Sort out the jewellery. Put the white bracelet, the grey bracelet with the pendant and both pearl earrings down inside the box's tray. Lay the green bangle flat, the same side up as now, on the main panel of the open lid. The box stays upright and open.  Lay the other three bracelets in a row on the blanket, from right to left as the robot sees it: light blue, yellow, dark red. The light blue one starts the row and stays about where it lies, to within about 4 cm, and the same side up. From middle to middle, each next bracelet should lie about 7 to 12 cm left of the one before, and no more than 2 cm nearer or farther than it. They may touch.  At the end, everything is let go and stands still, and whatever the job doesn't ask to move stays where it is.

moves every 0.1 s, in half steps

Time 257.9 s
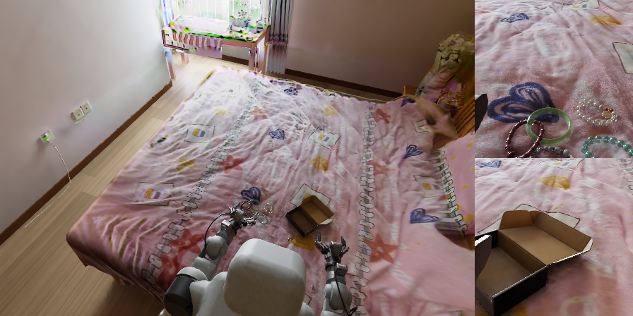C548 R607799397524526593597502474101e566793236 L518798433550527582585501448100e434793294

L511518513490502508489
L522536524480504514489
L540550543468506523472
L551568551459508528478e419452721
L559564561460508530466e362372807
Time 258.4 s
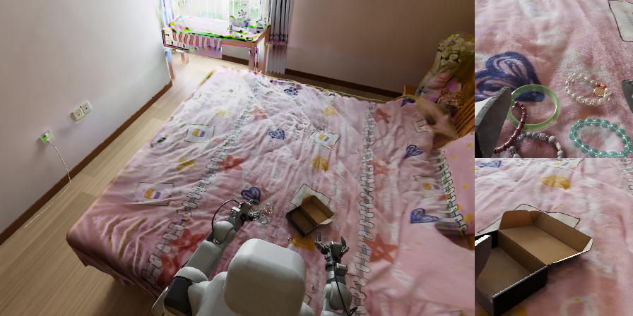C548 R607799397524526593597502474101e566793236 L527808440549551571583498445070e433790318

L546596560452512544476e393310838
L536620566443512554466e467270836
L511628586442508561476e542242814
L482606593453502556476e577266742
L460576598465496550487e593296678
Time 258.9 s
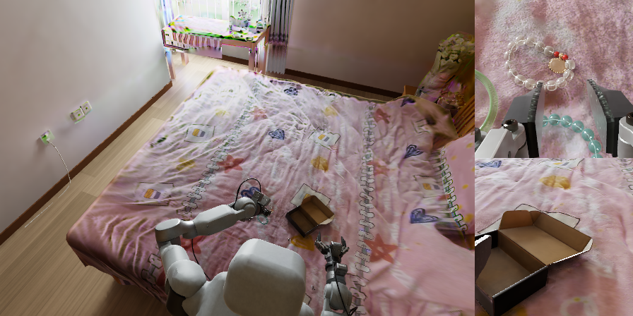C548 R607799397524526593597502474101e566793236 L544830445539584539576494436026e430757371

L451534591485494534493e566364601
L466498562502496516500e529440538
L484502515
L499504498
hold
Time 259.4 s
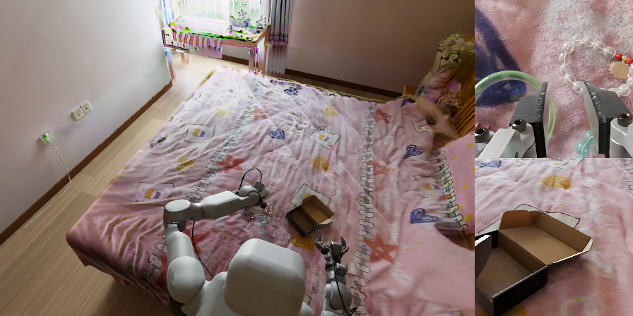C548 R607799397524526593597502474101e566793236 L538832455528588537578501437023e438742383

hold
L509508507
L517514517
L520526525
L518534530e546480519
L510532520e535472519
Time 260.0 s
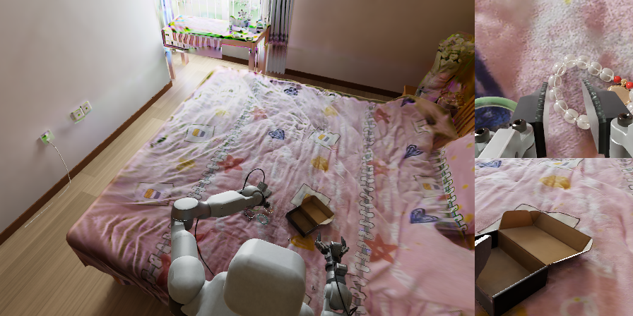C548 R607799397524526593597502474101e566793236 L543837458529588536578500437023e444741385

L496520517
L495512508501500502488
L499508503500502500488
L500504500500500500481e507480508
L498502501501500502487e505480509
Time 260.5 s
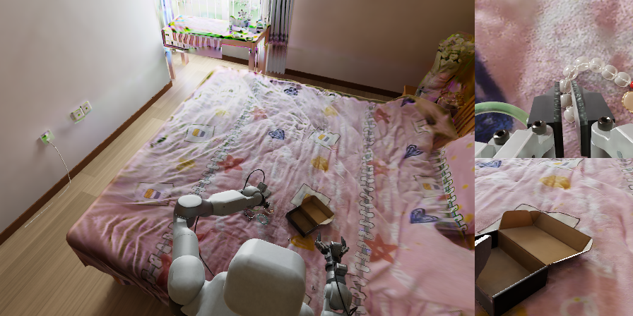C548 R607799397524526593597502474101e566793236 L543840459529589536578500437007e447738387

L497498503501502502493
L498500501500500500494
L496500501501500502494
L500480500
L501460497
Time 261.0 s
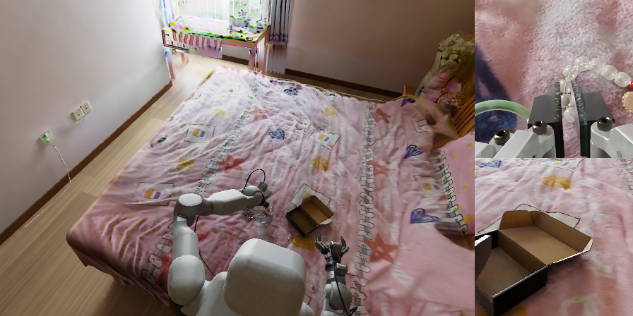C548 R607799397524526593597502474101e566793236 L543838459528589536577502437007e447736387

L514434497
L524424491e497444514
L522450491e501454513
L505480502
L497504499
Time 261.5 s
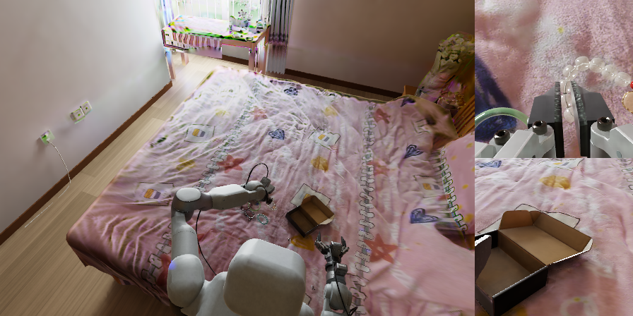C548 R607799397524526593597502474101e566793236 L546827458528589537577502437007e446729389

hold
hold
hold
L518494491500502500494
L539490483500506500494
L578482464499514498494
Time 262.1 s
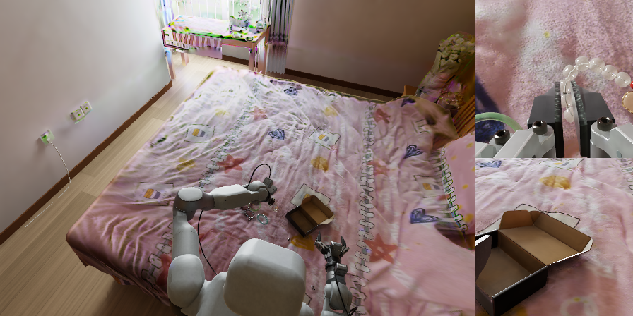C548 R607799397524526593597502474101e566793236 L551826456529589536576501435007e450729390

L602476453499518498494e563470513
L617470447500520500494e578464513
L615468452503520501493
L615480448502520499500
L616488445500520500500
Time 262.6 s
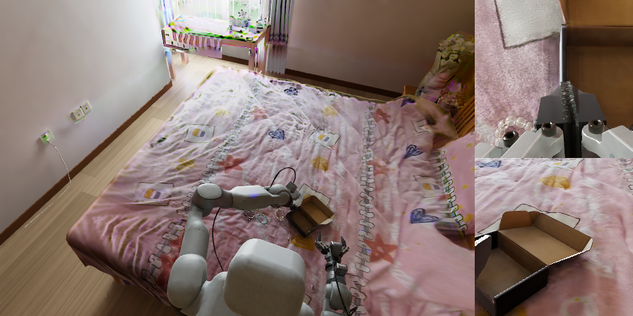C548 R607799397524526593597502474101e566793236 L580821441536588530563501422000e467724391

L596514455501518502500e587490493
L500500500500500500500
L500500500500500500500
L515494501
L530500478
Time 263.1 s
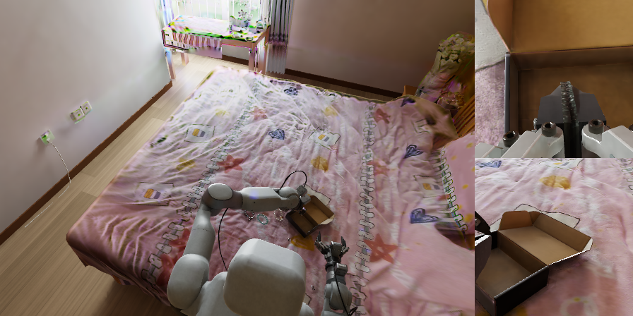C548 R607799397524526593597502474101e566793236 L589821436538588527558500419000e476723391

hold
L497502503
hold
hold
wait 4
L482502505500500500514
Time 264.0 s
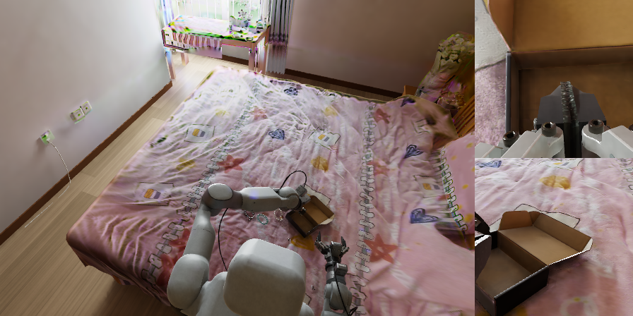C548 R607799397524526593597502474101e566793236 L588821437538588528559500419001e474722391

L463504510500502500506
L424510520501504502507
L397512526e426464509
L378516533501504502510e419458505
L375520532501508504508
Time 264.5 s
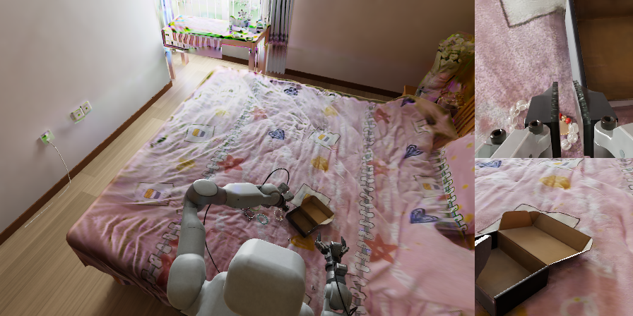C548 R607799397524526593597502474101e566793236 L566824443539588526556500417012e460718392

L393528528501506504510
L414532522501504502506
L457532510498502501506
L484536504e513500501
L501524497e520494503
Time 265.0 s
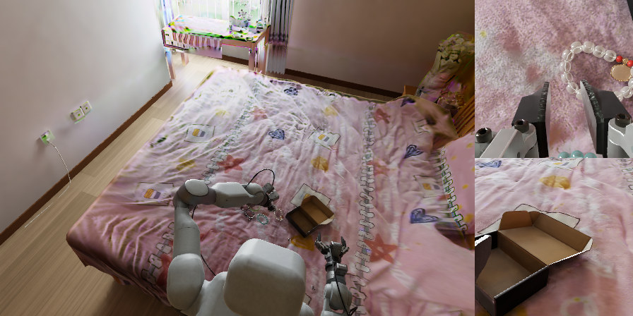C548 R607799397524526593597502474101e566793236 L553831447539589525554500416021e452717392

L497508499
L499498503
hold
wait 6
L516514509500492500500
L534528515500482500500
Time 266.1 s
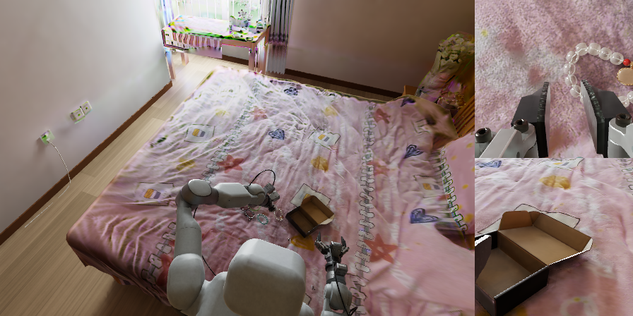C548 R607799397524526593597502474101e566793236 L554833449537589527558501418021e455717392

L531536508500488500500
L517536504
L501524508500500500489
L499514503500500500490e515494501
L496506501500500500481e511488502
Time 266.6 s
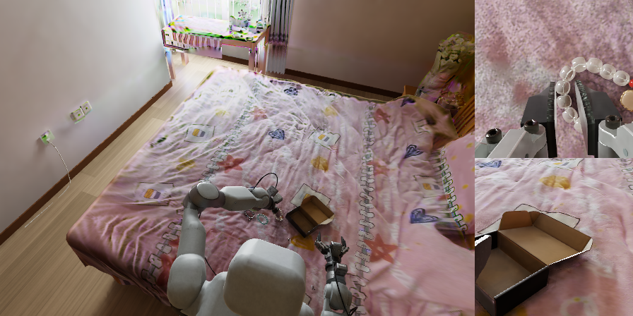C548 R607799397524526593597502474101e566793236 L558839449537588528560501420010e461721392

L496502501501500502486
L499500503500500500493
L500500500500500500493
L498500501500500500494
L498484501
L500470500
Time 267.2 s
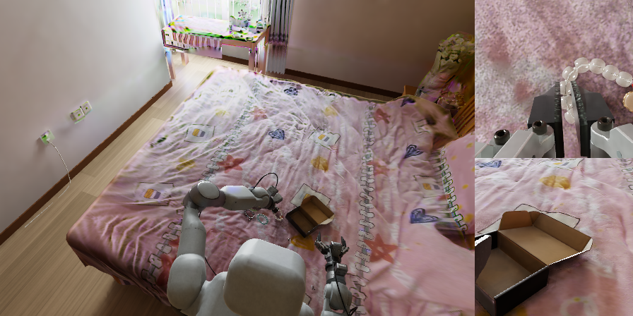C548 R607799397524526593597502474101e566793236 L557837450537589528560501420007e461719392

L501440502
L502418499
L505416502
L504430500
L501464497e497466499
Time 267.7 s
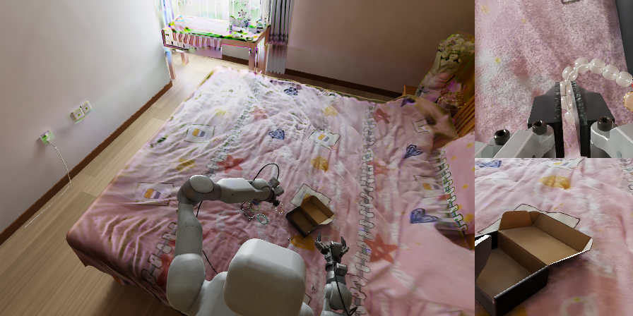C548 R607799397524526593597502474101e566793236 L557821450537589529560501420007e457710392

L501486497e504480500
hold
L500502496
hold
hold
L522498491500506500494
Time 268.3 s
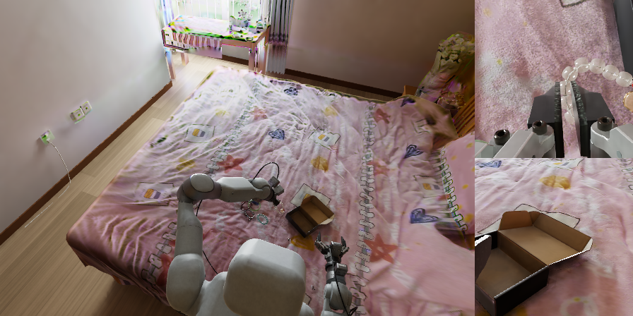C548 R607799397524526593597502474101e566793236 L558820449537589528560501420007e458708392

L543494484500510500494
L579490470500520500494
L605486462500528500494
L622488456502532499494e596500494
L623494458503532501494
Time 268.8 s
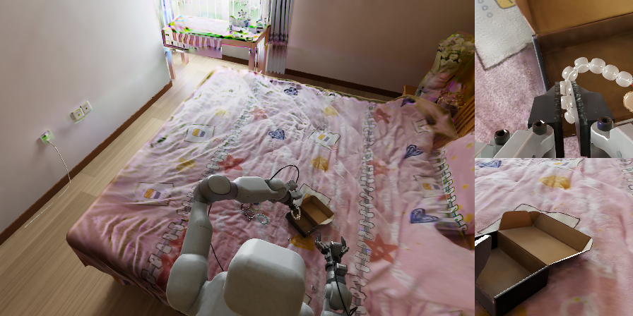C548 R607799397524526593597502474101e566793236 L582818439543588519540500408007e474709391

L602522464503528501494
L583546471501524502494
L535578485501516502494
L506586498500510500494
L484572504
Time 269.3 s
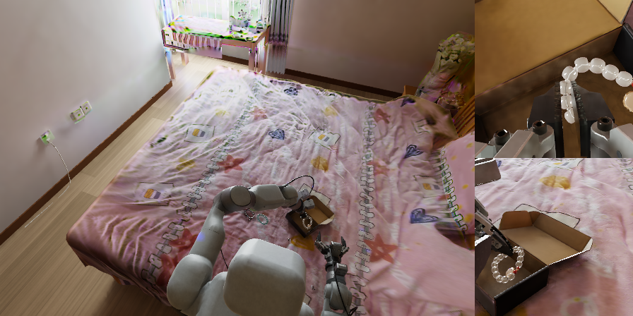C548 R607799397524526593597502474101e566793236 L596831432545588511523501403007e491718387

L490548502e499546496
L496522501502500499516e493530498
L499510498497498499516
L499502503500498500512
hold
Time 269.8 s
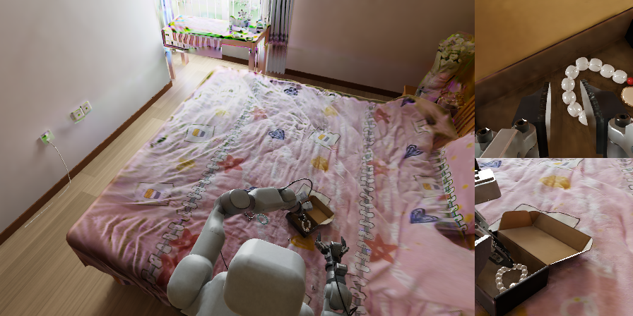C548 R607799397524526593597502474101e566793236 L595836433545588512523502403021e490723387

L499502496
hold
hold
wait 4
L498480501
L496460500
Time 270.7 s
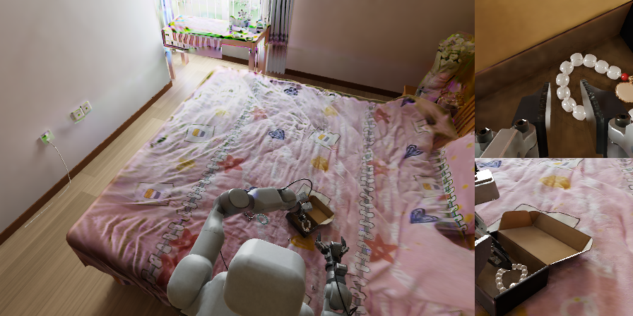C548 R607799397524526593597502474101e566793236 L594834432545589512523501403021e488721388

L478436509500492500500
L456428513499484503500
L417444519497478503500
L393460521497474503500
L374480524497472503500
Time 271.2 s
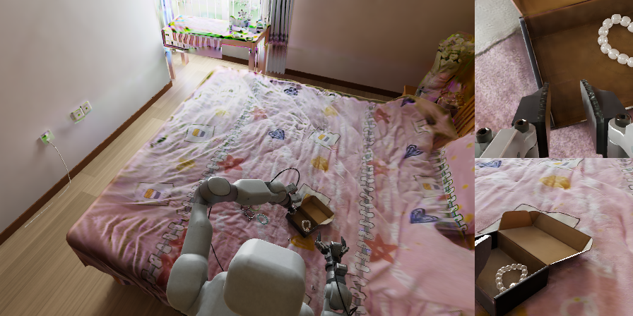C548 R607799397524526593597502474101e566793236 L574822438539590519542500409021e470711392

L380484522497474503500
L378490523497474503500
L377488525497472503500
L376490528497472503500
L376490528497472503500e428468485
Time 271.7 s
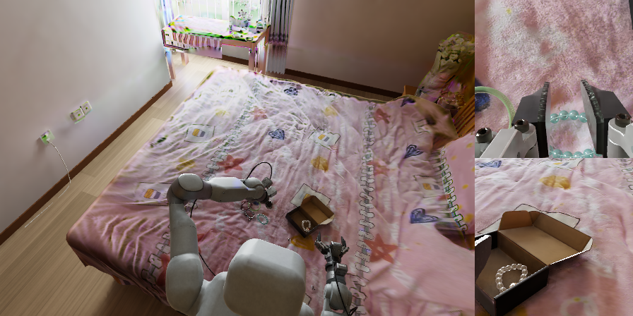C548 R607799397524526593597502474101e566793236 L542820445531592525565499424021e446706391

L372494529498472505500e432466483
L369492533500472506500
L373500531498470505500
L375510532497470503500
L412532527499476503500
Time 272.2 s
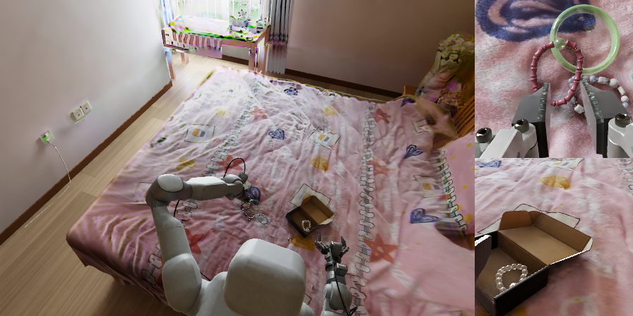C548 R607799397524526593597502474101e566793236 L511821454520594529582500443021e431703386

L444548521499482503500e505508502
L478552509497488503500e528508511
L488546509500490504500
L498526507501494502500
L497510503
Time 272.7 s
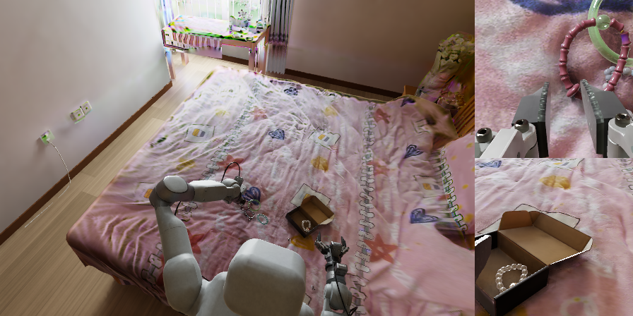C548 R607799397524526593597502474101e566793236 L506831456515594529587501451021e434706388

L500500504
hold
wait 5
L511510517500514500500
L520522531500528500500
L508532527501516502500
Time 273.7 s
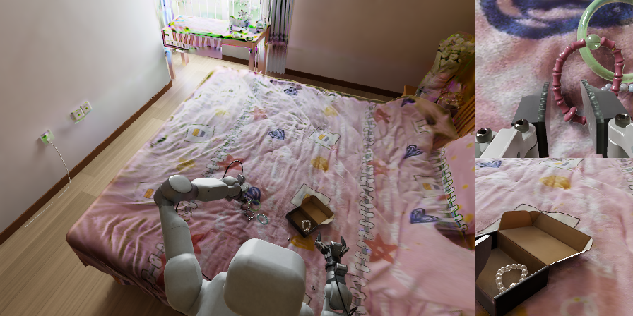C548 R607799397524526593597502474101e566793236 L510833459519594528581501442021e437707389

L497536514
L499526503500500500490e526502507
L498514501500502500490e521490505
L493504503501502502482
L496502501501500502487
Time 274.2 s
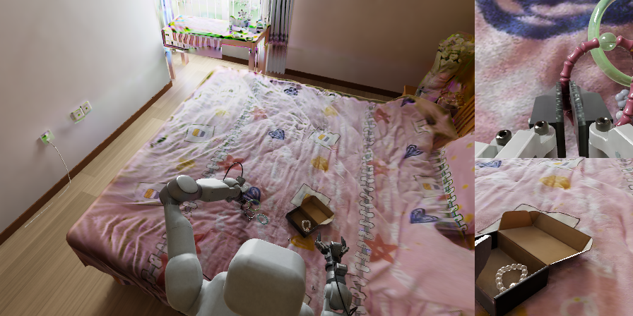C548 R607799397524526593597502474101e566793236 L509837460519594528581501441005e442708390

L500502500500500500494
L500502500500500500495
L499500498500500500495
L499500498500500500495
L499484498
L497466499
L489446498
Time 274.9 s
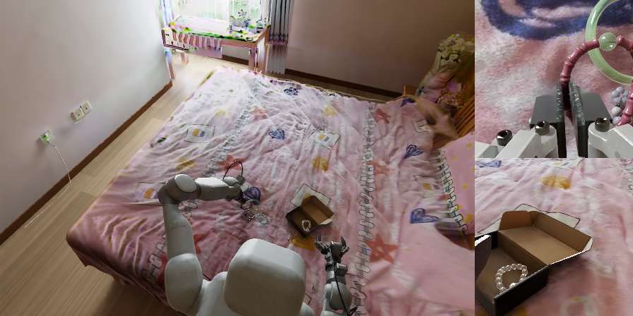C548 R607799397524526593597502474101e566793236 L509833460519594528581501441004e440706390

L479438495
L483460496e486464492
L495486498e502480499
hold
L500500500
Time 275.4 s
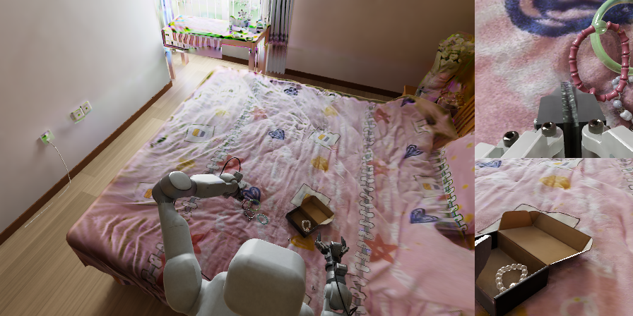C548 R607799397524526593597502474101e566793236 L506827459519594528581501441000e437700388

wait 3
L504506499500500500521
L507512495500500500521
L506516493500500500517
L506516493500500500505e521496505
L505510496e519494504
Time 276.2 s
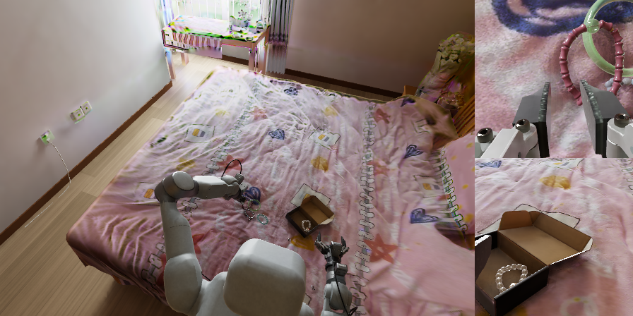C548 R607799397524526593597502474101e566793236 L508830458519594528581501441020e440700389

hold
hold
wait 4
L510514515500496500500
L520528529500494500500
L520538520
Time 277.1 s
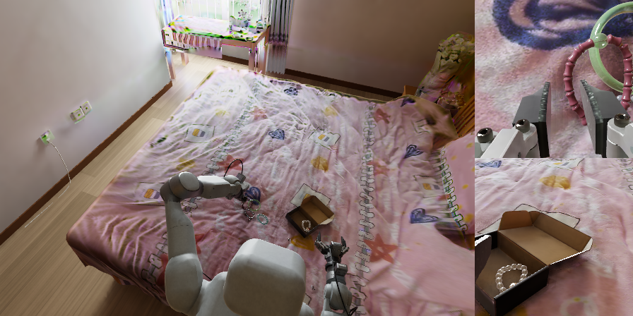C548 R607799397524526593597502474101e566793236 L510833462518594529582502443020e444703390

L510538509
L503528501498498501491
L504516499500500500491
L503508497500500500482e513496501
L502506495498500501486e511494502
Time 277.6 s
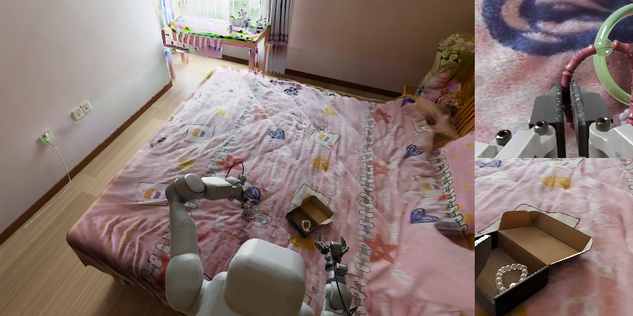C548 R607799397524526593597502474101e566793236 L511838463518594529583501444005e448706391

L499504496498500501494
L499502496500500500495
L500502496500500500495
L500502496498500501495
hold
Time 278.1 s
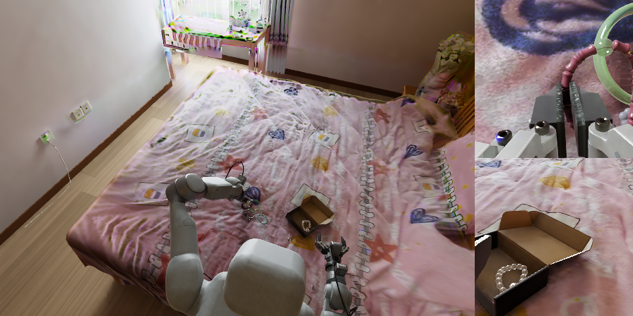C548 R607799397524526593597502474101e566793236 L511838463518594529583501444005e448705391

hold
hold
hold
L501494497
L500486500
L496464500
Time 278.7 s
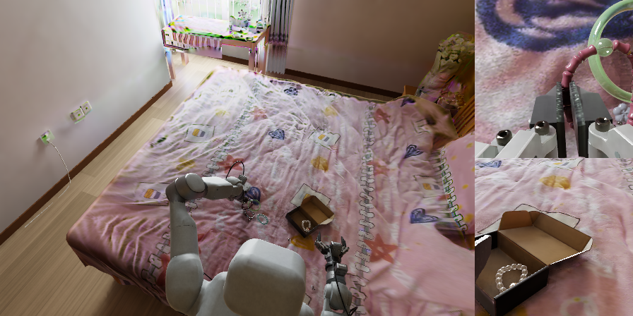C548 R607799397524526593597502474101e566793236 L511836462518594528582501443005e447704391

L488446502
L473446497
L463454488
L471474492e479468489
L491488499e499482496
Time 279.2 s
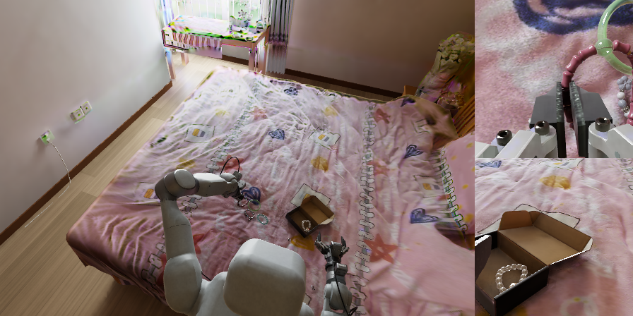C548 R607799397524526593597502474101e566793236 L505827460518594528583501444005e441696389

L501496502
L503496503
L502496506
L502496506
L501496504
L501496502
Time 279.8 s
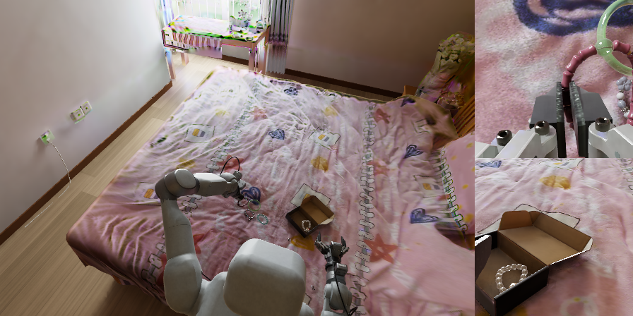C548 R607799397524526593597502474101e566793236 L505827460518594528583501444005e441696389

hold
hold
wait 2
L483500496501494504495
L466498494502486506495
L435498486501472513495
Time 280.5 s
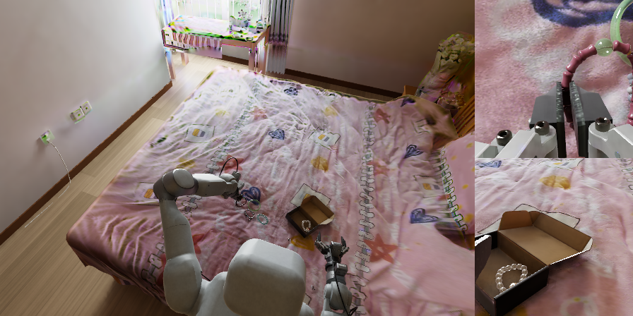C548 R607799397524526593597502474101e566793236 L500826460512594531587505451005e440695388

L409502481501460519495
L431520481501466515495
L458540486502476510495
L479544491500488506495
L496536495
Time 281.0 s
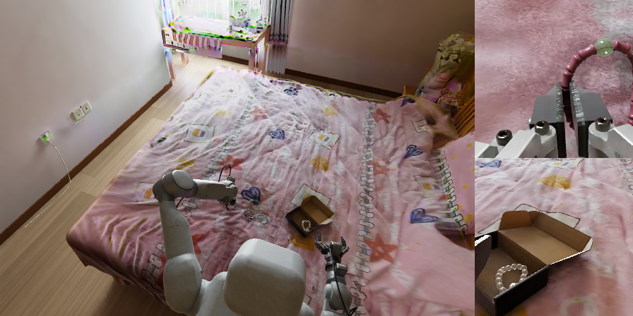C548 R607799397524526593597502474101e566793236 L487833457495594533595515472005e439697388

L501518502500500500516
L502508499500500500516
L503502501500500500513
L503500501500500500505
hold
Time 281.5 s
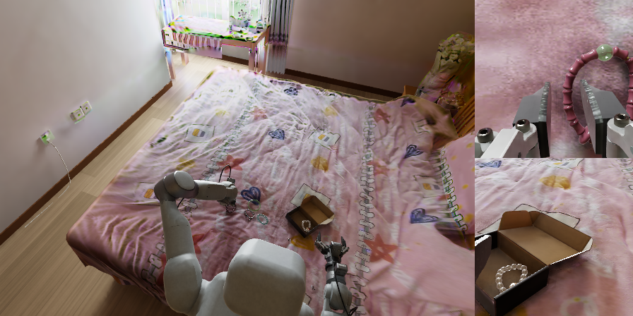C548 R607799397524526593597502474101e566793236 L487834457495594533595515472020e440698389

hold
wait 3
L501484497500498500500
L502466495502496499500
L535458478506482493500
L562460461511468489500
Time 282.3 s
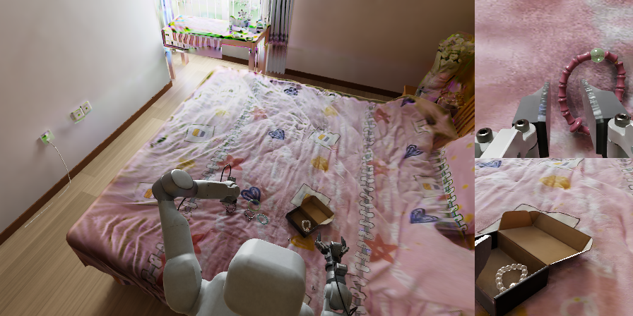C548 R607799397524526593597502474101e566793236 L489828455493593535598514483020e439697388

L598476437514462486500e500534506
L615486426518458485500e513562512
L608510423511462483500
L590520438508470488500
L547528471508478493500e519572506
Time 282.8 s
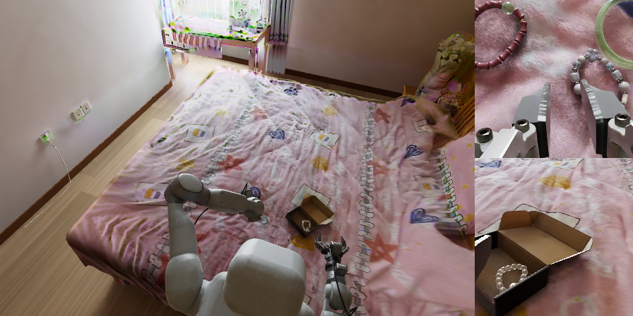C548 R607799397524526593597502474101e566793236 L512827442489589545598503518020e446706391

L517536489504486494500e493578498
L497526497500490496500
L498508501
L500496506
L498498505
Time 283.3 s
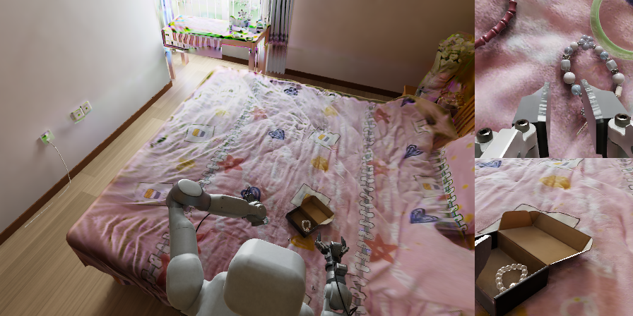C548 R607799397524526593597502474101e566793236 L513831441488588545597501523020e445716391

L499498503
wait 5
L498514522500498500500
L497526542500496500500
L494536534e503548497
L496538517e497552493
L497532499497498499490
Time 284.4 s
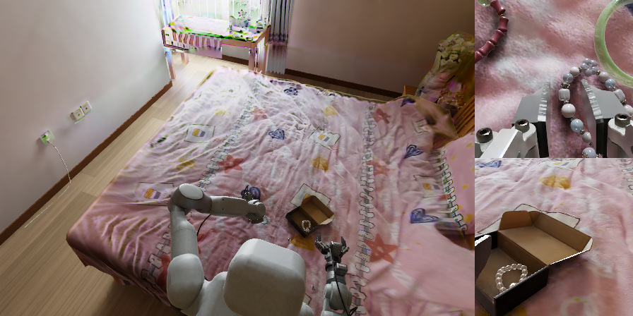C548 R607799397524526593597502474101e566793236 L512837448488588546597501524019e446722390

L497516499498498501490
L500506500498500501482
L501504497498500501487e497512499
L501504497498500501493e497510497
L499504498500500500494
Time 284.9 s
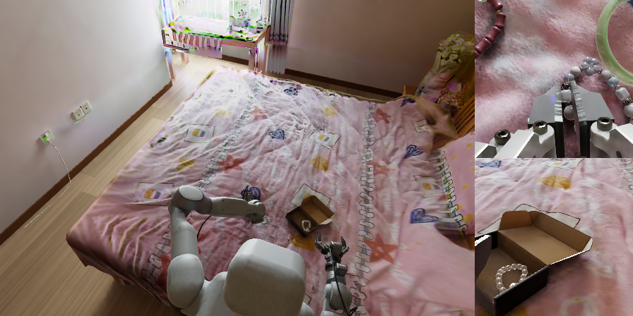C548 R607799397524526593597502474101e566793236 L512838448488588545597501525007e446725390

L497502499500500500494
L499502496
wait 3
L499494498
L499486498
L504462500
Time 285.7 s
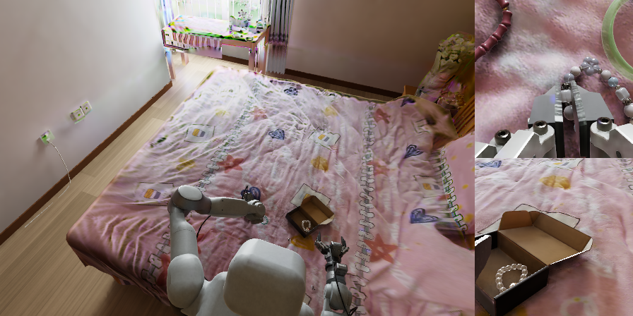C548 R607799397524526593597502474101e566793236 L511837447487589544597502525006e445724390

L512438504
L531430503e494490500
L544436498e504498500
L535466495
L518486502
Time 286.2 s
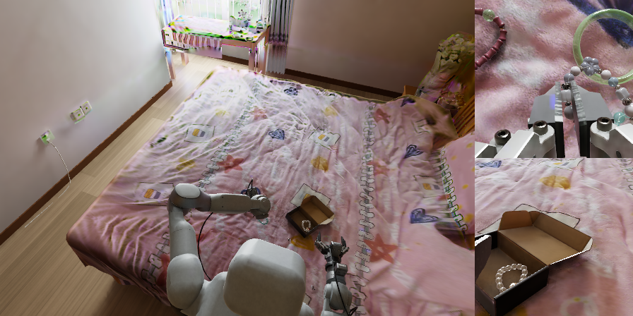C548 R607799397524526593597502474101e566793236 L516825446487589545597502525006e445721390

L506494504
L506494504
L504494505
L504494505
L505494502
L503496503
hold
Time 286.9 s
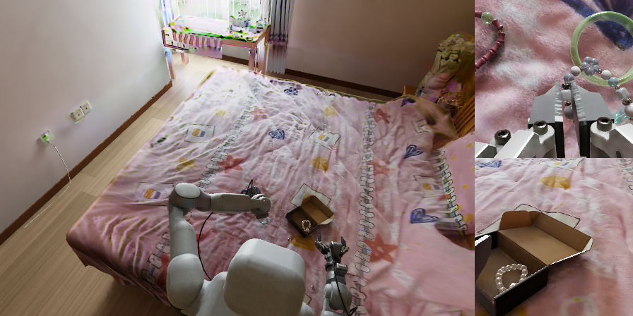C548 R607799397524526593597502474101e566793236 L517825447487588545597501525006e445721390

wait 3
L521494499500508500494
L540488498502516499494
L576474497504532499494
L600468494506542498494
L619462491506548498494
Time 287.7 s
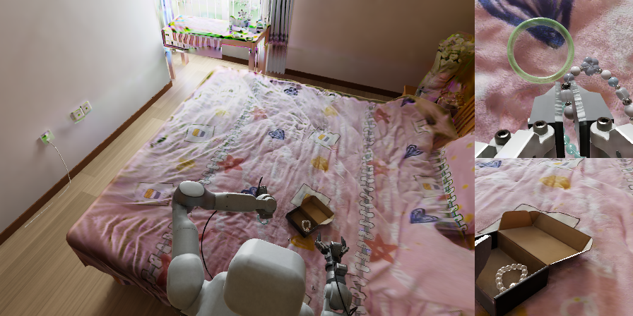C548 R607799397524526593597502474101e566793236 L535819446501587549600499499006e450719391

L620462489506550498494e531500503
L620460495507550497494e529506504
L619464493506548498494
L619464491504548499494
L621456497506550498494
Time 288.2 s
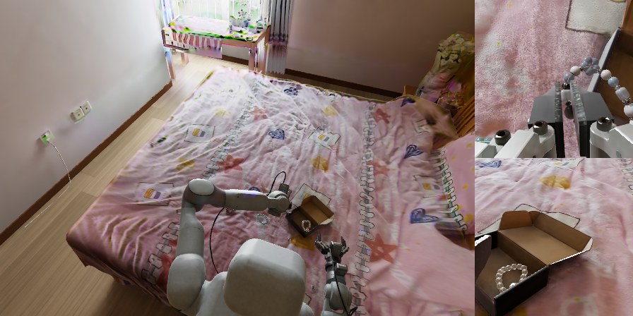C548 R607799397524526593597502474101e566793236 L568809442526585546588498453006e460717392

L618466500507548497494e549498501
L615480499507546497494e557504498
L592522495504540499494
L568552498504536500494
L525588499503532501494
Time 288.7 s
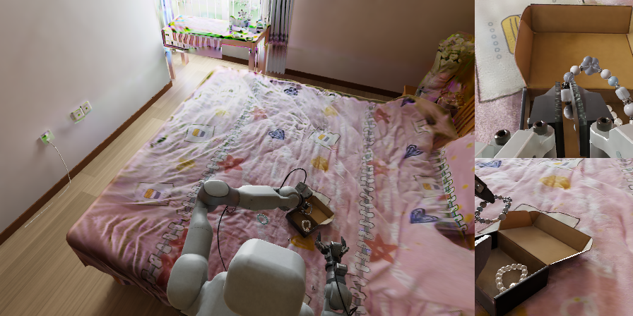C548 R607799397524526593597502474101e566793236 L593810440546581536562500422006e473718391

L497604499503528501494
L481604501501514502494
L482592498
L490564495
L492546497
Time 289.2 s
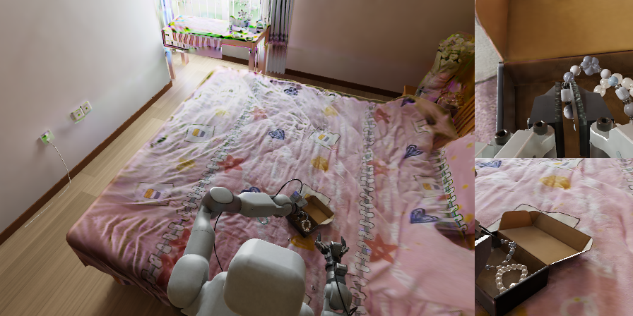C548 R607799397524526593597502474101e566793236 L592830439549581532555500416006e475727390

L496524500501498502516
L497514499501500502516
L497506499500500500513
L496506500
L496506500
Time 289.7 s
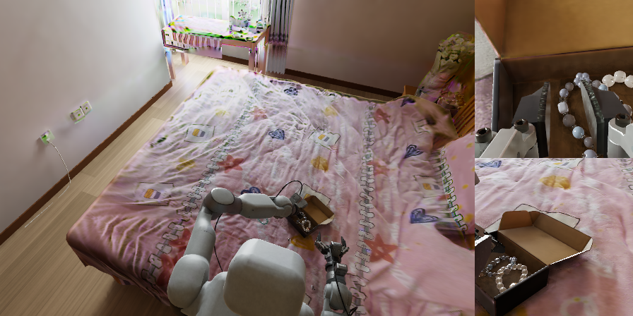C548 R607799397524526593597502474101e566793236 L592831439548581533555501416021e476728390

L496506500
L496506500
L497504499
hold
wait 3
L497478499
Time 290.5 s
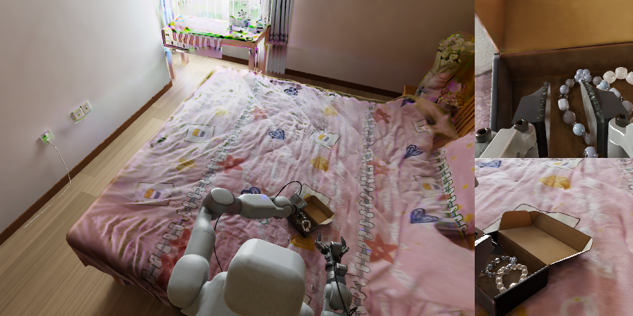C548 R607799397524526593597502474101e566793236 L591832439548581533555501417021e475727390

L495454498
L483436477501512502500
L471432453501522504500
L445458418500530506500
L428482390499536509500
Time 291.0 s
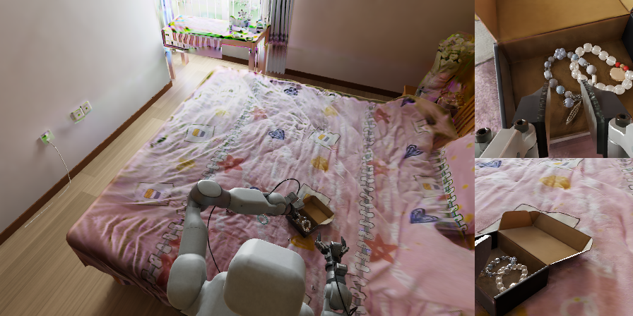C548 R607799397524526593597502474101e566793236 L582820428550583526541504409021e462717392

L418504375498536511500
L421506376499536509500
L421508376499538509500
L420510379499536509500
L420508379499536509500
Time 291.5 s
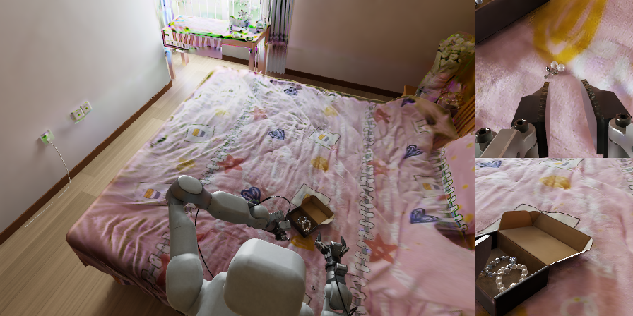C548 R607799397524526593597502474101e566793236 L560823397548587510509506401021e445708391

L418508379499536509500
L419508381499536509500
L419508381497536510500
L418508379498536511500
L419508381500536511500
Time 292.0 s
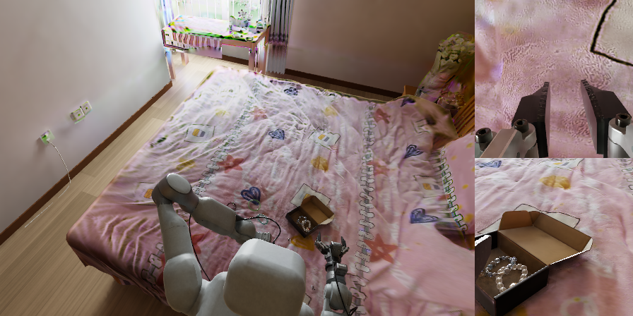C548 R607799397524526593597502474101e566793236 L539826367541591495476505403021e436702388

L416510380499536509500
L415510383499534509500
L418508386497534510500
L421508389498534511500
L442506421501524508500
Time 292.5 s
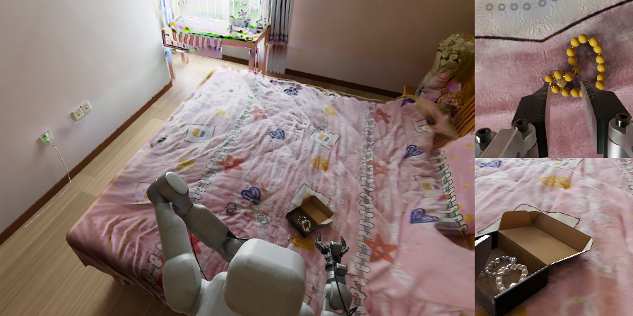C548 R607799397524526593597502474101e566793236 L519829340531594484448502414021e434698387

L462504446500516504500
L483502477501506502500
L493500494e513488501
Le511488502
hold
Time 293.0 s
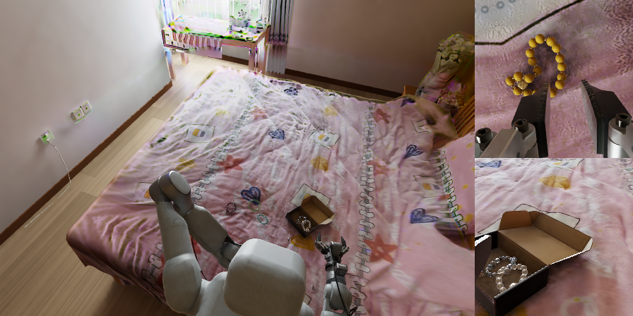C548 R607799397524526593597502474101e566793236 L515829335529594483445502417021e436697387

hold
hold
L509508496500494500500
L517520489500488500500
L523536483498486501500
L527546481498486501500e554548518
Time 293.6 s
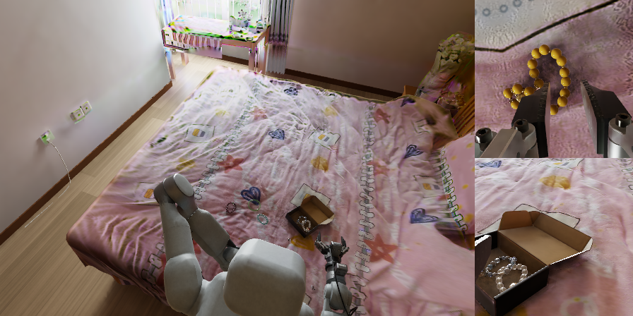C548 R607799397524526593597502474101e566793236 L519834333530594485452502412021e439703389

L517538489500492500500e554526514
L504526494
L497516499501498502490
L497510499500498500490
L498506501500500500481e520490503
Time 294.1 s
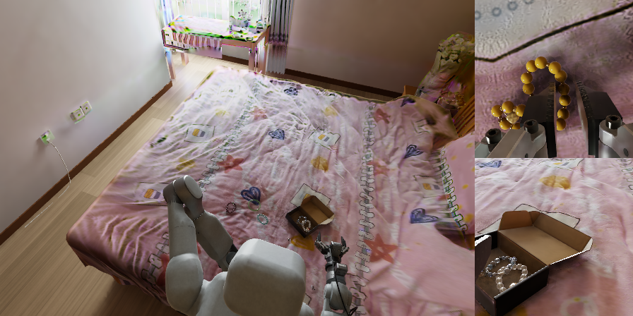C548 R607799397524526593597502474101e566793236 L521838331531594486454501411010e446707391

L499504503500500500486e520488503
L497504508501500502493
L498504507501500502494
L498504507501500502494
L498504507
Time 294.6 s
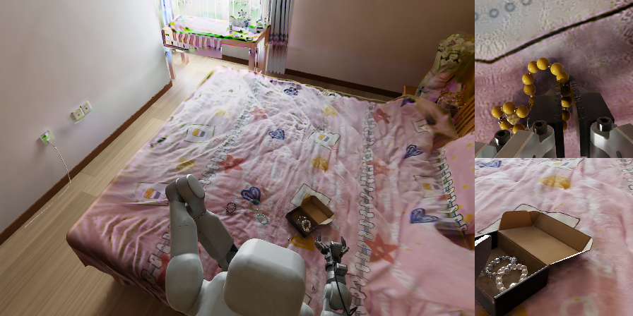C548 R607799397524526593597502474101e566793236 L521838331531594485454501411007e448705391

L498504507
L498504507
L498504507
L498504507
L498504507
L498504507
L498504507
L498504507
L498504507
L498504507
L498504507
L498504507
L498498507
L498490507
L500470506
L501452504e497448493
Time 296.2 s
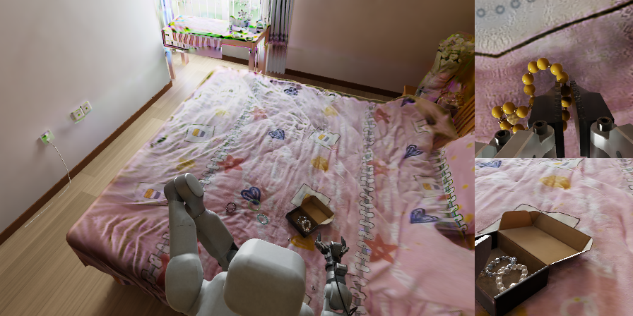C548 R607799397524526593597502474101e566793236 L520835332530594485454501411007e447702391

L504444516e494434489
L499446526
L499468520
L501488508
L499498496
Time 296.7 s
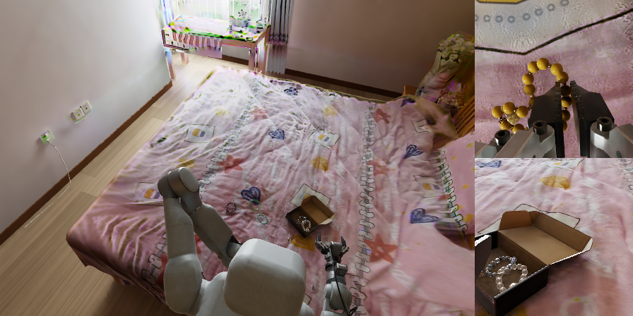C548 R607799397524526593597502474101e566793236 L520827336530594486454501411007e444692388

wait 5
L499500520
L497500542
L495502589
L493502618
L491502645
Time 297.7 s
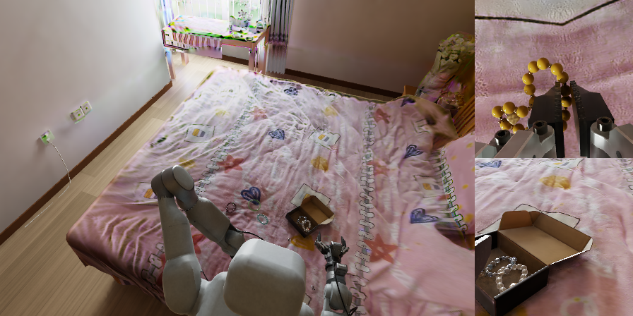C548 R607799397524526593597502474101e566793236 L519826351530594483453499412007e440687386

L490500647
L488500650503496503494
L488502650e482510498
L489502652e484520502
L493500646
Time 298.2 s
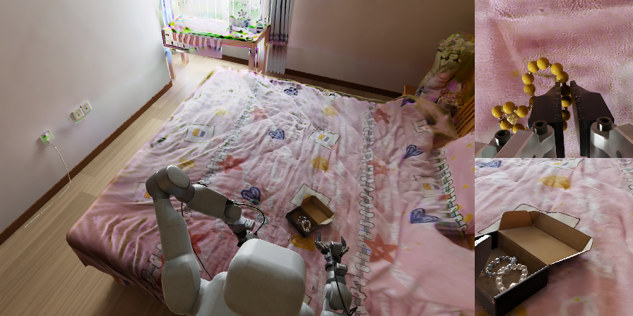C548 R607799397524526593597502474101e566793236 L516826386529594484454499411007e437686385

L493500646
L491502647
L490502647
L489502645503498503494e524550519
L490508643e531564520
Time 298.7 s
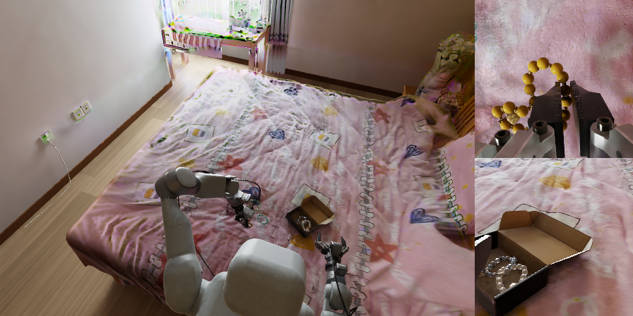C548 R607799397524526593597502474101e566793236 L513826419528595484454498411007e443694388

L495514639
L494534603
L495546570501496502494
L496546529
L501538513
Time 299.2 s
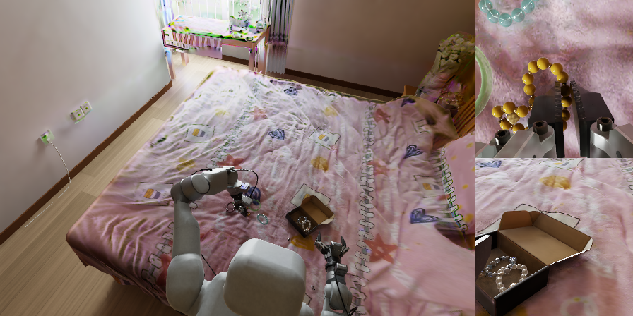C548 R607799397524526593597502474101e566793236 L511835438527595484455498411007e452708392

L501520504502500499515
L504508500499500498515
L502502499500500500512
hold
hold
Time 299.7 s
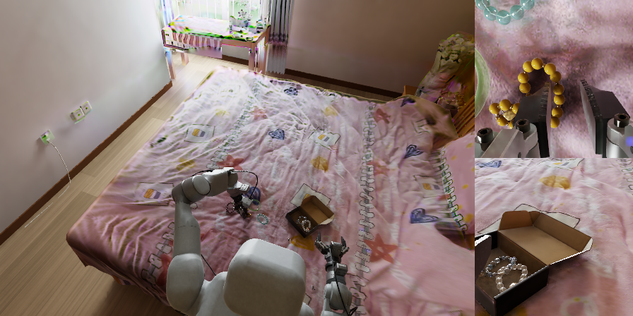C548 R607799397524526593597502474101e567793236 L512836438528595484455499411020e452709392

hold
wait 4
R486514503490490497493 L500478500500494500500
R471526507478478493493 L496458500499486498500
R456534513468468489483e612482513 L477438485500460496521
R446540516462460484486e636474532 L459432466502438495521
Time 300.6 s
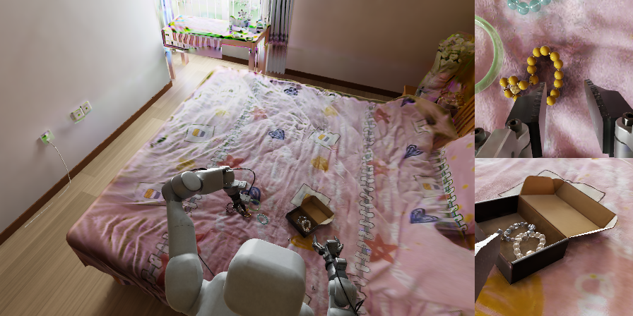C548 R600807397509543590600494492088e583789239 L508828438531595493476501403031e441701389

R440544516459456483479 L451432444500436496531
R442546518458458486486 L453438432498436494521
R443546519458458486480 L455440432498434494530e354488419
R453570505450452476486e741282646 L453442432500436494521e363506411
R460576502448452475479e669282680 L462436433502436493530
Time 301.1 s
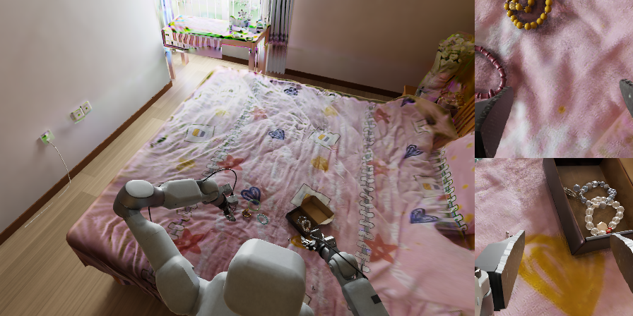C548 R581818400484570569594489532058e627762262 L493813427530594516540503408075e407694371

R465572505446452476485e605288704 L459438436502436493520
R469572508445450474479e554286728 L471450447502450493521
R476570511442448471486e504294742 L480462458500464496512
R494558513451456472486e472332709 L494478479499482498507e486486480
R519536523464468473492e454376661 L500494489
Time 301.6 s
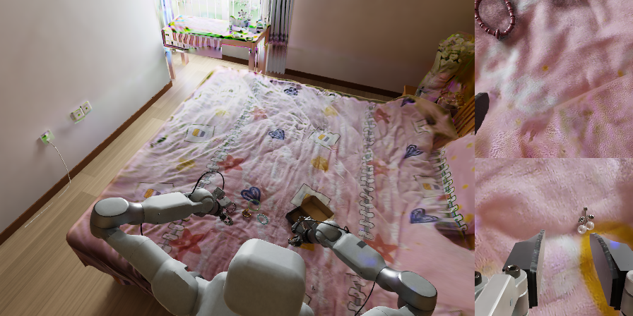C548 R567832398475593528573499568032e635728304 L487803418526593526569502427099e392697356

R533512524487488483495
R518508508498498494500
R506504500
hold
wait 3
R493510505500504500500
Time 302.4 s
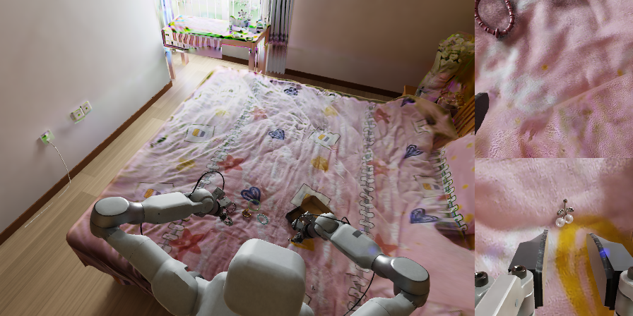C548 R571834401479595525571497570029e632722312 L487804418526593526569502427099e393696356

R489522511500510500500
R483540511500510500500
R481550512500510500500e477510530
R485540506498506501500e480492531
R502526499
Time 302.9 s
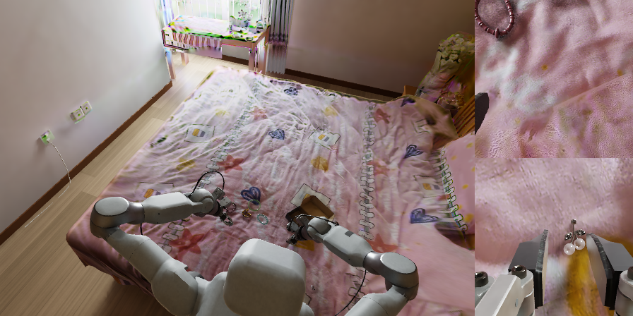C548 R566842403481595526576498565029e628724317 L487804418526593526569501427099e393696356

R508510503499500498488
R503508501500500500488
R500506500500500500474e494478513
R501504497500500500480e494476513
R506504498499500498489
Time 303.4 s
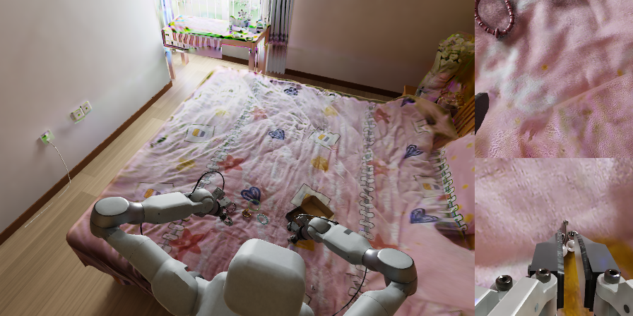C548 R567843404481594526576497565012e627722319 L487804418526593526569501427099e393696356

R503502497500502500489
R503502497500500500489
R500502496
hold
hold
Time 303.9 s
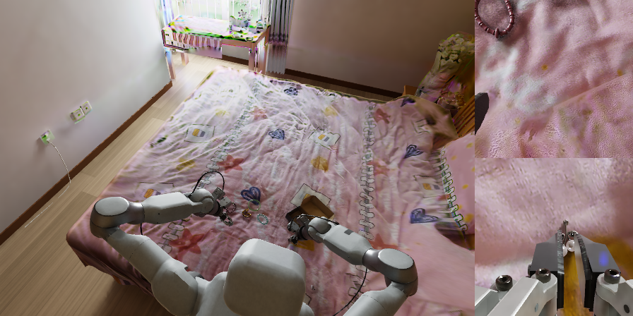C548 R567843404481594527576497565012e627721319 L487804418526593526569501427099e393696356

hold
R501492497
R501482497
R501452502e501450504
R498424507e503430503
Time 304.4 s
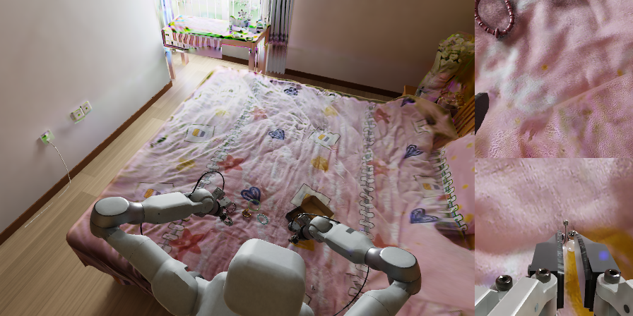C548 R567838402480595525576499565012e628717319 L487804418526593526569501427099e393696356

R501412513
R498418505
R497452503
R495478508e495476504
R495494504e494484507
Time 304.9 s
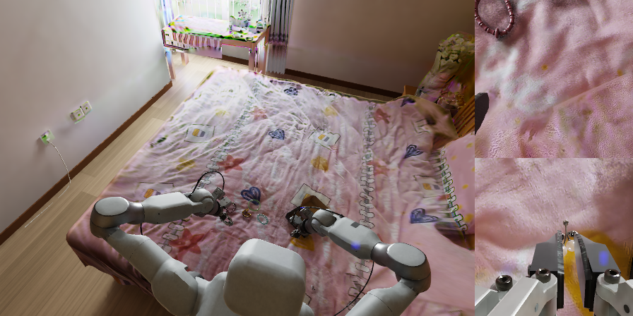C548 R567826402481595526576498565012e629707318 L487804418526593526569501427099e393696356

R500494506
R498494505
R498494505
R498494505
R500496504
R499498503
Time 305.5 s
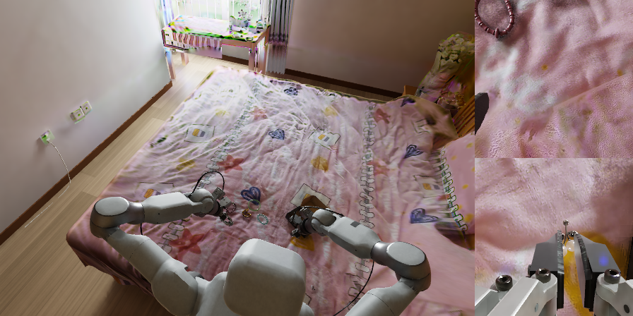C548 R567826403481595526576497565012e628706319 L487804418526593526569501427099e393696356

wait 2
R507496519
R516494537
R537488574e462478542
R552486598e447476557
R568490617502502495490
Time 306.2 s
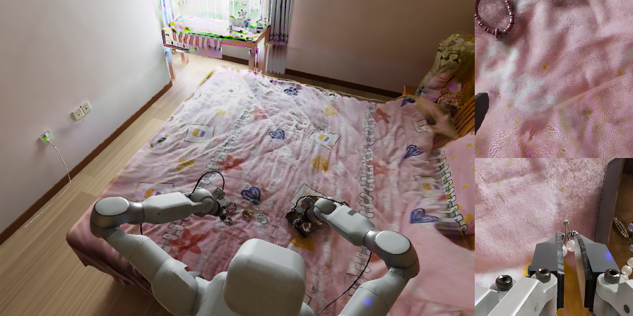C548 R572823418479594526575499567012e620704327 L487804418526593526569501427099e393696356

R574500622500504496490
R558528598
R549552578501504497490
R529576536
R514584510
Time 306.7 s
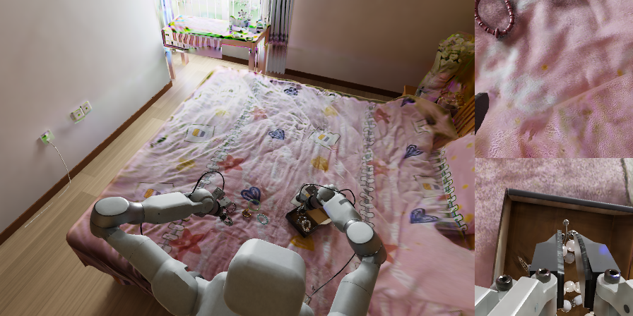C548 R580832437480594527575497566012e606715339 L487804418526593526569501427099e393696356

R506568493
R502546495
R504522499499502498518
R503512497499502498518
R503506497499500498515
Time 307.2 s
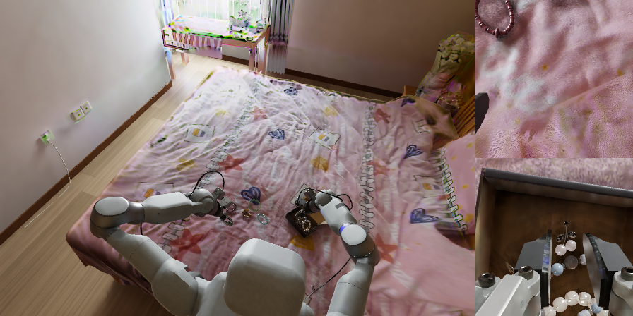C548 R581839437481594527576497565026e603721340 L487804418526593526569501427099e393696356

R500506496500500500505
R500504496
R500504496
hold
hold
R501482497
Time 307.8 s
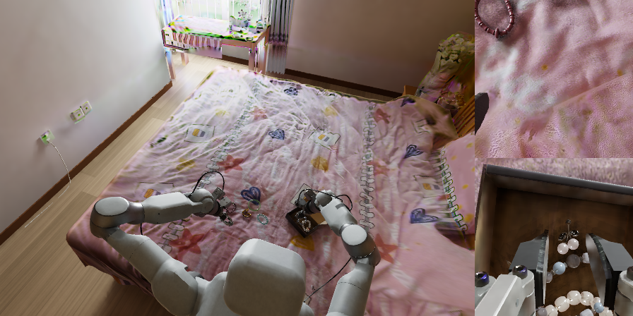C548 R581840436481595526576497565029e605720339 L487804418526593526569501427099e393696356

R503462497
R506430487
R503410475
R504426437
R500450404500500500500
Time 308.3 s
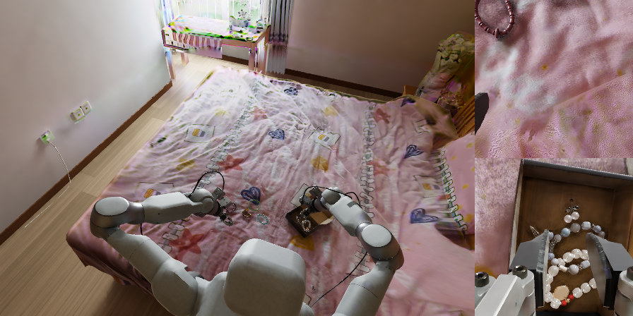C548 R584824428482594528577496564029e616707331 L487804418526593526569501427099e393696356

R499486372
R490500367499498503500
R493512364
R495516363499500503500
R496516367e544474419
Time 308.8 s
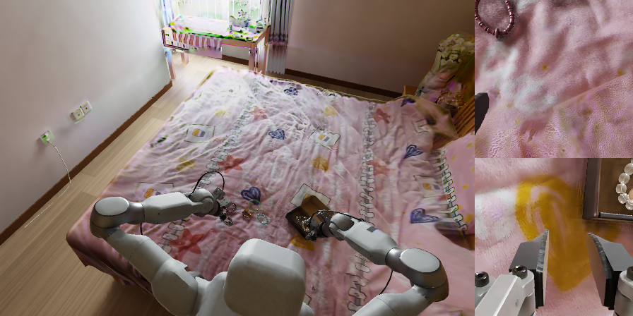C548 R586826396482594528578496562029e634700308 L487804418526593526569501427099e393696356

R496516367e536474420
R501514367497500499500
R502516364
R498516366
R499514368499502503500
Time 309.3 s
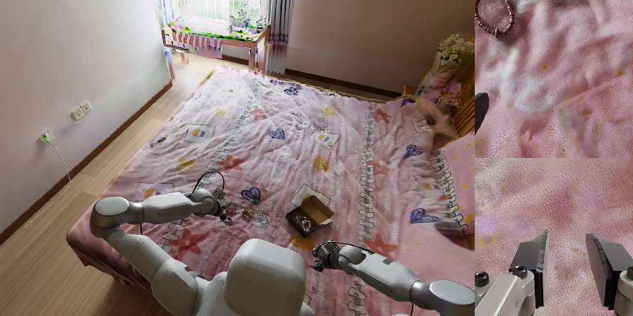C548 R589830363483595527579496561029e643698285 L487804418526593526569501427099e393696356

R498512377
R497512384
R497508418e503498430
R497504446e499494458
R500498478
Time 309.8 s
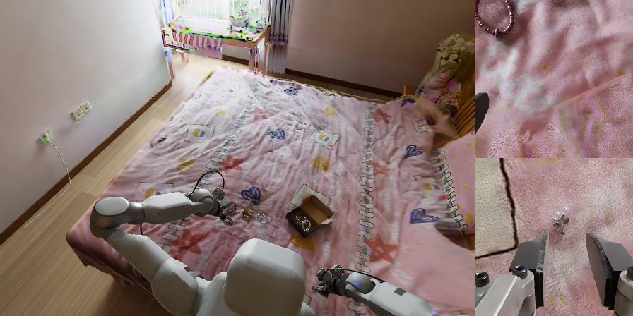C548 R589833341482595527579497561029e645699266 L487804418526593526569501427099e393696356

R497500493
hold
hold
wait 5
R494510507500498500500
R490522512500494500500
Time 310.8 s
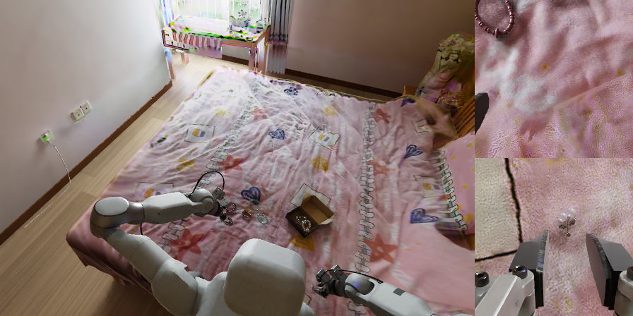C548 R587834341482595527578497562029e645699268 L487804418526593526569501427099e393696356

R487540518500490500500
R487552518500490500500
R495542508499494498500
R501526504
R501514504500500500488
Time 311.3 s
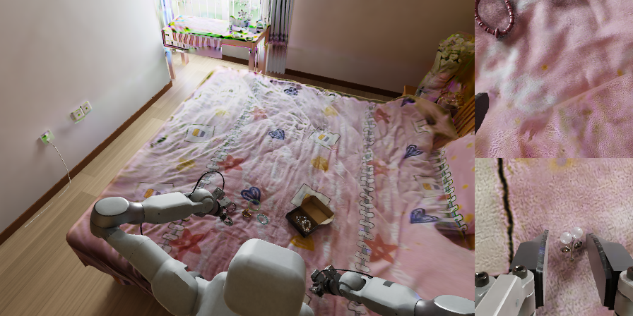C548 R585842345480594526575497567027e644701279 L487804418526593526569501427099e393696356

R503508503500500500488
R505506496497500499475
R502506493497500499480
R502506493498500501487
R502506493498500501487
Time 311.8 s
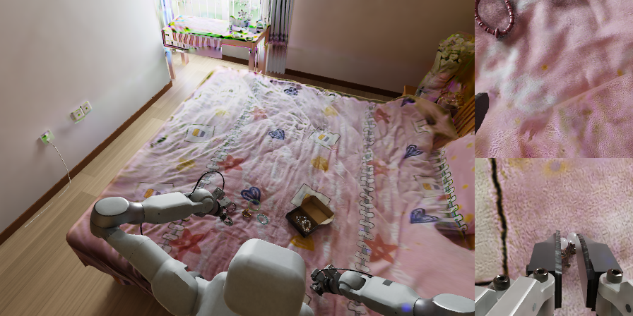C548 R585842346480594527574497567014e644701280 L487804418526593526569501427099e393696356

R502506493498500501487
R502506493
R502506493
R502506493
R502506493
R503506492
R503506492
R502506493
R502506493
R502506493
R502506493
R503506492
R503506492
R502506493
R502498493
R503490492
R503466497
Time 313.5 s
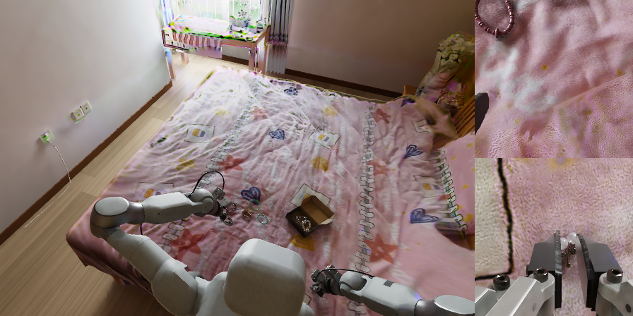C548 R585841344480595525575498567014e644701279 L487804418526593526569501427099e393696356

R500444511
R499442530
R500448540
R501468532
R505486518e497488508
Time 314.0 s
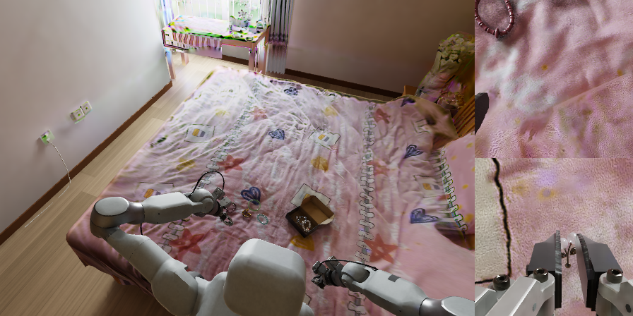C548 R585831349480595526574498567014e644696276 L487804418526593526569501427099e393696356

R504496505e498492507
R504498505
R504498505
R504498505
R501498504
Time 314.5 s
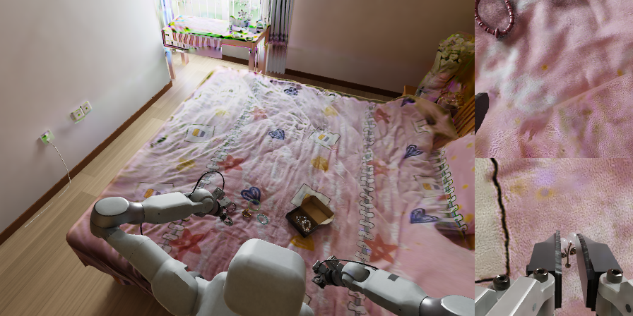C548 R585831349480595526574498567014e644695277 L487804418526593526569501427099e393696356

hold
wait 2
R500496522500502500490
R499494541502506499490
R502490578504508500490
R500488603503510503490
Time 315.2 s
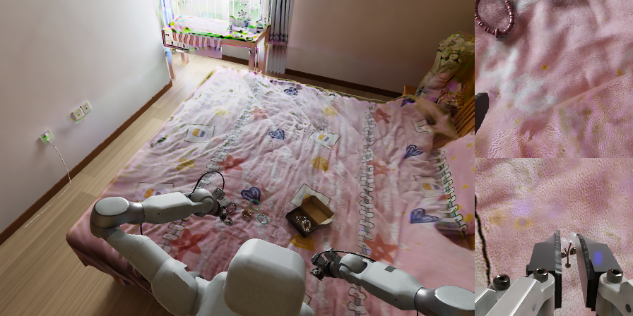C548 R585829361480594528578497563014e642695285 L487804418526593526569501427099e393696356

R503484627505512502490
R502486630504514500490
R505486631504514500490
R503484632505512502490
R505484631505514502490
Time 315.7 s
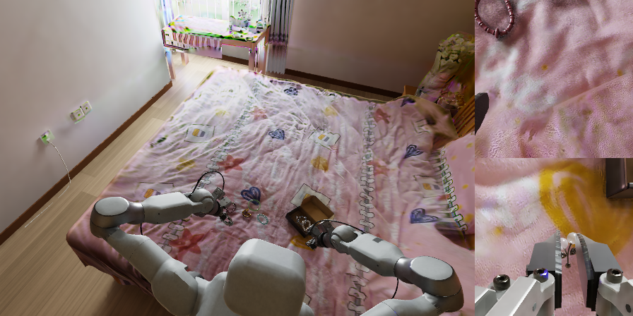C548 R584824394482592534584497553014e635696305 L487804418526593526569501427099e393696356

R505486631505514502490
R505486631505514502490
R507486632505516502490
R505492633505514502490e442520578
R505498633504514500490e434528581
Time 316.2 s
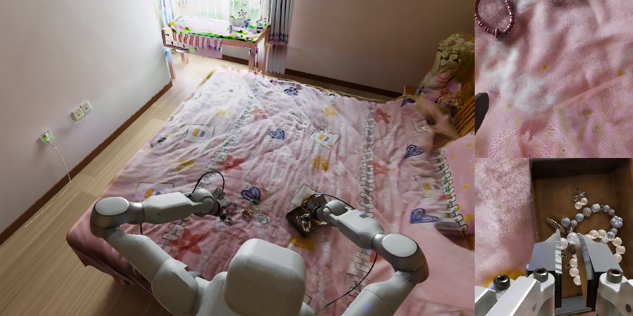C548 R582821427483590540590498543014e623702323 L487804418526593526569501427099e393696356

R507526609504514500490
R505550586503514501490
R502574540501510502490
R497580514
R500568496
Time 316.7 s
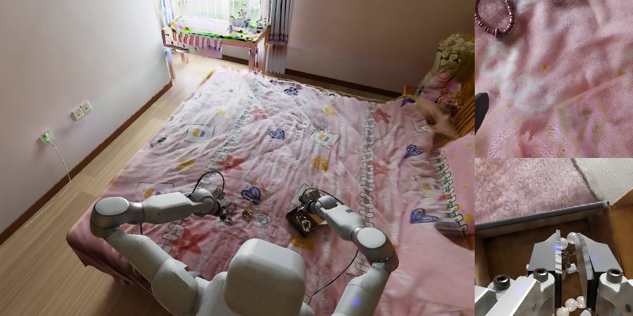C548 R582834442485589543593498536014e613714334 L487804418526593526569501427099e393696356

R497548493
R501522497500500500516
R501512497500500500516
R501506497497500499513
R500506496
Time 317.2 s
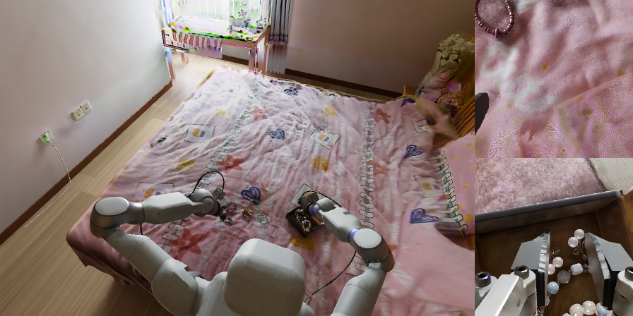C548 R581838442486589543593498536028e612717335 L487804418526593526569501427099e393696356

R500504496
R503504497
R501504497
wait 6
R501480497
R500462496
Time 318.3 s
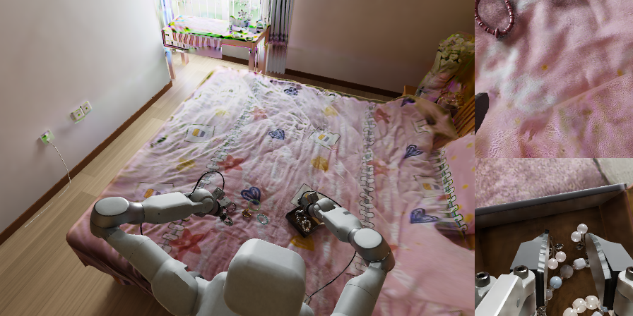C548 R582837441486590542593498536028e612716334 L487804418526593526569501427099e393696356

R492432501508502503500
R480414503515504505500
R442436511517504506500
R406464518518504508500
R377504521521504509494
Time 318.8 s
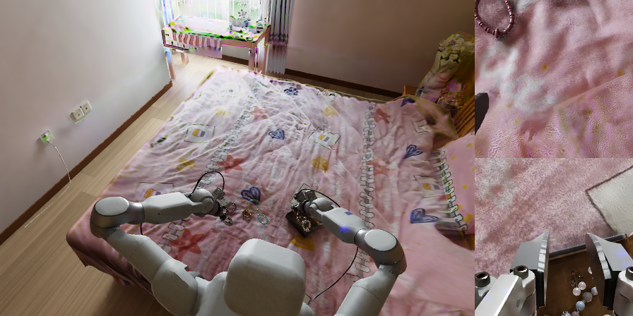C548 R571823445486582555595496530027e616712331 L487804418526593526569501427099e393696356

R373528525523504510494
R369544520521504511495e468590518
R376544523521506509500e461600515
R383540525519508512500
R390536525519506510500
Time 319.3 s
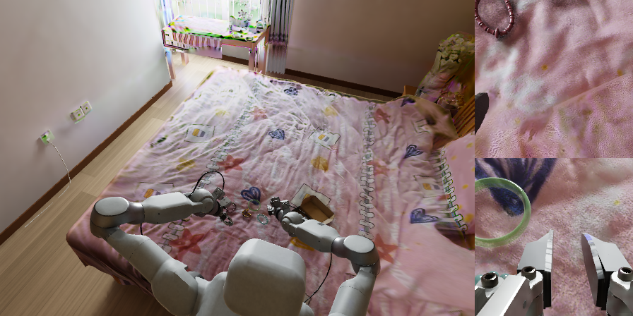C548 R540832453483568572597498524022e606731336 L487804418526593526569501427099e393696356

R428526519513504506500
R455518511508504505500e473554497
R490504512505504502500e492536490
R497504503
R501496504
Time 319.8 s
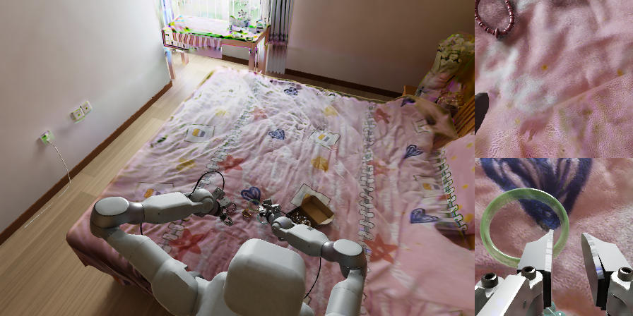C548 R532836455483564575597499522022e600740337 L487804418526593526569501427099e393696356

R501496502
R501496502
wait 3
R496506512
R492512524
R488526537
R490538542
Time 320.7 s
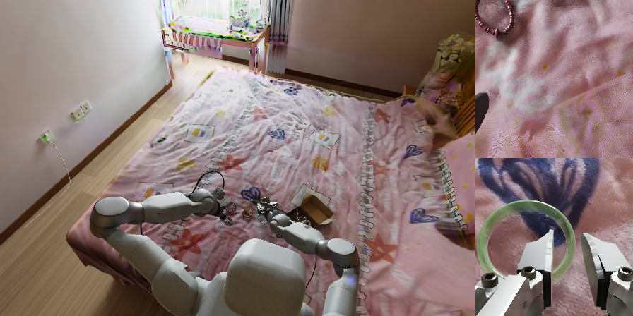C548 R529839461482563575597500523022e595743339 L487804418526593526569501427099e393696356

R499534530e461540500
R508526516e480534493
R508516505500502500489
R500508500500500500489
R498504501500500500481
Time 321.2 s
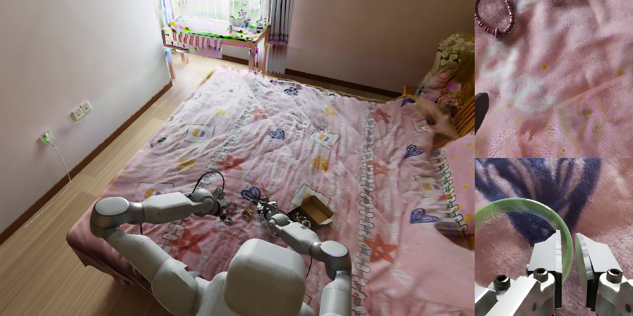C548 R530843464483563576597499523011e590748338 L487804418526593526569501427099e393696356

R498504501500500500487
R497502499500500500492
R499502498500500500492
R499502498500500500492
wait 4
R500492500
R500482500
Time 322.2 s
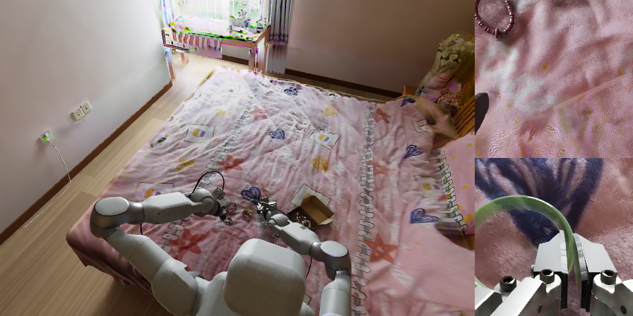C548 R529843464483563576597499523009e591748338 L487804418526593526569501427099e393696356

R504456500
R507430502
R518422497e552478485
R524428491e557484476
R517458494
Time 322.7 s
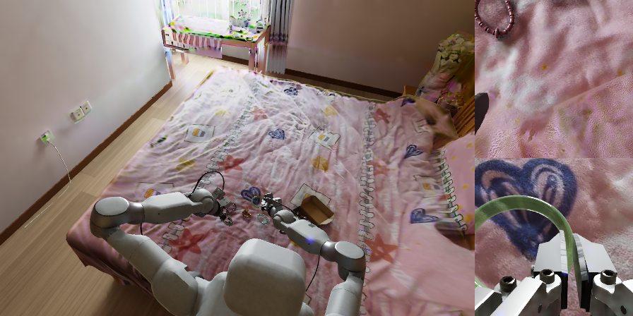C548 R534830461484564575597499522009e600743336 L487804418526593526569501427099e393696356

R498478501
R493490503
R500492504
R500492504
R500492504
R500492504
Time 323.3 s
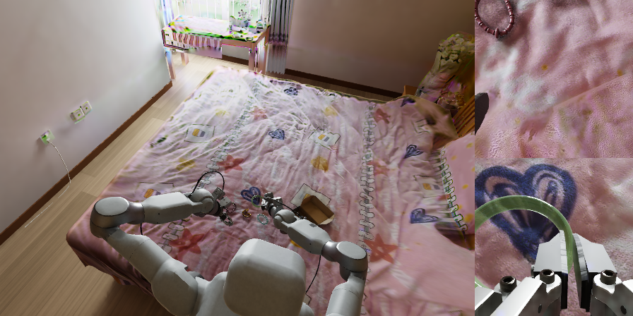C548 R534829461483563576597499523009e601743335 L487804418526593526569501427099e393696356

R499496503
hold
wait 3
R520496497498502501492
R538492494496506501492
R579486487495514504492
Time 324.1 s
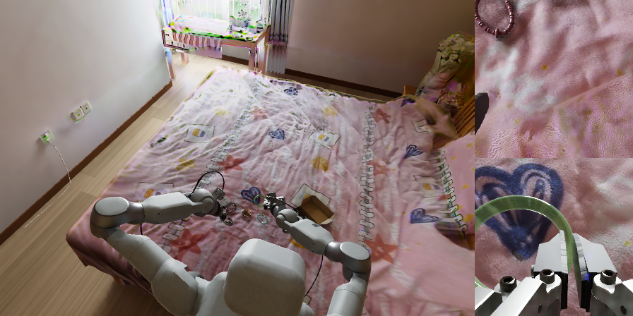C548 R539827460485564575598501519009e605742333 L487804418526593526569501427099e393696356

R600480481493518505492
R618478479491520505492e564500448
R618472479492520507492e559504446
R619476476492522507492
R619480474491522505492
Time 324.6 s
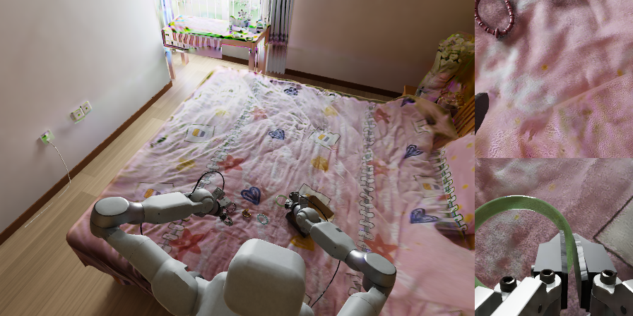C548 R570822455496570571600506500009e619740322 L487804418526593526569501427099e393696356

R617476477491522505492
R623472479492522507492
R623474479492520507492e536494454
R626478478491522505492e531496458
R620504478491522505492
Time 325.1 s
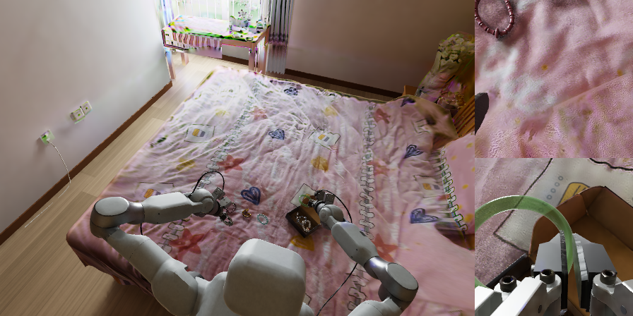C548 R600817449504575566598511481009e628737312 L487804418526593526569501427099e393696356

R614526478493520505492
R581560482493520505492
R553588486491520504492
R516594492493510503492
R509584495
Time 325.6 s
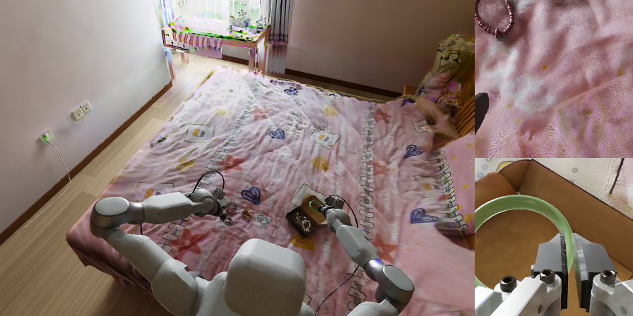C548 R614832447510578561594513468009e626742312 L487804418526593526569501427099e393696356

R510566492
R505548492
R503524497500502500514
R503512497500500500514
R502508495498500501512
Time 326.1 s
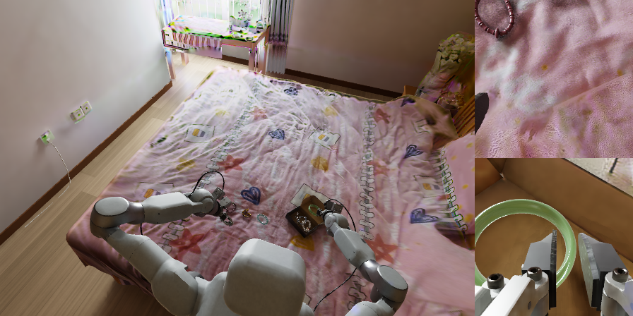C548 R615839447510579561594513467019e624745313 L487804418526593526569501427099e393696356

R502508495
R503506497
R501506497
R501504497
R501504497
R499504498
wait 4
R500482496
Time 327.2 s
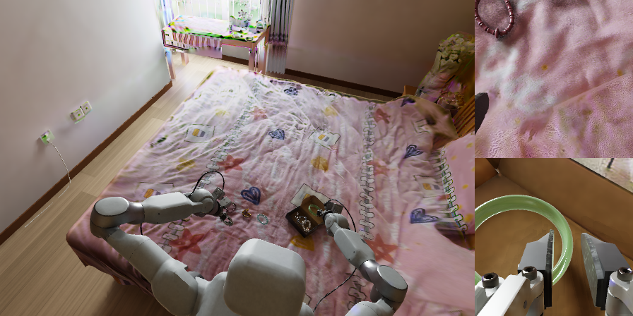C548 R615840446510579560594513467022e625744312 L487804418526593526569501427099e393696356

R502464493
R513436473502500499519
R523420455504500499519
R532420437502498499531
R528422432503498501522
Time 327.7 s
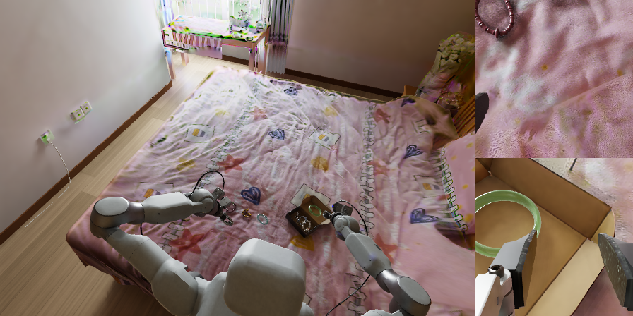C548 R622826434511580559593512466050e635737299 L487804418526593526569501427099e393696356

R531422430503498501531
R532426428503498501521
R533426430502498499530
R531430430502498499521
R520444452504500500519
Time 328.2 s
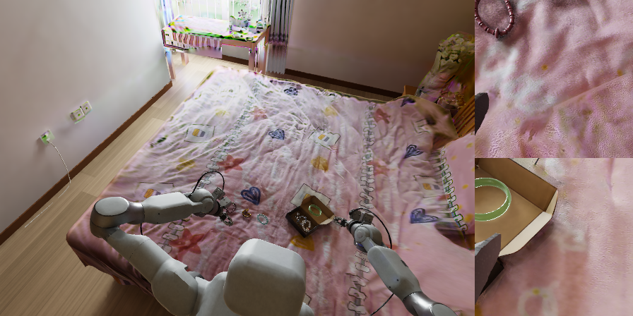C548 R631810415511579560593512467093e643728279 L487804418526593526569501427099e393696356

R512460470503500501510
R502478489500498500505
R502484499
R499492503
R500492504
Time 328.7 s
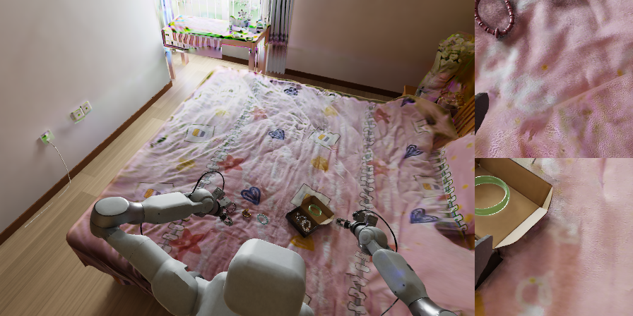C548 R632807412510580560594512467100e644726275 L487804418526593526569501427099e393696356

R501492504
R501492504
R501494502
hold
hold
hold
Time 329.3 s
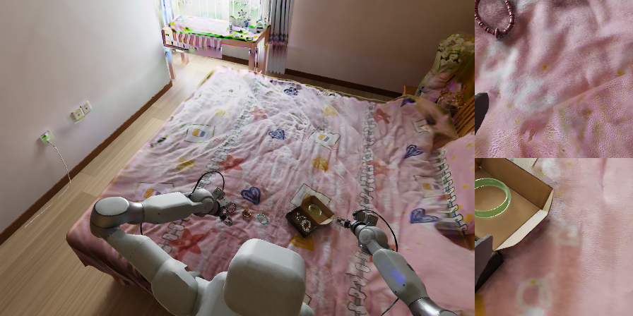C548 R632807412511579560594512467100e644726275 L487804418526593526569501427099e393696356

hold
hold
hold
hold
hold
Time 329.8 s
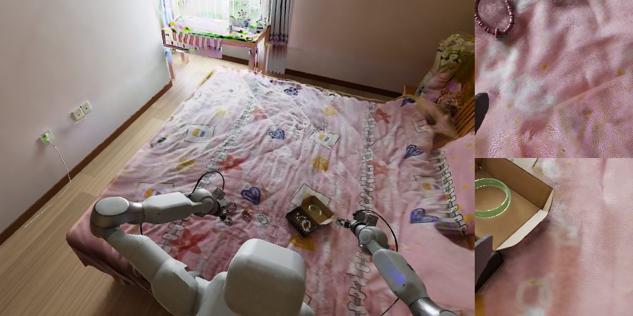C548 R632806412511579560594512467100e644726275 L487804418526593526569501427099e393696356

hold
hold
hold
hold
hold
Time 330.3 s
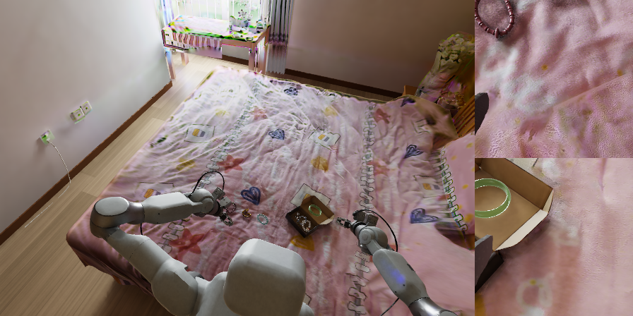C548 R632806412511579560594512467100e644726275 L487804418526593526569501427099e393696356

done
